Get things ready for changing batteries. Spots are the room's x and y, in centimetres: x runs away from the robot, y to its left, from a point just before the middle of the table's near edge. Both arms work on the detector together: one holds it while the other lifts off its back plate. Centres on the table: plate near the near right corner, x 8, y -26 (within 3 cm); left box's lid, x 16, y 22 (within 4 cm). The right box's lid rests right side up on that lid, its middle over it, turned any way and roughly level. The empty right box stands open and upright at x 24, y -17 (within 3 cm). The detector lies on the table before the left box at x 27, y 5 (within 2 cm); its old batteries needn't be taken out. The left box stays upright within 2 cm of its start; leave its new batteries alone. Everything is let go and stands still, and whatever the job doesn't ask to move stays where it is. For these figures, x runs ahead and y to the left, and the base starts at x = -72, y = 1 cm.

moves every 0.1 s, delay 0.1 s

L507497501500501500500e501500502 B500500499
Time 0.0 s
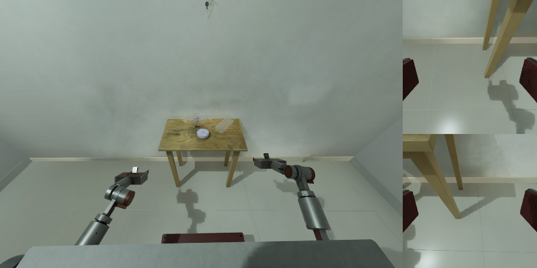C543 R597697389496568573600503503085e607657252 L394706371500566575600501500085e389659233 E500541

R498502500 L531488505500504499500e504500508
R497502500 L557478507499508498500e507500515
R498501500 L576466506500511498500e510500522
L588457501500512498500e512499525
L593452494500513499500e514498529
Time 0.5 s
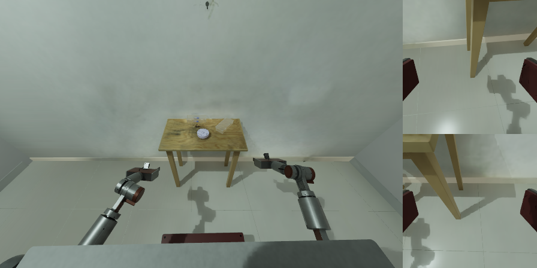C543 R597697389496568573600503503085e607657252 L420696373510567573599499487084e391659239 E500541

L591449487501514500500e515497529
L583449479501513500500e516496528
L570453476501512500500e515496525
L557460475501510501500e513495521
L541469479502507501500e511496517
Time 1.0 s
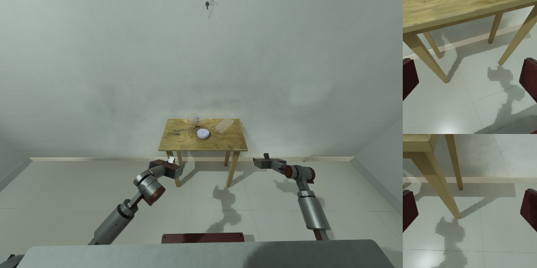C543 R598697389496568573600503502085e607657252 L463672363526568568594499465084e398658253 E500541

L524481488502505500500e506498509
L509491496e503499504
L503496500
L503498501
L502497501
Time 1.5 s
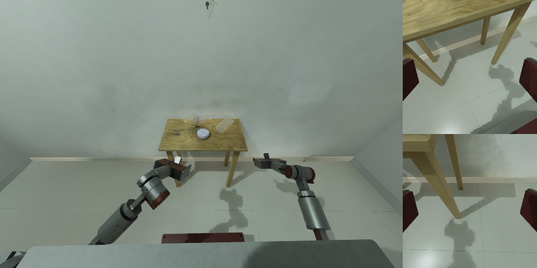C543 R598697389496568573600503502085e607657252 L471665359530567568592500460084e400657257 E500541

L502497501
L503498501
L502498501
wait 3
R494499498e498500500
R478498493497500499500e491501500
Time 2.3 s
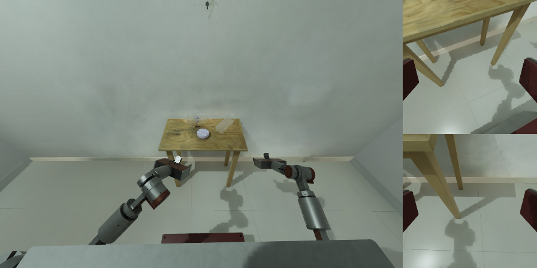C543 R597697389496568573600503502085e606657252 L471665359530567568592500460084e400657257 E500541

R461495486495500498500e483501502
R449489480495501497500e476502501
R445481476495504496500e471501502
R447471473497508496500e468500502
R453462472501511496500e468499501
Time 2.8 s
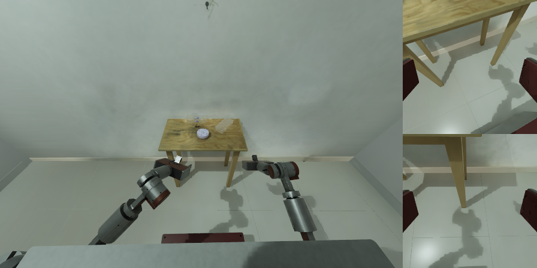C543 R574691378504574567600498496085e596658252 L471665359530567568592500460084e400657257 E500541

R461456472504513497500e469499500
R469453472506514499500e471498500
R477456474506514501500e475497500
R484464480506511502500e481497500
R491478488504506502500e490499500
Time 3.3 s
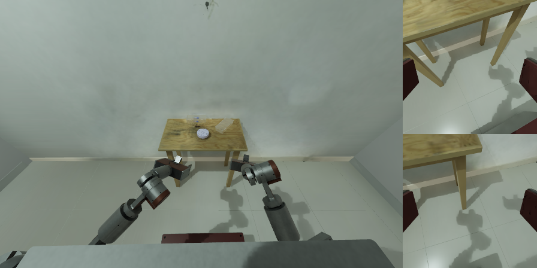C543 R557669363522568569596499471085e581657252 L471665359530567568592500460084e400657257 E500541

R497492495e497499500
hold
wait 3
B505501500
B510502500
B515502500
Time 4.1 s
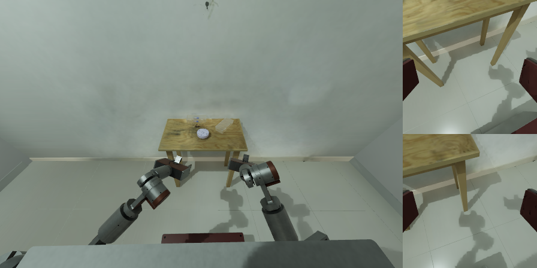C543 R556665361524567570595500467085e579656253 L471665359530567568592500460084e400657257 E500541

B518503500
B520503500
B520504500
B520504500
B520504500
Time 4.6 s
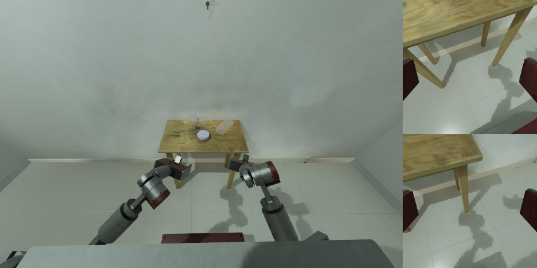C543 R557662363524567570594500467085e580654254 L473662361530567568591500459084e402654260 E500541

B520504500
B520503500
B520503500
B520503500
B520504500
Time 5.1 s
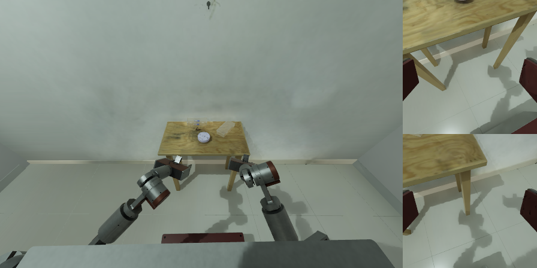C543 R558664365524567570594500467085e580656257 L473664364530567568591500459084e402656262 E500541

B520504500
B519504500
B519504500
B519504500
B520504500
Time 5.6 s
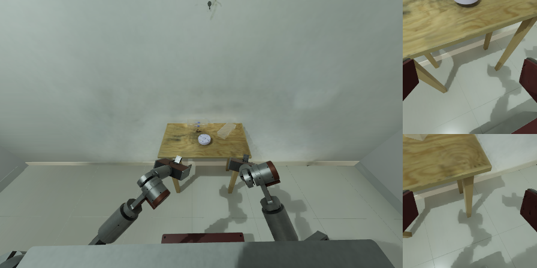C544 R559663362524567570594500467085e581655253 L474663360530567568591500459084e403655259 E500541

B520504500
B520503500
B520503500
B520503500
B520504500
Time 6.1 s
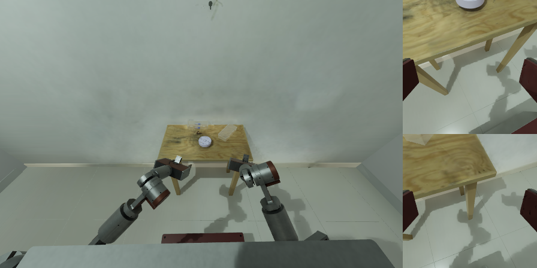C543 R563661366524567570595500468085e586653258 L478661364530567568592500460084e407653262 E500541

B520504500
B520504500
B520504500
B520504500
B520503500
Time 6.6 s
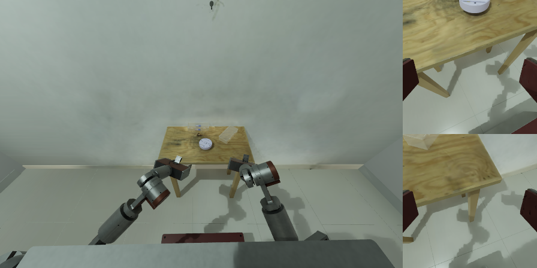C543 R558662365525567570594500466085e579654257 L473662365531567568591500458084e401654264 E500541

B520503500
B520503500
B520504500
B520504500
B520504500
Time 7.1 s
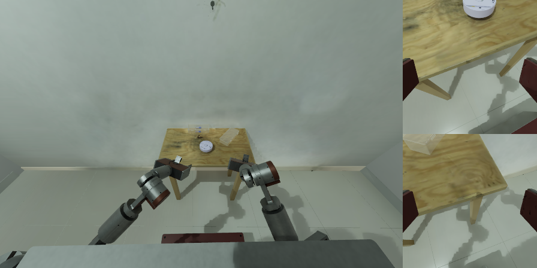C543 R557666365524567570595500467085e580658256 L472666363530567568591500460084e402658261 E500541

B520504500
B520504500
B520504500
B520504500
B520503500
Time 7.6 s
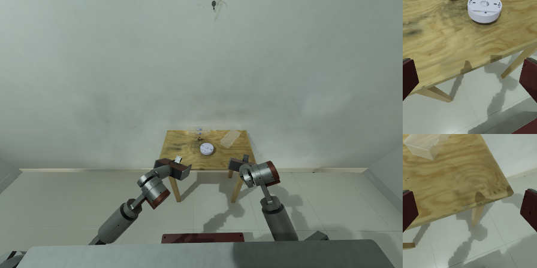C544 R557665364524567570595500468085e580657256 L472665362530567568592500460084e401657260 E500541

B520503500
B520503500
B520504500
B519504500
B519504500
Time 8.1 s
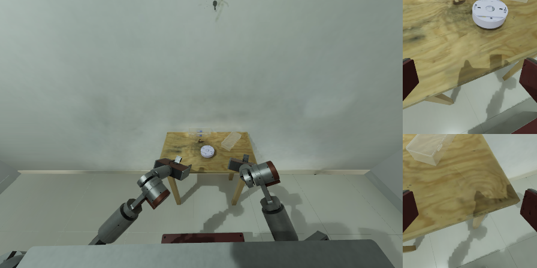C543 R558666364524567570594500467085e580657256 L473666363530567568591500459084e402658262 E500541

B519504500
B520503500
B520503500
B520503500
B520504500
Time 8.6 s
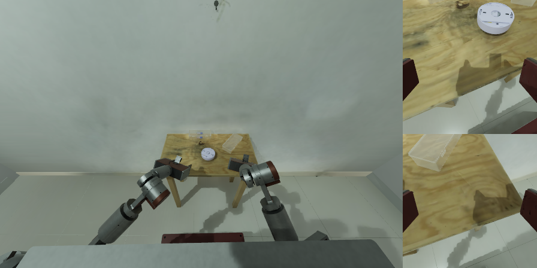C543 R559664367523567570595500468085e583655259 L475664365530567568592500460084e405656262 E500541

B520504500
B520504500
B520504500
B520504500
B520504500
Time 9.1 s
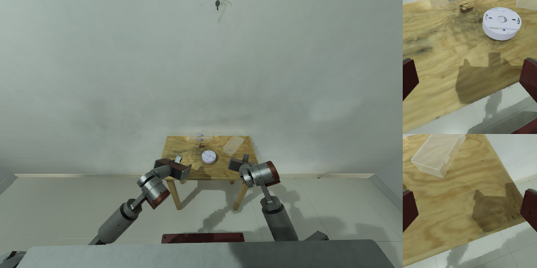C543 R560664367524567570594500467085e582656258 L475664366530567568591500459084e404656264 E500541

B520504500
B520503500
B520503500
B520503500
B520504500
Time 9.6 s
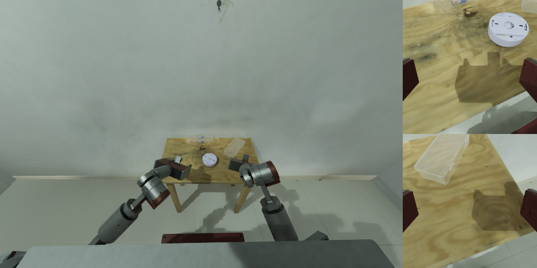C543 R559664366524567570594500467085e581656257 L474664365530567568591500459084e402657263 E500541

B520504500
B520504500
B520504500
B520504500
B520504500
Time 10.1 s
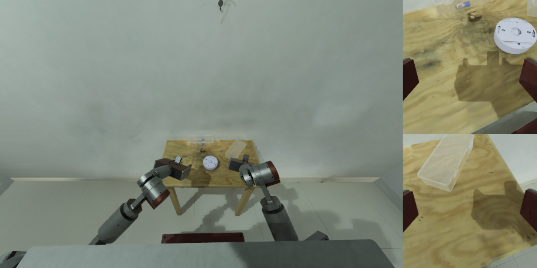C543 R557663366524567570594500467085e580655258 L473663365530567568591500459084e402655263 E500541

B520503500
B520503500
B520503500
B520504500
B520504500
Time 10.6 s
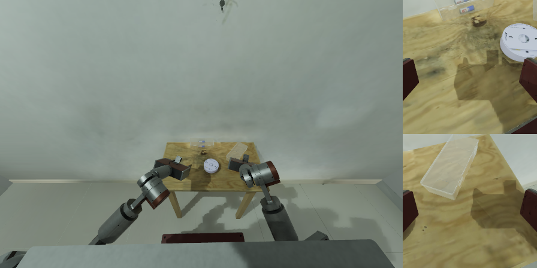C543 R562663361524567570594500467085e585655253 L478663360530567568591500459084e406655259 E500541

B520504500
B520504500
B520504500
B519504500
B519503500
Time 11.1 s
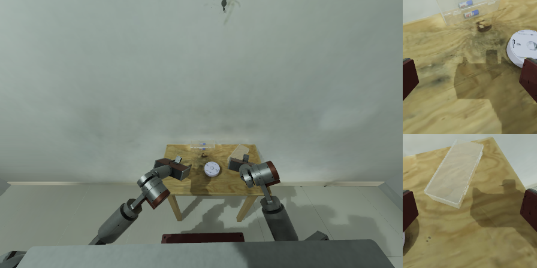C543 R556661367523567570595500469085e581653259 L472661364529567568592500461084e402653262 E500541

B519503500
B520503500
B520504500
B520504500
B520504500
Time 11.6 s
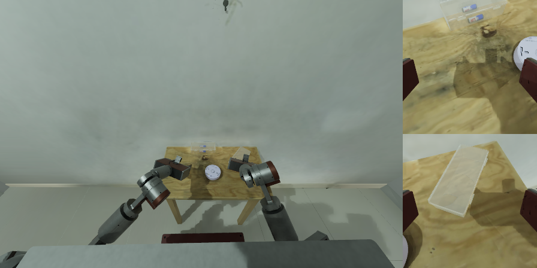C543 R558663367524567570595500468085e581655258 L473663365530567568592500460084e403655263 E500541

B520504500
B520504500
B520504500
B520503500
B520503500
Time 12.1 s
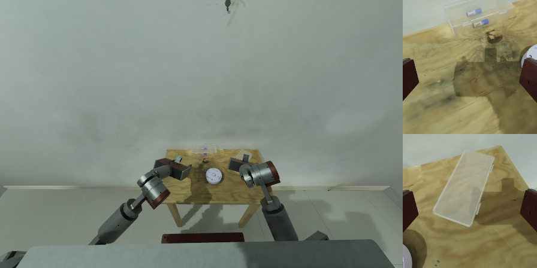C544 R559666362524567570594500467085e581658254 L474666361530567568591500459084e403658260 E500541

B520503500
B520504500
B520504500
B520504500
B520504500
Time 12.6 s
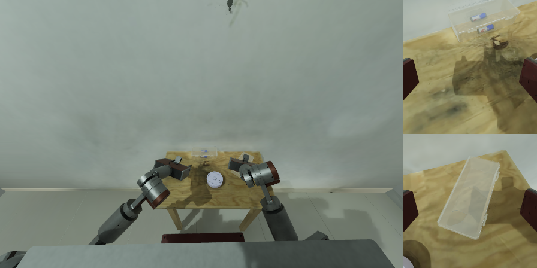C543 R556664365524567570594500467085e579656256 L471664363530567568591500459084e400656262 E500541

B520504500
B520503500
B520503500
B515503500
B510502500
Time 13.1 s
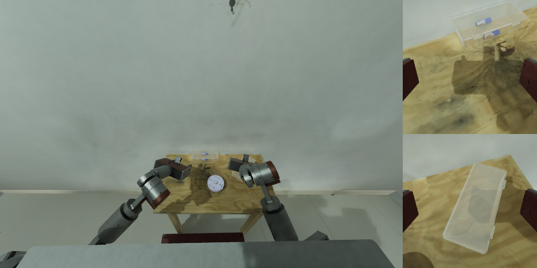C544 R560666364524567570595500467085e583657255 L475666363530567568591500460084e404658260 E500541

B505502500
hold
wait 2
L501502500499501501500e501499502
L507505499499504503500e501498506
L515509499498509505500e501497511
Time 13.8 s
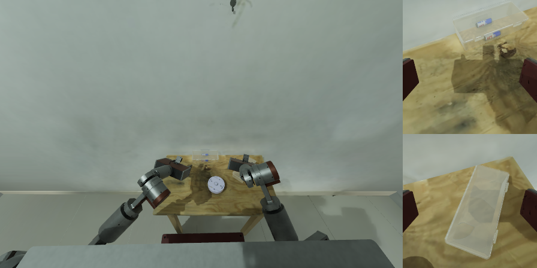C543 R560661367524567570594500467085e582653259 L476662366531568567590501457084e404653266 E500541

L520514498497514506500e502495516
L524517498497517507500e501493520
L528519496496520508500e502490525
L529519495495523509500e503488529
L528518493495525508500e504486531
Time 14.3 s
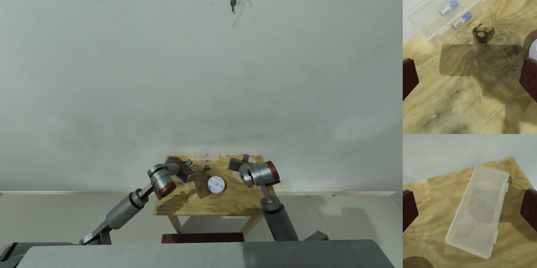C543 R560661367524567570594500467085e582653259 L489671364540577550571509430084e405649276 E500541

L527517491495526507500e503484531
L524515490495527506500e503482532
L521510490495527505500e503480532
L519506490495526503500e503478532
L517502490495525501500e503478530
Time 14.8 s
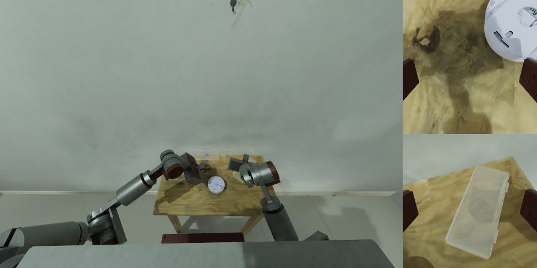C543 R560661367524567570594500467085e582653259 L502680358548586519525507403084e407640293 E500541

L514497490496523499500e503478528
L512493491496521498500e502478525
L510491493496518497500e503478523
L509488495497515496500e502480520
L507488496497513496500e502482517
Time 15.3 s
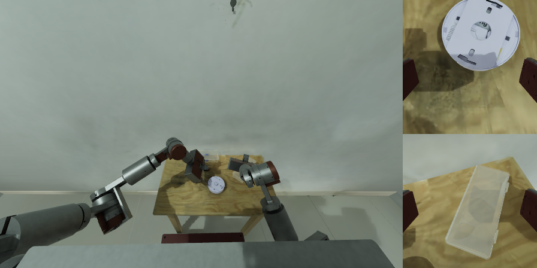C543 R560661367524567570594500467085e582653259 L509678353553584491483500401084e408628307 E500541

L506489497498510496500e502485513
L504490499499507496500e500490509
L502494500499504498500e500494505
L501498500e501497502
hold
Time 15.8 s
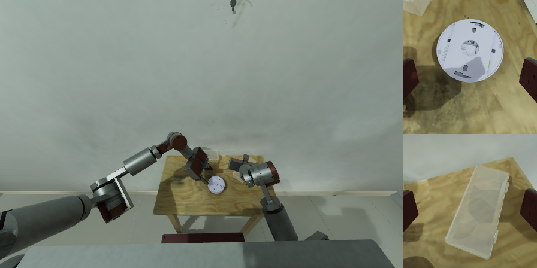C543 R560661367524567570594500467085e582653259 L511674352556581481469499405084e409622313 E500541

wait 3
L503503499500502499500e501499501
L508511497499506496500e505496503
L512515496499508494500e508494504
L509512497499506496500e508495503
L504505498e504498501
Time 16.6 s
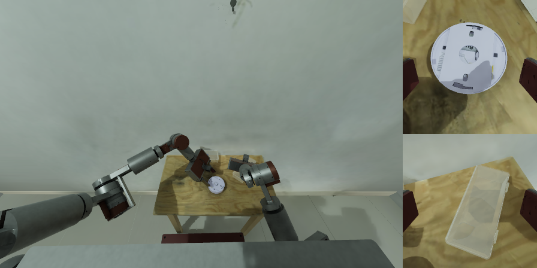C543 R560661367524567570594500467085e582653259 L514678351559577475461500408084e411620314 E500541

hold
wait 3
R500501500e500500500
R498502500500502502500e499500502
R495504500499504505500e498499504
R493507500498505507500e498498506
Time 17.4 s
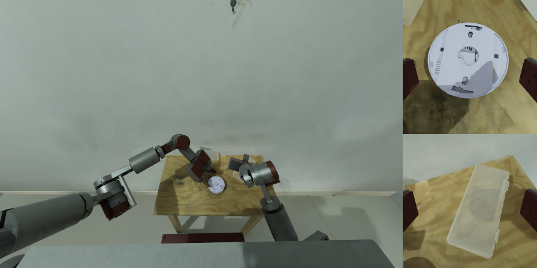C543 R560661367524567570594502465085e582653259 L515679350559577474459500409084e412620314 E500541

R492509499498507509500e499498507
R490510499498508511500e498498508
R488511499497509512500e497497509
R487512498497511513500e496496511
R486512497496513514500e496496512
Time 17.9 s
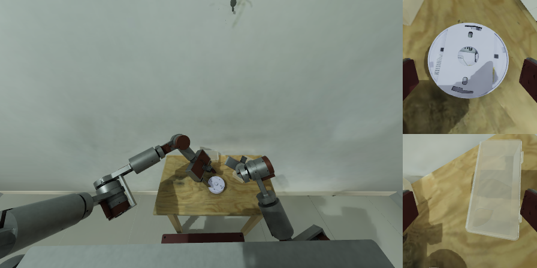C543 R554667367520575562584519449085e580651264 L515679350559577474459500409084e412620314 E500541

R485512496495514515500e496495514
R483512495495516515500e496495514
R483512494494517515500e495494514
R483510493494517514500e495494514
R483509492493518514500e496493515
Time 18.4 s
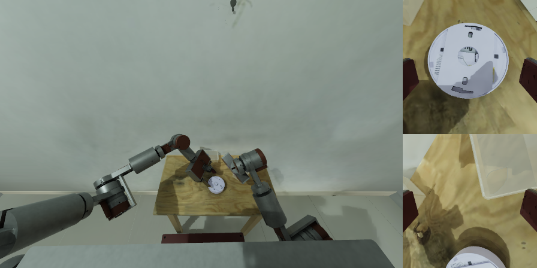C543 R545674364514586549556534424085e578649271 L515679350559577474459500409084e412620314 E500541

R483508492492519514500e495493515
R483507491492519512500e495493515
R484506490492519511500e496493514
R485504489492520510500e496493513
R485502488492520509500e495492513
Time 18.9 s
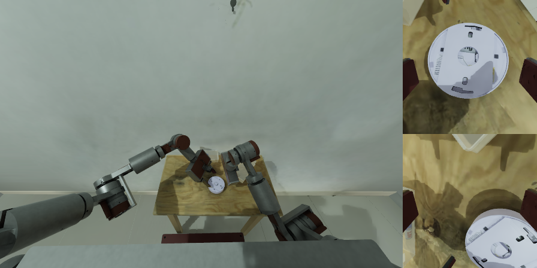C543 R536678358507595531514530406085e576645279 L515679350559577474459500409084e412620314 E500541

R486501489492519508500e496492513
R487500489492518507500e496492513
R488499489492517505500e496492512
R489499489492516504500e495492511
R491498490493515504500e496493510
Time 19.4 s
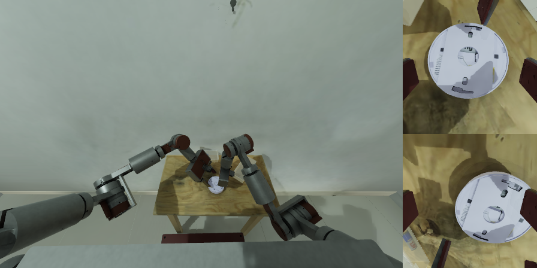C543 R529679352502599514475514404085e573641286 L515679350559577474459500409084e412620314 E500541

R492497491493513503500e497494509
R493497492494511502500e496494508
R494497493495510501500e497495506
R496498495496508501500e498496505
R497498497498505501500e499497504
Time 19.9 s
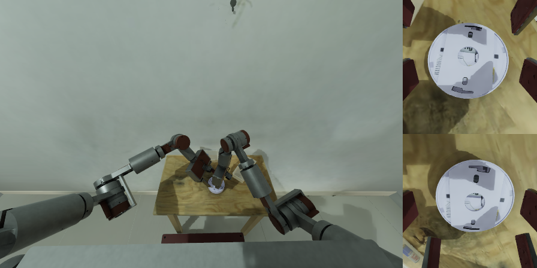C543 R525677347500600502453502412085e571638290 L515679350559577474459500409084e412620314 E500541

R498499498499503500500e500498502
Re499499501
hold
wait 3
R499503500499500500495 L501503500
R498506500500500500495 L502506500
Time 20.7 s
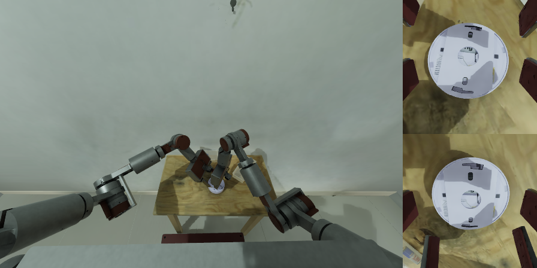C543 R524677347500600500449500414084e571637290 L515679351559577474459500409084e412620314 E500541

R498506500 L502507500
R498505500 L502506499
R498505501 L502505499
R499505501 L501505500
R499504500 L501505500
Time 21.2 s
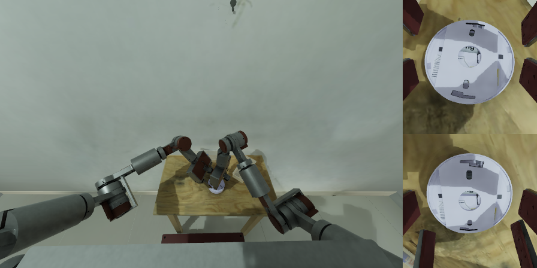C543 R523680347500600500450500414081e571638290 L516682350559576474460500409084e413620314 E500541

R499504500 L501504499
R499503501 L501504499
R499503500 L501504500
R499502500 L501502500
R500502500 L500502500
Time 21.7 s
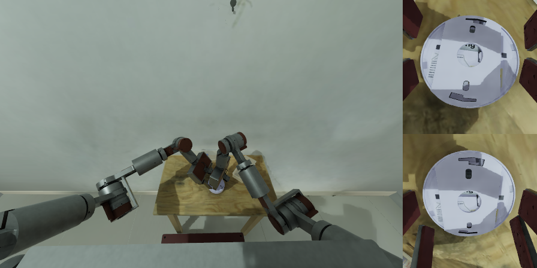C543 R523681347500600500450500414081e571638289 L517684350559576474460500409084e414621313 E500541

R500502500 L500503500
R500503500 L500503500
R500503500 L500503500
R500502501 L500502500
R500501501 L500501500
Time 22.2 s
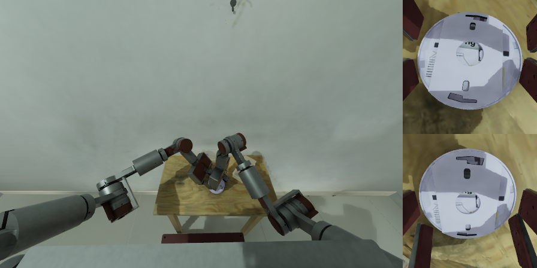C543 R523682347499600500450500414081e571638289 L517685350559576474460500409084e415621313 E500541

R500502500 L500502500
R500503500 L500503500
R500502500 L500503500
R500502500 L500503500
R501503500 L500502500
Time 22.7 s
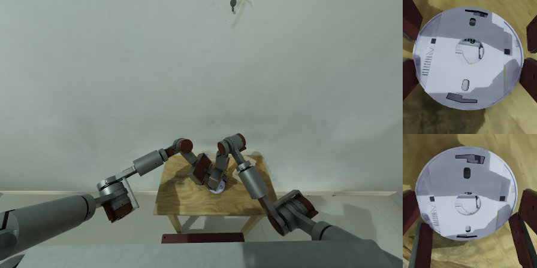C543 R522683347499600500450500414081e571638289 L517686350559576474460499409084e415621313 E500541

R501502500 L500502500
L500501500500500500495
L500501500500500500495
L499501500500500500495
L499501500500500500507
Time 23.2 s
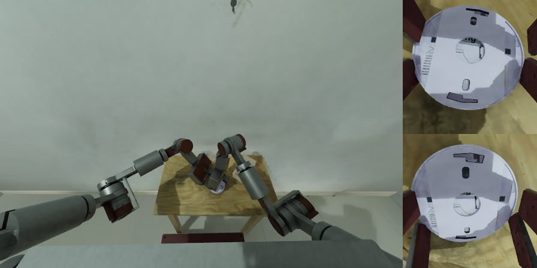C543 R522684347499600500450500414081e571638288 L517686350559576474460499408085e415621313 E500541

hold
hold
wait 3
R500504500
R500507500
R500507500
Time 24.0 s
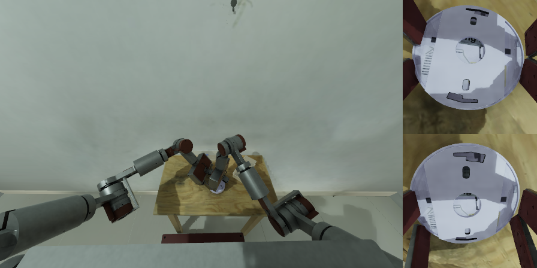C543 R522685347499600500449500414081e571639288 L517686350559576474460500408085e415621313 E500541

R500508500
R500504500
hold
R500501499499499500495
R500501499499499500495
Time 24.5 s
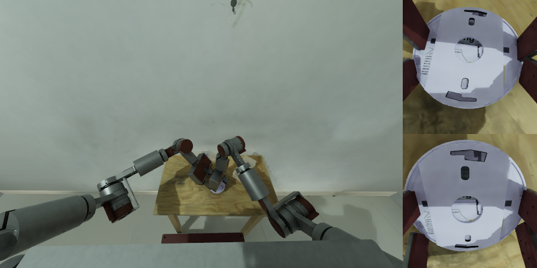C543 R523687347500600501450501414080e571639287 L517686350559576474460499408084e415621313 E500541

R499500500500500500491
R499500500500500500495
R500500499500500500491
R500500499500500500495
R499500498499500500491
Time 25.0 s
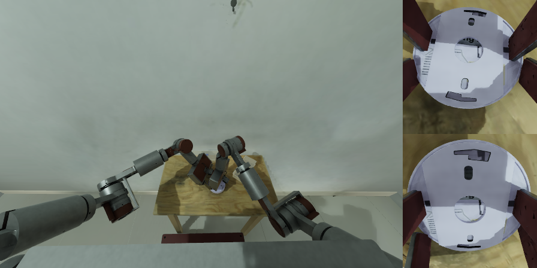C543 R523687348500600501450501414071e571639288 L517686350559576474460499408084e415621313 E500541

R499499500500500500491
R500500499500500500491
R500500499500500500491
R500500500500500500491
R499500500500500500491
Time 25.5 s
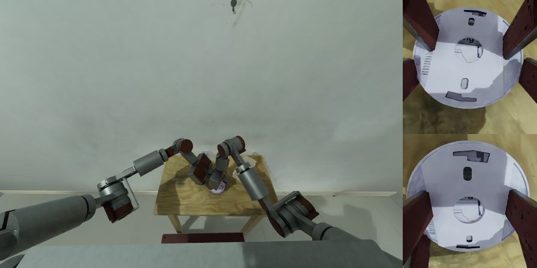C543 R523687348500600501450501414057e571639288 L517686350559576474460499408084e415621313 E500541

R500500499500500500491
R500500499500500500495
R500500500500500500495
R500494500500500500495
R500488500500500500506
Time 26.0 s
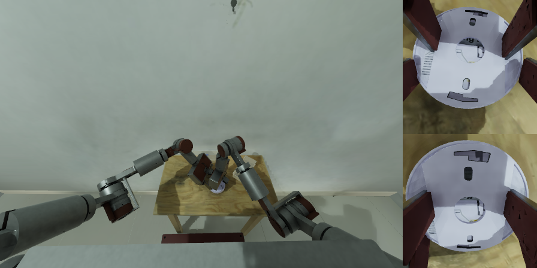C543 R523687347500600500450500414055e571639288 L517686350559576474460499408084e415621313 E500541

R501486500
R503486499
R503487498
R503487498
R503486499
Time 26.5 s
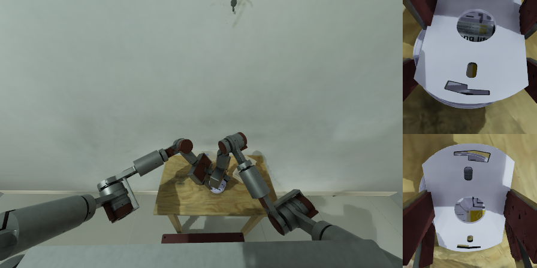C543 R524680346500600500450500413055e571638289 L517686350559576474460500408084e415621313 E500541

R503486499
R502489499
R501495500
hold
hold
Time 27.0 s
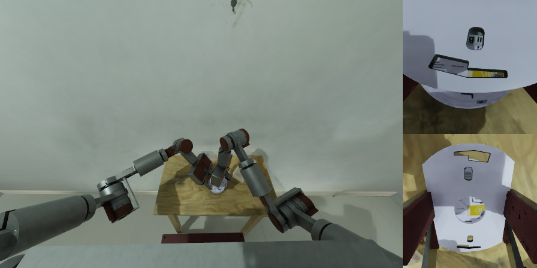C543 R525675346500600500450500413055e573638290 L517686350559576474460500408084e415621313 E500541

hold
R510503500500497501500e511504499
R536510498501490502500e537514496
R566517492502481502500e567522489
R584519482502475500500e586522481
R585517472501474499500e589515475
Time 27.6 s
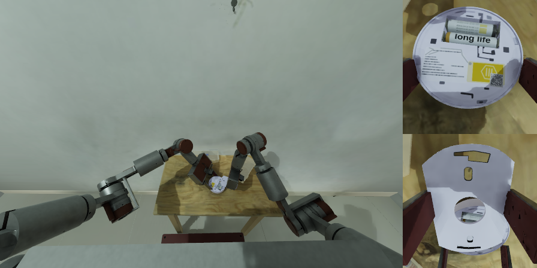C543 R544679343497600502471501404055e590643287 L518686350560576474460500408084e415621313 E500541

R572512468500476498500e577508473
R547506475500484498500e550502480
R519503490500495499500e520500491
R504501498
hold
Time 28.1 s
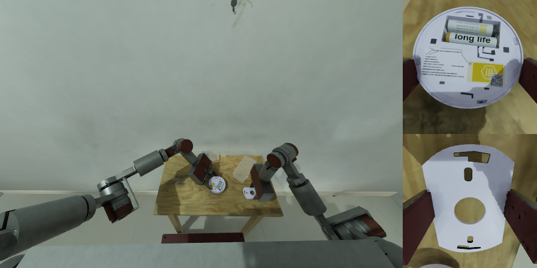C543 R569683333498600502500502400055e620646278 L518686350560576474460500408084e415621313 E500541

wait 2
R512507497500495500500e513499495
R538520490499484499500e541496483
R557527483498478498500e560491473
R549520484498484498500e549490477
R523508492499495499500e521495489
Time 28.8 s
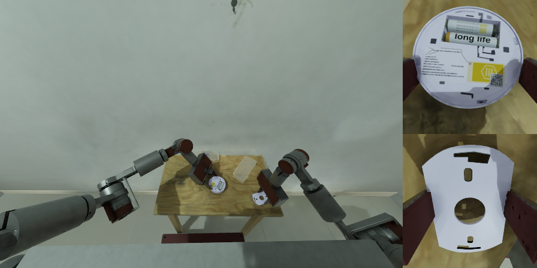C543 R585691328499600500524500403055e634645272 L518686350560576474460500408084e415621313 E500541

R505502499
hold
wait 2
R500506499
R500512500
R500509500
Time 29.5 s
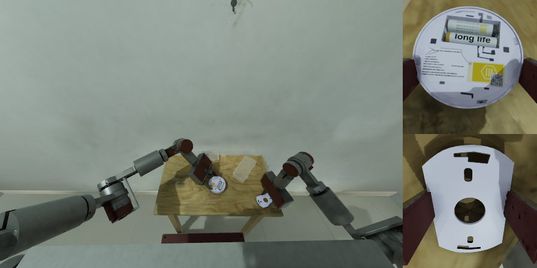C543 R588694327500600500526500403055e639644269 L518686350560576474460500408084e415621313 E500541

R500503499500500500516 L500500500500500500514
R500501499500500500516
R500501500500500500506
hold
hold
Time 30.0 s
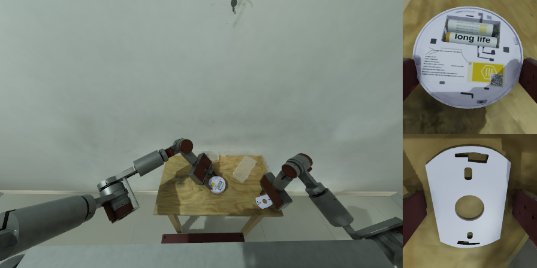C543 R588696327500600500526500403071e639644268 L518686350560576474460500408084e415621313 E500541

hold
R501494500500500500514 L497496502
R501488500500500500514 L493491503
R500486500 L492490503
R500486500 L492490504
R500488500 L493491504
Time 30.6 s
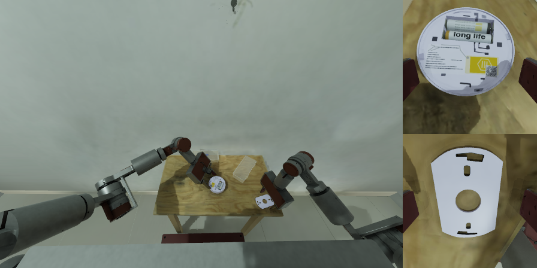C543 R588691327500600500527500404084e639643270 L515684351559576473459500409084e413621313 E500541

R500490500 L496493502
R500491500 L498495500
R500491500 L499496500
R500492500 L500497501
R500493500 L500497501
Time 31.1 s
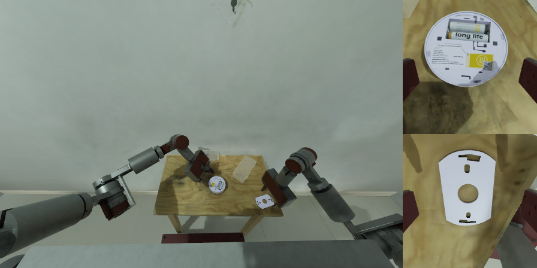C543 R588686327500600500527500404084e639643272 L513681352559576473459500409084e411620314 E500541

R500494500 L500497500
R500494500 L500497500
R500494500 L499497500
R500495500 L499498500
R500496500 L500498501
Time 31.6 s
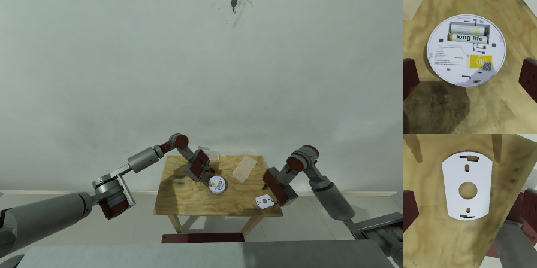C543 R589683327500600500527500404084e639642274 L513679352559576473459500409084e411620314 E500541

R500496500 L500498501
R500497500 L500498500
R500497500
R500497500 L500499500
R500497500 L500498500
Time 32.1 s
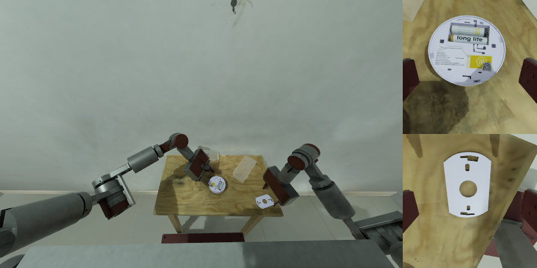C543 R589681327500600500527500404084e639642275 L513678352559576473459500409084e410619315 E500541

R500497500 L500498500
R500498500
R500498500 L500499500
R500497500 L500498500
R500497500
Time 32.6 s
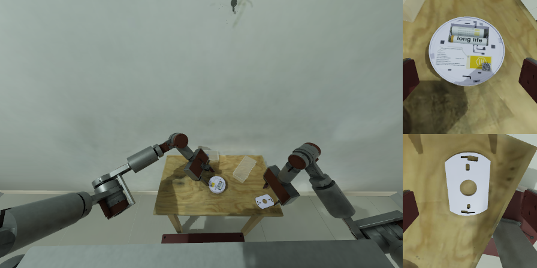C543 R589680327500600500527500404084e638641275 L513678352559576473459500409084e410619315 E500541

R500497500 L500499500
R500497500 L500498500
R500498500 L499498501
L500499501
hold
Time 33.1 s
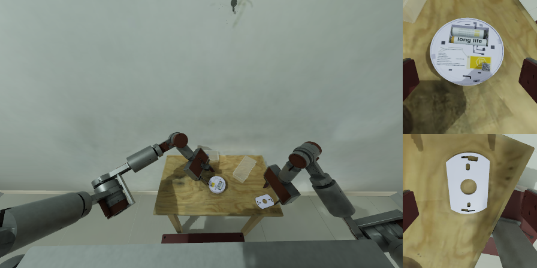C543 R589678327500600500527500404084e638641277 L513677352559576473459500409084e410619315 E500541

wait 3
R497501505501498499500e497500504
R489505521502493498500e486500514
R479509541504488495500e473498527
R471509556506484492500e463495537
R467506564507479489500e456491542
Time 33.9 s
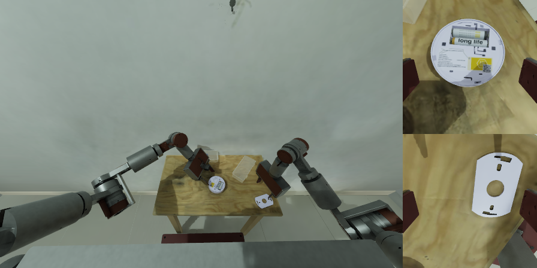C543 R582681339505600505540502408084e630640284 L513677352559576473459500409084e410619315 E500541

R467502567508477485500e452486542
R470496565508477483500e453482540
R476489558507479483500e458481534
R481486546506484485500e467483525
R488490528504490490500e480489515
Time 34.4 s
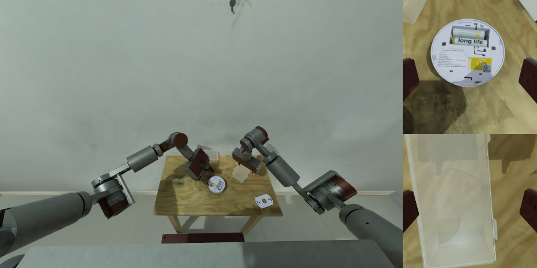C543 R569681370526594522572497430084e608633303 L513677352559576474459500409084e410619315 E500541

R495496510502496497500e493496505
hold
hold
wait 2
L499501499e500501499
L498505499502500503500e502503498
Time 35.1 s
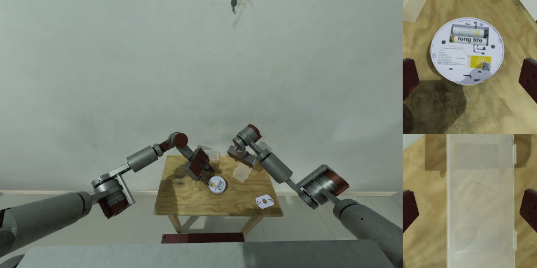C543 R565678377531591529577494437084e603631307 L513677352559576474459500409084e410619315 E500541

L497510500503500506500e505504496
L496513500504499508500e507506494
L495515501506498510500e508508492
L494515503508498511500e510509491
L494513505509497511500e511510489
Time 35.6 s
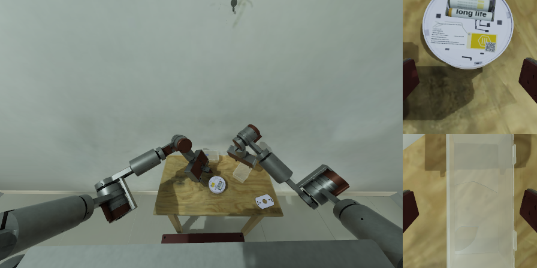C543 R565678377531591529577494437084e603631307 L509683353548586482462502407084e413622312 E500541

L494511509511495511500e512511488
L494507512512493511500e513511487
L494502513512492511500e515510487
L495496515513492510500e515509487
L495491516514491508500e514509487
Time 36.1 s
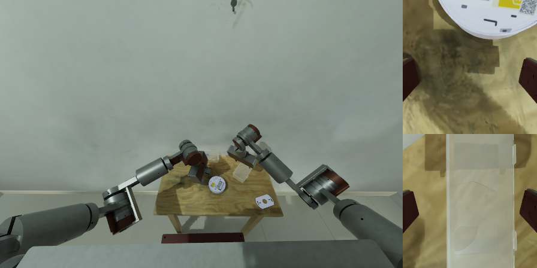C543 R565679377531591529577494437084e603631307 L505687360528596506473514405084e420627306 E500541

L496487516514490506500e512509487
L496485515513490505500e512507488
L497483513512490503500e512506489
L497483511510491502500e510505490
L497485509508492502500e509504492
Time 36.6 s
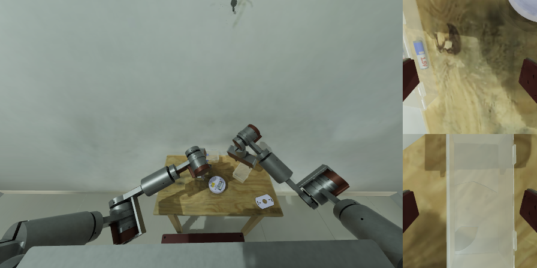C543 R565679377531591529577494437084e603631307 L503679368515593534488535407084e427631300 E500541

L498488506506494501500e506503494
L499493503504497500500e502502496
L499498501e500501499
hold
hold
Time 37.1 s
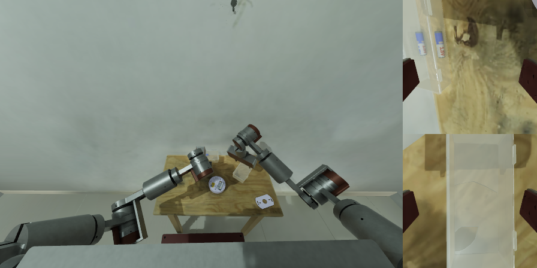C543 R565679377531591529577494437084e603631307 L502675370511590542495543410084e429633297 E500541

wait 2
L500501502e501500500
L496503507503497500500e500502498
L492505513506494501500e499505494
L489506518509493501500e500507491
L485507522512492501500e497510488
L484507523514492501500e498511486
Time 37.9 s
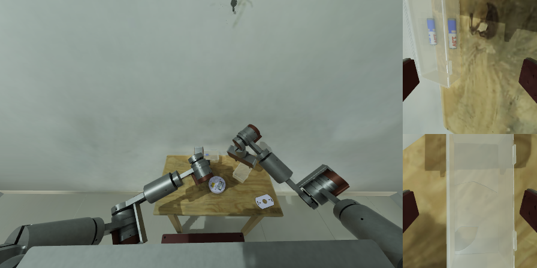C543 R565679377531591529577494437084e603631307 L499676377506585553503553415084e429635294 E500541

L483506523515492502500e497512484
L484505521516493502500e498512483
L486502519517496502500e496513481
L489501514517498503500e496513480
L494500509517499503500e497512480
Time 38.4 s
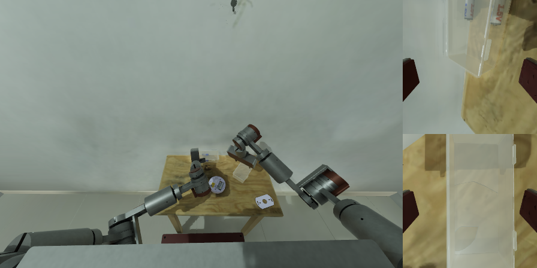C543 R565679377531591529577494437084e603631307 L491678388496565576510576436084e428641285 E500541

L499499504516501503500e497511480
L503499500514503503500e496510481
L507500496512505503500e496509483
L508501494510505502500e496508485
L508502494508505502500e497506487
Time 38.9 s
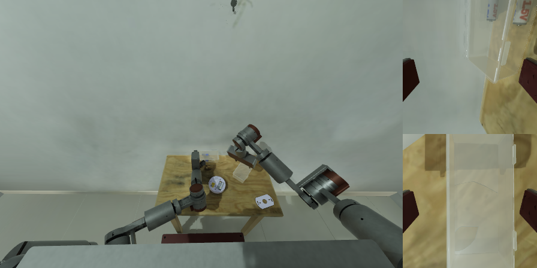C543 R565679377531591529577494437084e603631307 L492677389497541591504591459084e426647276 E500541

L507501494506504502500e499504491
L504501496503502501500e499502495
L502501499e500501498
hold
hold
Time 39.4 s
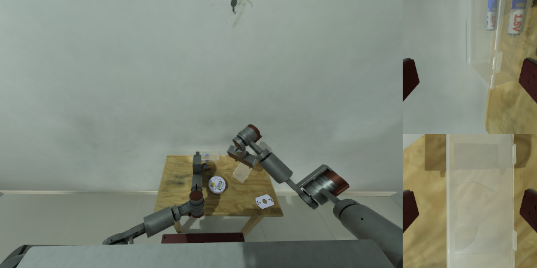C543 R565679377531591529577494437084e603631306 L494678388500534594500594466084e426648272 E500541

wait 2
R501502500 L499501501
R502503499 L499501502
R502503499 L500501503
R502503499 L501502503
R501503499 L500502502
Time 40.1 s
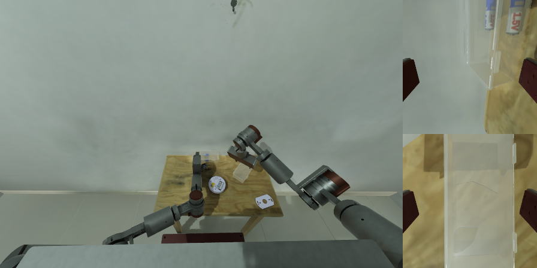C543 R566680377531591529577494437084e604631306 L494679388500535594500594465084e426648272 E500541

R501502499 L499501502
R501502500 L500501502
R501503500e496504496 L500501502e504500497
R502502499e496504496 L500501502e504500497
R501502498
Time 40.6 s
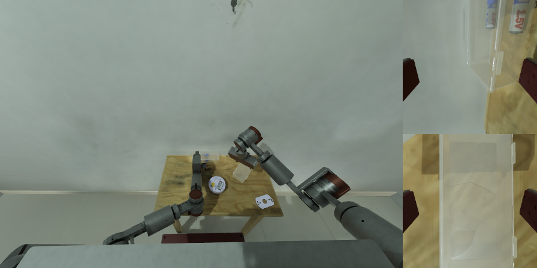C543 R567681376531591529577494437084e604632305 L493680390500534594500594466084e426648273 E500541

R501503499 L500501502
R501503500 L500501502
R501502500 L500501502
R501502500 L500501502
R501502499 L500501502
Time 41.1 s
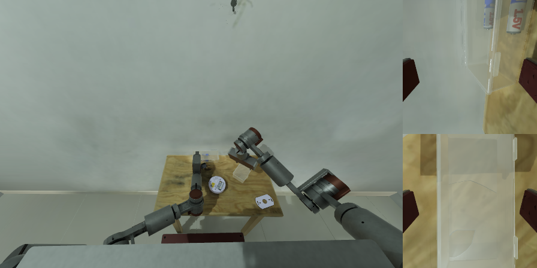C543 R567682376531591529577494437084e604633304 L493681390500535594500594465084e426648273 E500541

hold
hold
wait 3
R501502500 L500501503
R502504499 L500502506
R502504498 L500502506
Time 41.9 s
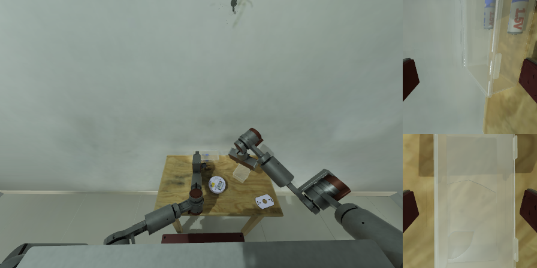C543 R568683376531591529577494437084e604633303 L493681392500535594500594465084e427647274 E500541

R502504498 L500503505
R502503499 L500502504
R502503499
R502503498
R502503498
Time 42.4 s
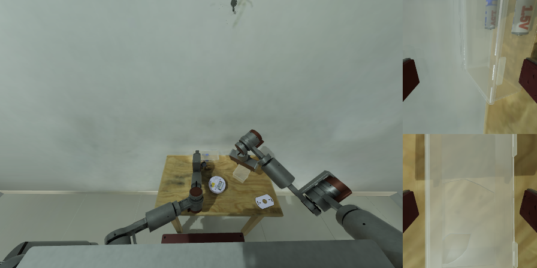C543 R569685375531591529577494437084e605634302 L493682394500534594500594466084e427646276 E500541

R501502499
R501502499
R501502499
R501502499
R501502499
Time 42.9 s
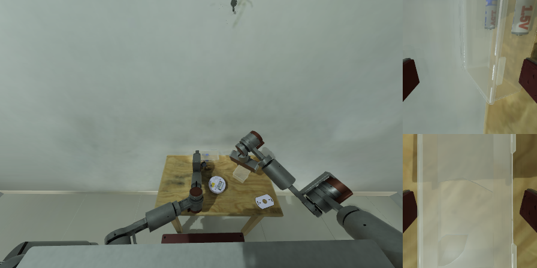C543 R569686374531591528577494437084e606635301 L493682394500534594500594466084e427646276 E500541

R501502499
R501502499
R501502499
R502502499
R502502499
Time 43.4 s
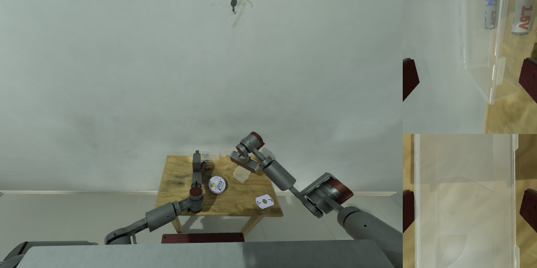C543 R570687374531591529577494437084e606635301 L493682394500534594500594466084e427646276 E500541

R501503499
R500502499
R500501500
R500502500
R500502500
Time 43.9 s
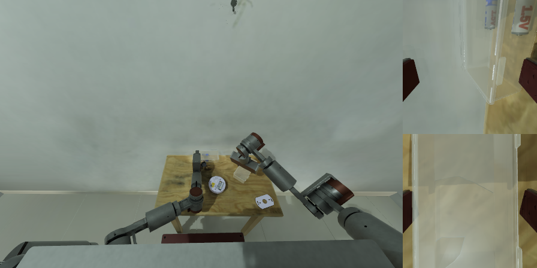C543 R570688374531591529577494437084e607636300 L493682394500534594500594466084e427646276 E500541

R500501500500500500493 L501500500500500500493
R501501500500500500493 L501500500500500500493
R500501500500500500486 L500500500500500500485
R500500500500500500493 L500500500500499500485
R500500499500500500493 L500500500500500500485
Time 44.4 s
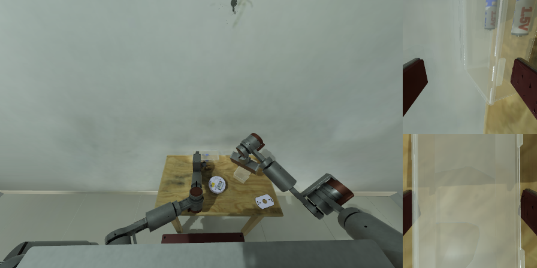C543 R570688374531591529577494437081e607636300 L493682394500534594500594466069e427646276 E500541

R500500500500500500493 L500500500500500500485
L500500500500500500485
L500500500500500500485
L500500500500500500485
L500500500500500500485
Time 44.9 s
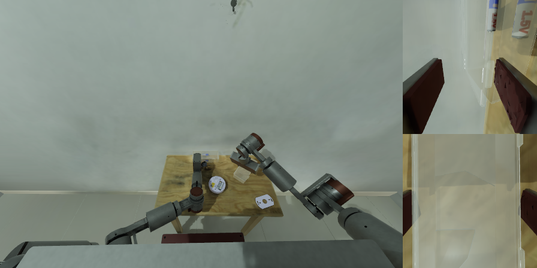C543 R570688374531591529577494437081e607636300 L494682394500534594500594466038e428646276 E500541

L500500500500500500485
L500500500500500500485
L500500500500500500486
L500500500500500500489
L500500500500500500491
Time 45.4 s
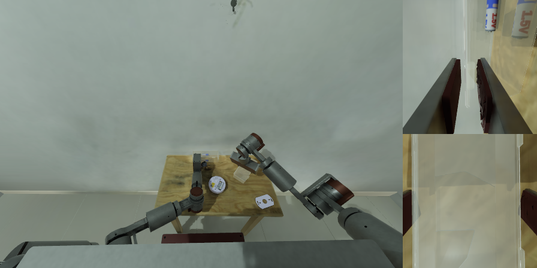C543 R570688374531591529577494437081e607636300 L494682394500534594500594466010e428646276 E500541

L500500500500500500493
L500500500500500500494
L500500500500500500495
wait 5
R500494500 L500494498
R500488500 L500488497
R500492500 L500492498
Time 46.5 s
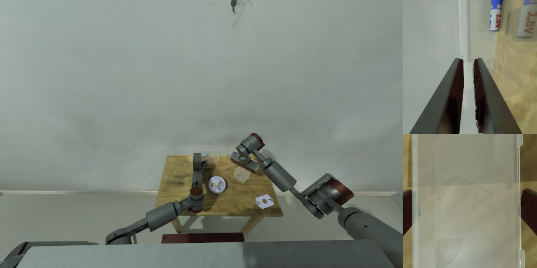C543 R570687374531591529577494437081e607636300 L494679393500534594500594466008e428646275 E500541

R500492498 L500494498
R500489496 L500491496
R500487496 L500491496
R500487496 L500491496
R501487495 L500490496
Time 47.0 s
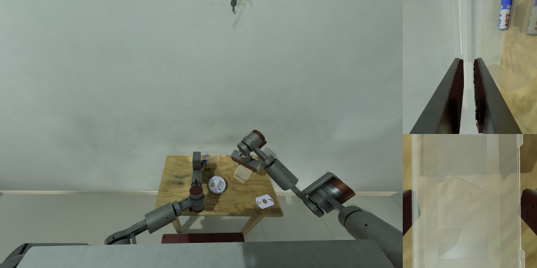C543 R570682372531591529577494437081e607635301 L494675392500534594500594466008e427647273 E500541

R501489496 L500492497
R500489497 L500492497
R500487496 L500491496
R500486495 L500490496
R500487496 L500490496
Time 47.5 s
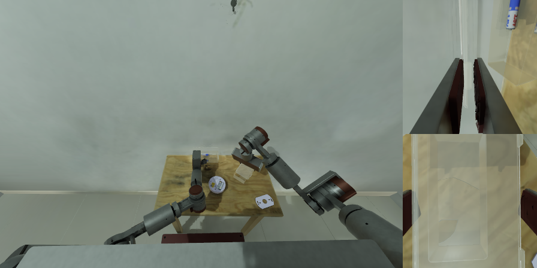C543 R570675370531591529577494437081e608634303 L494670390500534594500594466008e427648272 E500541

R500487496 L500490496
R500489496 L500492496
R500495498 L500496498
hold
hold
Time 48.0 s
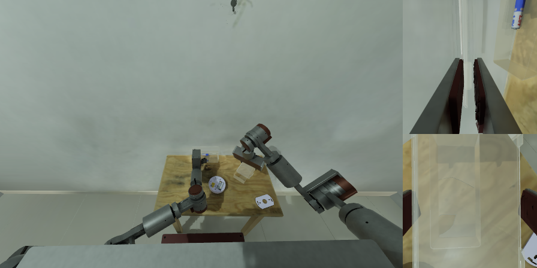C543 R570670368531591529577494437081e608633304 L494666388500534594500594466008e427649270 E500541

hold
L497503496e498502496
L490508486498500500493e492507485
L480515473497500500493e485513470
L471519461496500499493e478517456
L463521451494500500493e472517446
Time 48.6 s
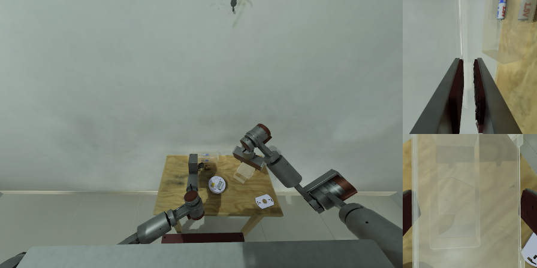C543 R570670368531591529577494437081e608633304 L488670380500537593501593463008e423652261 E500541

L457519445494500500493e469513439
L453514442494500500493e468509434
L452510443494499500493e469503435
L455506448495499500493e471498441
L461502456495500501493e475495450
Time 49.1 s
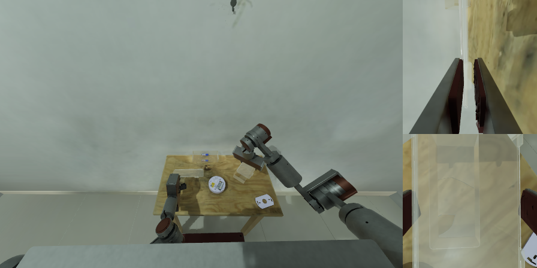C543 R570670368531591529577494437081e608633304 L464676351500546589501589454008e408657230 E500541

L470500466496500500493e481494462
L482499480e488495477
L493500493e496498492
hold
hold
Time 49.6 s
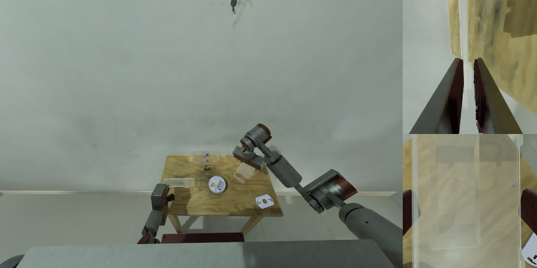C543 R570670368531591529577494437081e608633304 L454676339500550586501586450008e400655214 E500541

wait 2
L500506500
L500512500
L500514499
L500514499e504499494
L500514500e505499494
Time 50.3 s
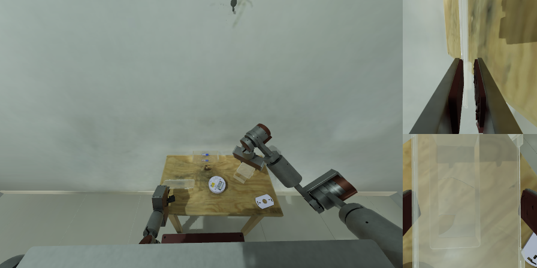C543 R570670368531591529577494437081e608633304 L453681339500550587501587450008e399655214 E500541

L500514500
L500510500
L500506500
L500503500500500501540
L500501500500500501540
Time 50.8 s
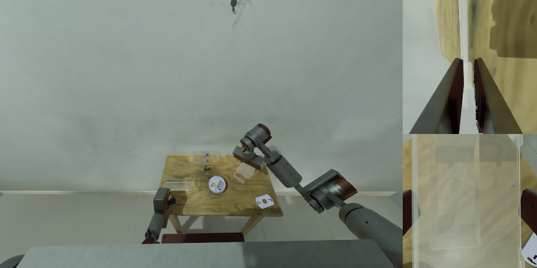C543 R570670368531591529577494437081e608633304 L453686338500550587501587450016e399654212 E500541

L500500500500500500529
L500500500500500500507
hold
hold
hold
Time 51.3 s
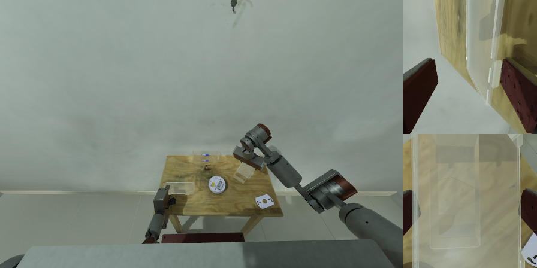C543 R570670368531591529577494437081e608633304 L454686338500550587500587450052e399654212 E500541

hold
L500500494
L500500488
L500500486
L500500490
L500494494500500500532
L500489496500500500532
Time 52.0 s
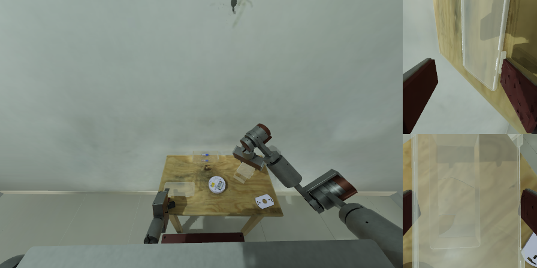C543 R570670368531591529577494437081e608633304 L453686334499550587500587450052e399653209 E500541

L500487497500500499512e508497491
L500487496e509497490
L501487496
L500487497
L500487496
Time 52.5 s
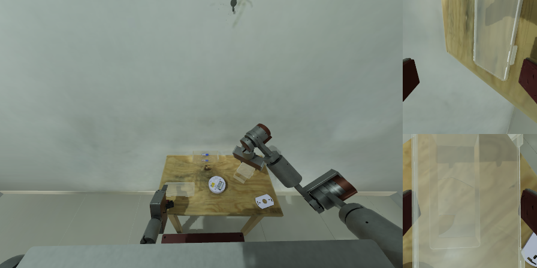C543 R570670368531591529577494437081e608633304 L453679332500550587500587450083e401652205 E500541

L500488496
L500494498
Le506499497
Le505499497
hold
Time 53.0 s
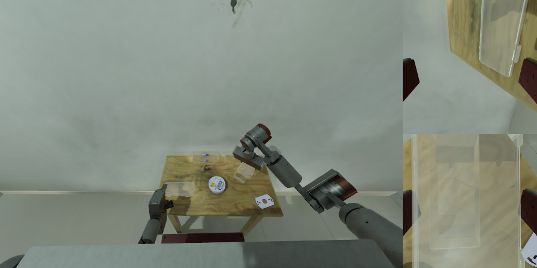C543 R570670368531591529577494437081e608633304 L454675331500550587500587450083e402652203 E500541

hold
hold
L497501502e495501504
L488504508500501499500e476504516
L476508516500502499500e450506531
L463509525501503499500e430502546
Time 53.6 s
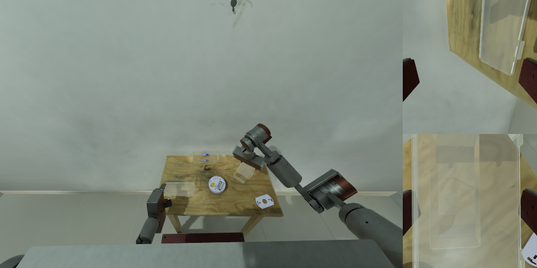C543 R570670368531591529577494437081e608633304 L450676333501550586501586450083e394652208 E500541

L450506532e418493555
L440500538e417482560
L435493540500500502500e422472559
L438488537500498503500e433466552
L449486530500497503500e450468541
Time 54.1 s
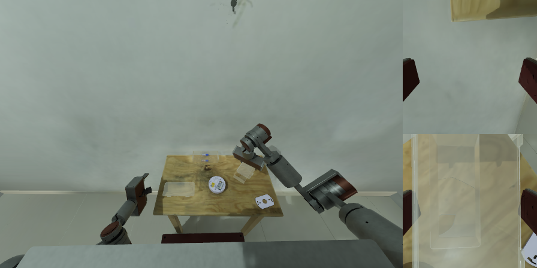C543 R570670368531591529577494437081e608633304 L421677351502550587501587450083e356645235 E500541

L468489519e471478524
L488495507e489491508
L498499501
hold
hold
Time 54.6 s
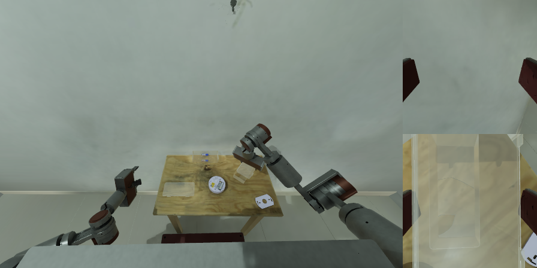C543 R570670368531591529577494437081e608633304 L408673357499550587501587450083e343637245 E500541

hold
R496501501500499500490e497500501
R486504501498494500490e493500501
R473507501497486500490e488501500
R459510501497480501490e484502499
R447513499496476501490e479502499
R438514496496472501490e475502498
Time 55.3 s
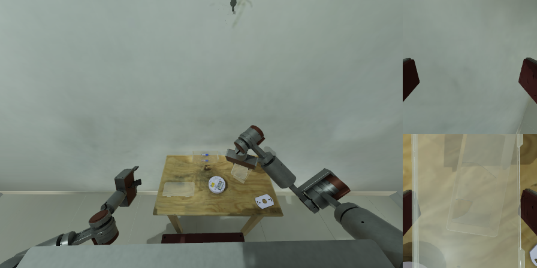C543 R557673369523592531590491458081e602633304 L409673357499550587501587450083e343637245 E500541

R430514493497468502490e473502497
R425513489497466502490e471502496
R421511485498465502490e469501495
R419509481500465503490e469500494
R421507477501466503490e470500494
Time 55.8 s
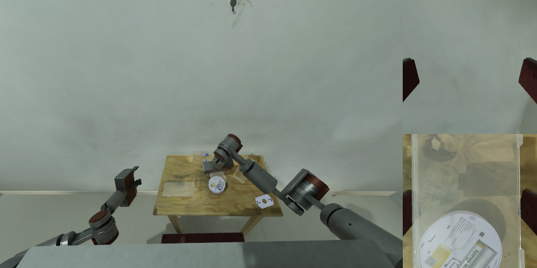C543 R517680363499594534597493521081e587634302 L409673357499550587501587450083e343637245 E500541

R425505475502468502490e470498493
R430502474502470502490e471498493
R437500474503473503490e475498493
R445499475503477503490e479498493
R456499479503481502490e482498494
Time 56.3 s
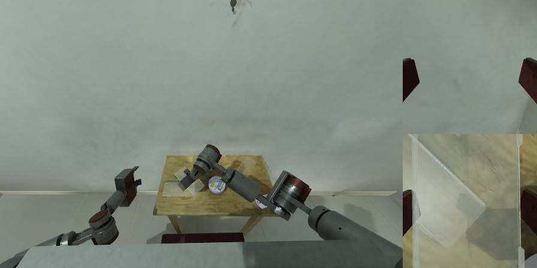C543 R480682350476592531570494571081e573633298 L409673357499550587501587450083e343637245 E500541

R468498484503487502490e488498496
R482498490501493501490e493499498
R493499497e497500499
hold
hold
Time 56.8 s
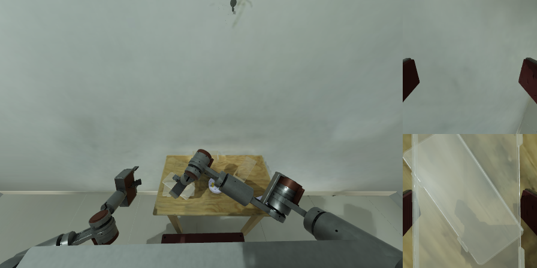C543 R469682343469591529557493582081e567632296 L409673357499550587501587450083e343637245 E500541

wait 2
R500506500
R500512500
R500514500
R500514500
R501513500
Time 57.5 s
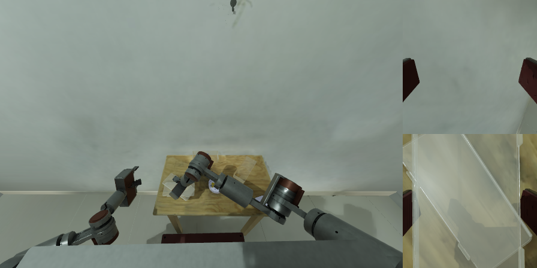C543 R468686344468590529557494582081e567633295 L409673357499550587501587450083e343637245 E500541

R501512500
R500512500e499506490
R500507500e498506491
R500503499
hold
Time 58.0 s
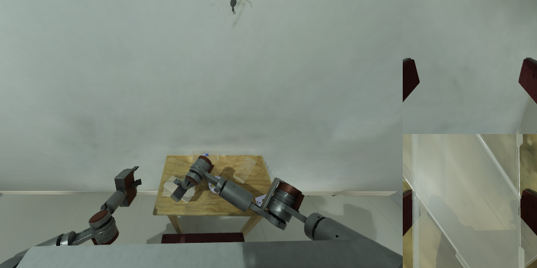C543 R469692343469591529557494582081e567635292 L409673357499550587501587450083e343637245 E500541

R500500500500500500514
R500499500500500500505
hold
hold
hold
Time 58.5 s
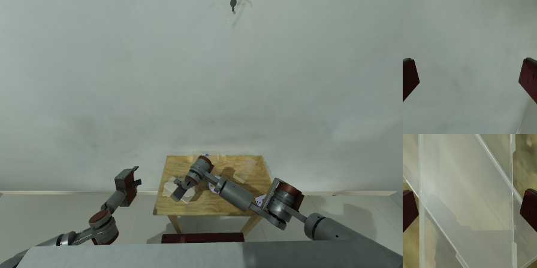C543 R469692343469591529557493582084e567635292 L409673357499550587501587450083e343637245 E500541

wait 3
R500494500
R500488500
R500493500
R500492501
R500488500
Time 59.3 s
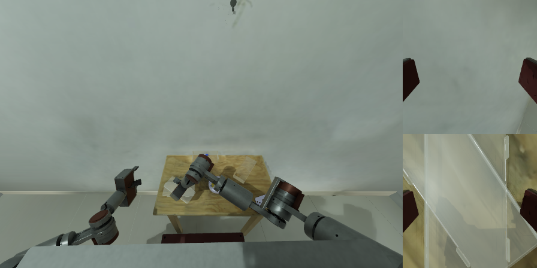C543 R469689344469591529556493582084e567635293 L409673357499550587501587450083e343637245 E500541

R500486500
R500486500
R500488500
R500494500
hold
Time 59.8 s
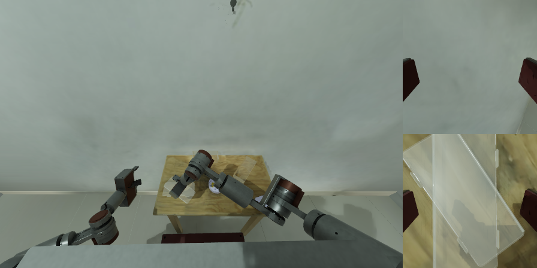C543 R469682344469591529556493582084e566634294 L409673357499550587501587450083e343637245 E500541

hold
hold
R499500498500500502500e502504496
R498500493500500505500e506511488
R499499488499501508500e509519476
R503498486499503512500e512526464
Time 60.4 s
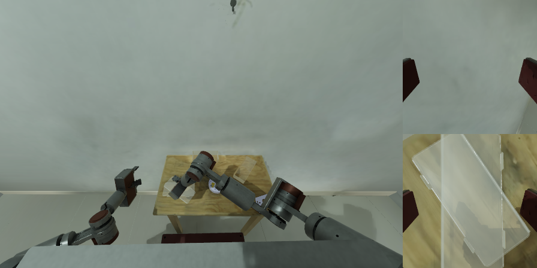C543 R468681341464589529557497582084e568637290 L409673357499550587501587450083e343637245 E500541

R511496487499506514500e517530453
R523497489500509514500e519531444
R536498494502511512500e521529436
R552500498503514510500e522524430
R565503499504516507500e523518427
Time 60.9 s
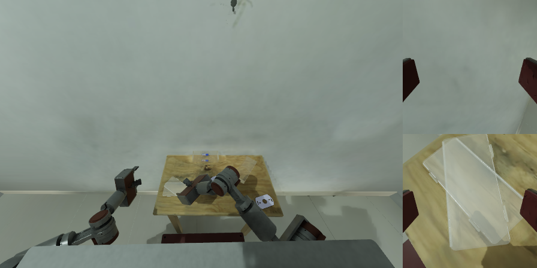C543 R479678337448577537568510573084e577651262 L409673357499550587501587450083e343637245 E500541

R575506498505516503500e523511428
R580506494505515499500e522505431
R579505492505514496500e520500439
R568504491505511496500e517496449
R553502491503508496500e513495461
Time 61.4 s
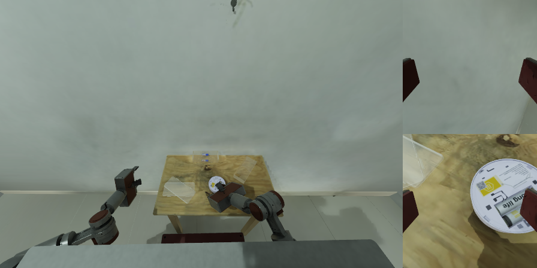C543 R519679336460571558585505552084e589655228 L409673357499550587501587450083e343637245 E500541

R532502493501505497500e507497478
R511501497e503498491
R502500499
hold
hold
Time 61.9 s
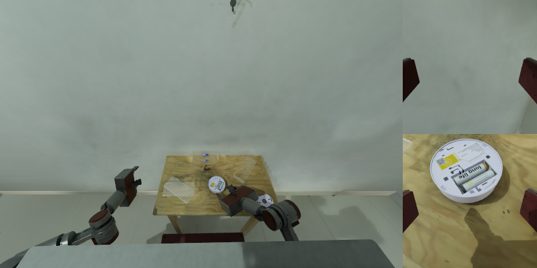C543 R531680334466571562588501547084e592654219 L409673357499550587501587450083e343637245 E500541

hold
R498506503500500500493
R496511505500501500493
R496512505500501500494
R496511505500501500495
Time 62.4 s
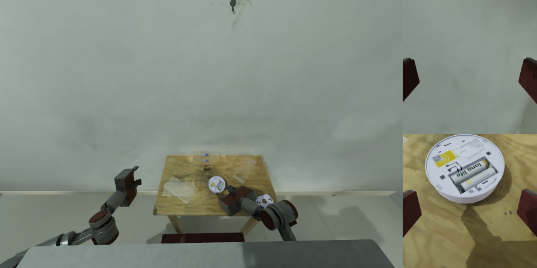C543 R530683335467571562589500546078e591654219 L409673357499550587501587450083e343637245 E500541

R496511505
R495512505
R496512505500501500500
R498506503
R498507503
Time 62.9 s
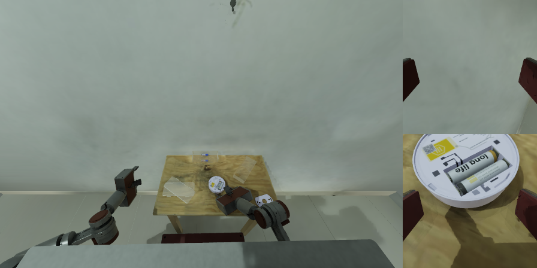C543 R528689338468571563589500545076e590654220 L409673357499550587501587450083e343637245 E500541

R498512504
R498512504
R498506504
R498501505
R498500505
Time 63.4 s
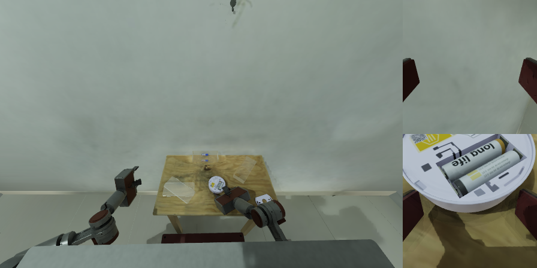C543 R527693340468571563589500545076e590655221 L409673357499550587501587450083e343637245 E500541

R498499505
R496500508
R494500511
R494499512
R494499513
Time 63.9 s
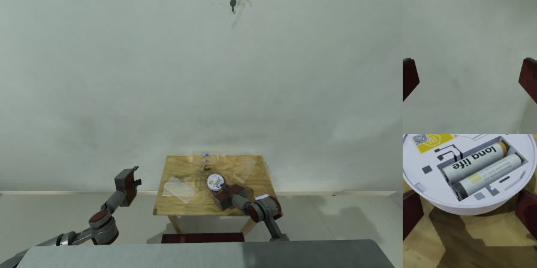C543 R525693344468571563589500545076e587655226 L409673357499550587501587450083e343637245 E500541

R494500513
R494500513
R496499508
R496499508
R495500511
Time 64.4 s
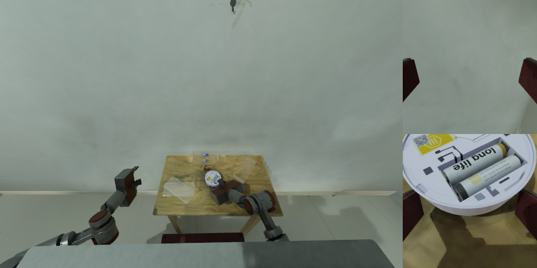C543 R522693350468571563589500545076e584655231 L409673357499550587501587450083e343637245 E500541

R494499513
R494499513
R494500513
R494500512e502500516
R496499508e505501512
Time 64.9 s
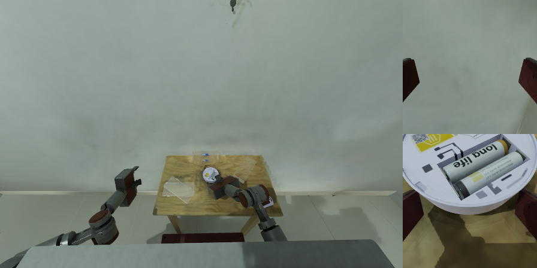C543 R518693356468571563589501545076e581655238 L409673357499550587501587450083e343637245 E500541

R496499508
R495500511
R494500513
R494500513
R494499513e502499517
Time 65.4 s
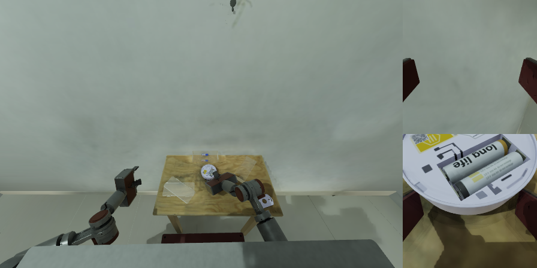C543 R515693362468571563589500545076e581655245 L409673357499550587501587450083e343637245 E500541

R494499513e504499518
R497499508
R502496498
R505494492
R505495491
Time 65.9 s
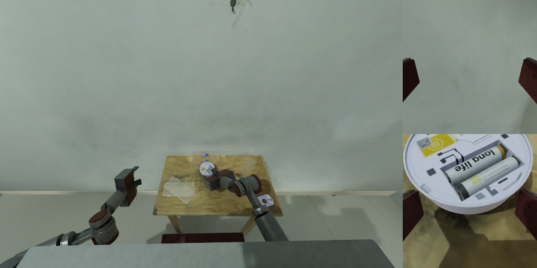C543 R514692366468570563589500545076e581654250 L409673357499550587501587450083e343637245 E500541

R503492493500500500493
R502488496500500500493e506501502
R502487497500500500485e506501505
R502487498500500500485
R501487498500500500485
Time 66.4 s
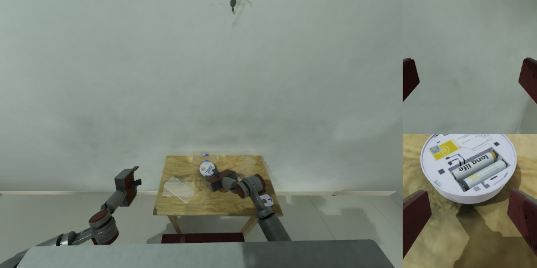C543 R516686362468571563589500545061e583655249 L409673357499550587501587450083e343637245 E500541

R501487498500500500485
R502487497500500500488
R501487497500500500493
R500493499
R500499500e505500504
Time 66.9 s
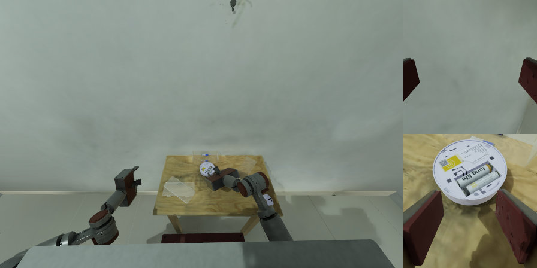C543 R516680361468571563589501545042e583655249 L409673357499550587501587450083e343637245 E500541

Re505501503
hold
hold
hold
R505501500499500499500e504500502
R519505501497497497500e514501508
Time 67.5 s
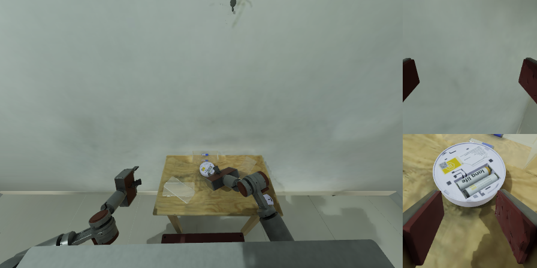C543 R516680361468571563589500545042e585655251 L409673357499550587501587450083e343637245 E500541

R535508502494493495500e528501516
R547507502492490495500e539500522
R554501500492487495500e546497525
R557493498493485495500e549494526
R554485497494484496500e547491525
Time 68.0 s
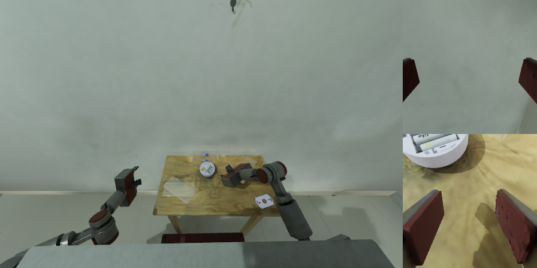C543 R538682360464581547578499562042e601654260 L409673357499550587501587450083e343637245 E500541

R546481495496485497500e541489521
R536481495498489498500e533490515
R523488496498493499500e520494509
R509495499e507497503
hold
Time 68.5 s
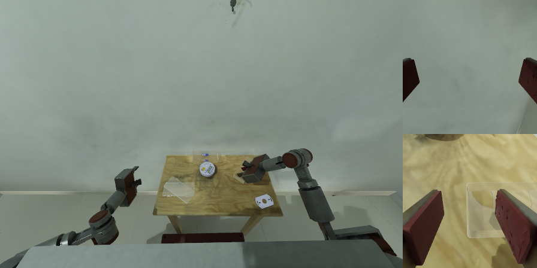C543 R556674359459585534564500577041e618650269 L409673357499550587501587450083e343637245 E500541

hold
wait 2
R500506500
R499512500
R499514500
R499514500
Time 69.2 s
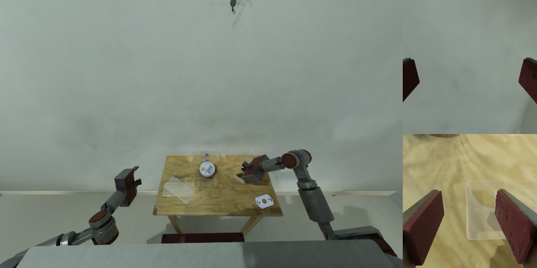C543 R556676359459585533563500577041e618650268 L409673357499550587501587450083e343637245 E500541

R499509500
R499509500
R499512500
R499514499
R499514500500499500500
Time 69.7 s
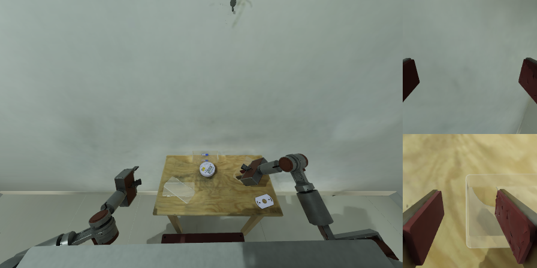C543 R556683359459585534563500577041e618651266 L409673357499550587501587450083e343637245 E500541

R500509500
R500508500
R500510500
R500511499
R500510500
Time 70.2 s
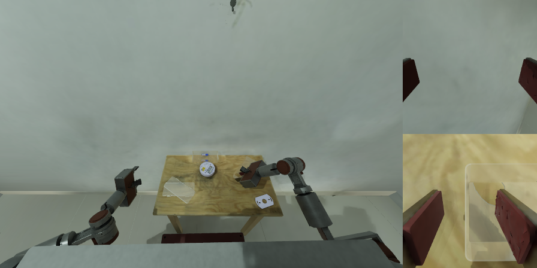C543 R556688359459585533563500578041e618652264 L409673357499550587501587450083e343637245 E500541

R500509500
R500508500
R500507500
R500505500
R500503500500500500491
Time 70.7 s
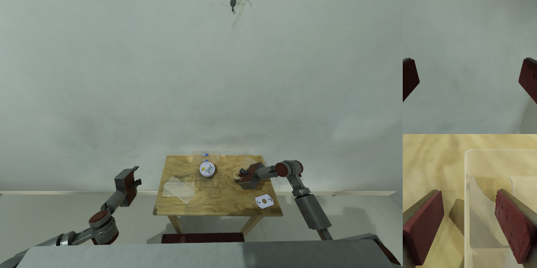C543 R556693359459585533563500578041e618652262 L409673357499550587501587450083e343637245 E500541

R501501500500500500491
R501500500500500500482
R500500500500500500482
R500500500500500500484
R500500500500500500486
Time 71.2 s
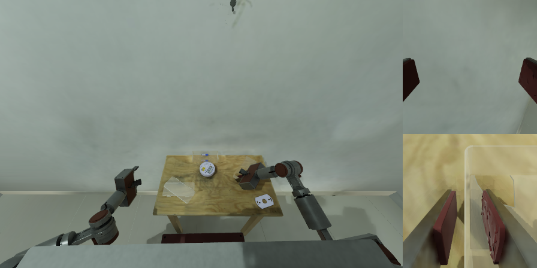C543 R556693359459585533563500578016e618652262 L409673357499550587501587450083e343637245 E500541

R500500500500500500490
R500500500500500500495
hold
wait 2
R500494500
R500488500
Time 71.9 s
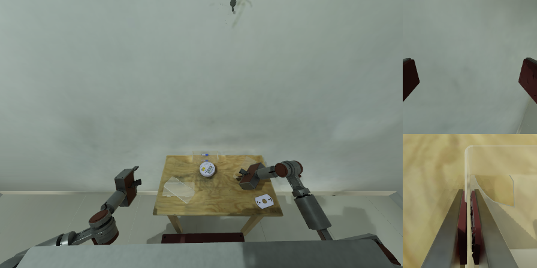C543 R556693359459585533562500578002e618652262 L409673357499550587501587450083e343637245 E500541

R501486500
R501486500
R500492500
R500498500
hold
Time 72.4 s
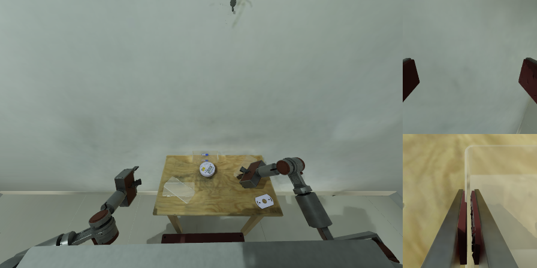C543 R555688359459585533562500578002e617652264 L409673357499550587501587450083e343637245 E500541

hold
R498500501500503500499e495501499
R492500503499511499499e482503499
R486499505497518498499e469504500
R483495506498521498499e462504501
R486492506499520498499e465502500
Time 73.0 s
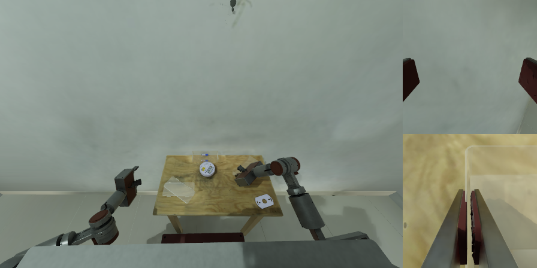C543 R552687361468587538578501563002e610653264 L409673357499550587501587450083e343637245 E500541

R491493503500513499499e476501500
R496497501500505500499e491500499
hold
hold
hold
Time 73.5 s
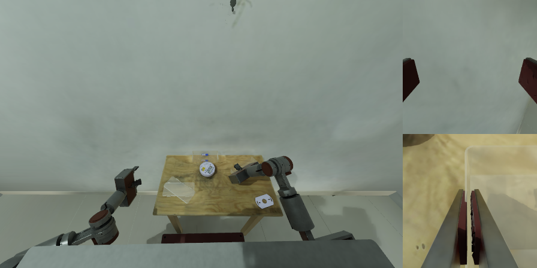C543 R549685362475587542586500550002e601653263 L409673357499550587501587450083e343637245 E500541

hold
R498502502500504500499e495500498
R493508505501512500499e482501494
R488512507502519500499e470502488
R484511506503522501499e463500486
R485507504503519501499e466499487
R489503502502512500499e477499491
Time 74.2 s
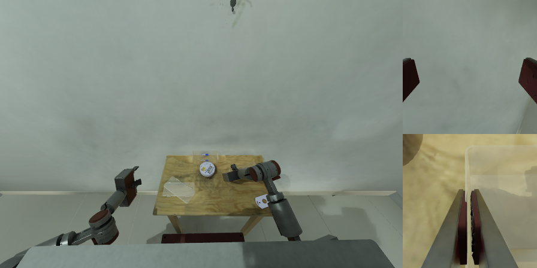C543 R544690365489586551598500522002e589654259 L409673357499550587501587450083e343637245 E500541

R495500501501504500499e491499496
hold
hold
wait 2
R500506500
R500512500
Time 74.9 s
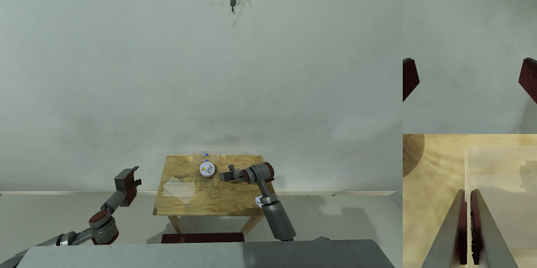C543 R542691365492585552599500515002e584653257 L409673357499550587501587450083e343637245 E500541

R501508499500500500529
R501502499500500500529
R500500500500500500514
hold
hold
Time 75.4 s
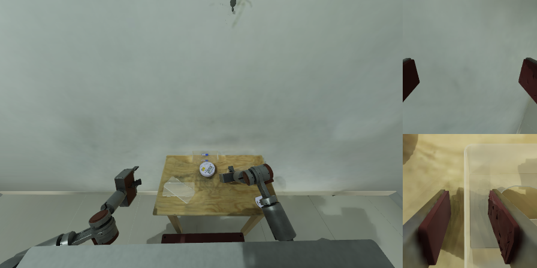C543 R542693365492585552599500515030e584654256 L409673357499550587501587450083e343637245 E500541

hold
R500494500500500500506
R500489500500501500506
R500486500
R500486500
R500486500e504499508
R500490500e505500507
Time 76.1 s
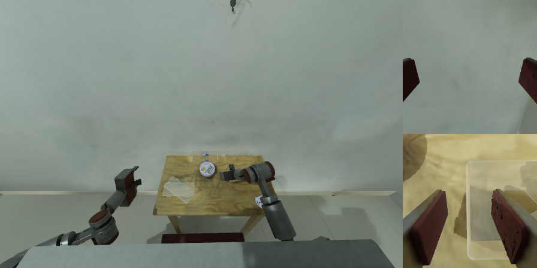C543 R542688364492585552599500514035e583653257 L409673357499550587501587450083e343637245 E500541

R501491498500499500540
R500489495500500500540
R500487495500500500529
R501487494500500500510
R501490495
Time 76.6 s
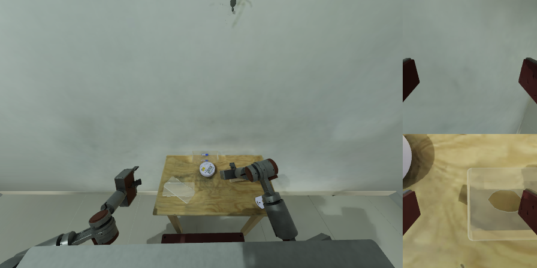C543 R542682363492585552599500515081e584653259 L409673357499550587501587450083e343637245 E500541

R500496498
R500499500
hold
hold
hold
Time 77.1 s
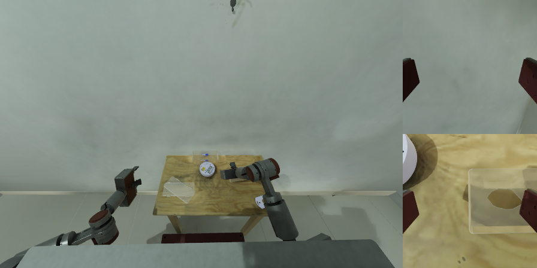C543 R542679362492585552599500515084e584653259 L409673357499550587501587450083e343637245 E500541

hold
hold
hold
hold
hold
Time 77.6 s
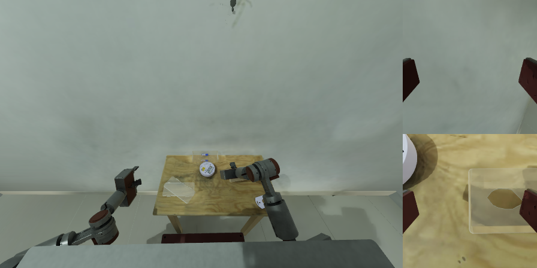C543 R542679362492585552599500515084e584653259 L409673357499550587501587450083e343637245 E500541

hold
hold
hold
hold
hold
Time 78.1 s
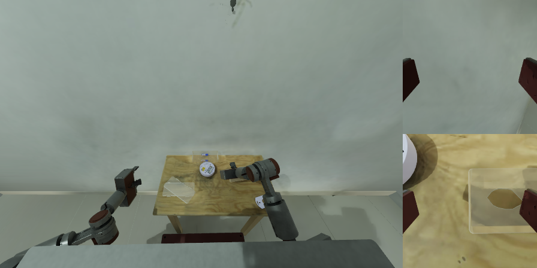C543 R542679362492585552599500515084e584653259 L409673357499550587501587450083e343637245 E500541

done
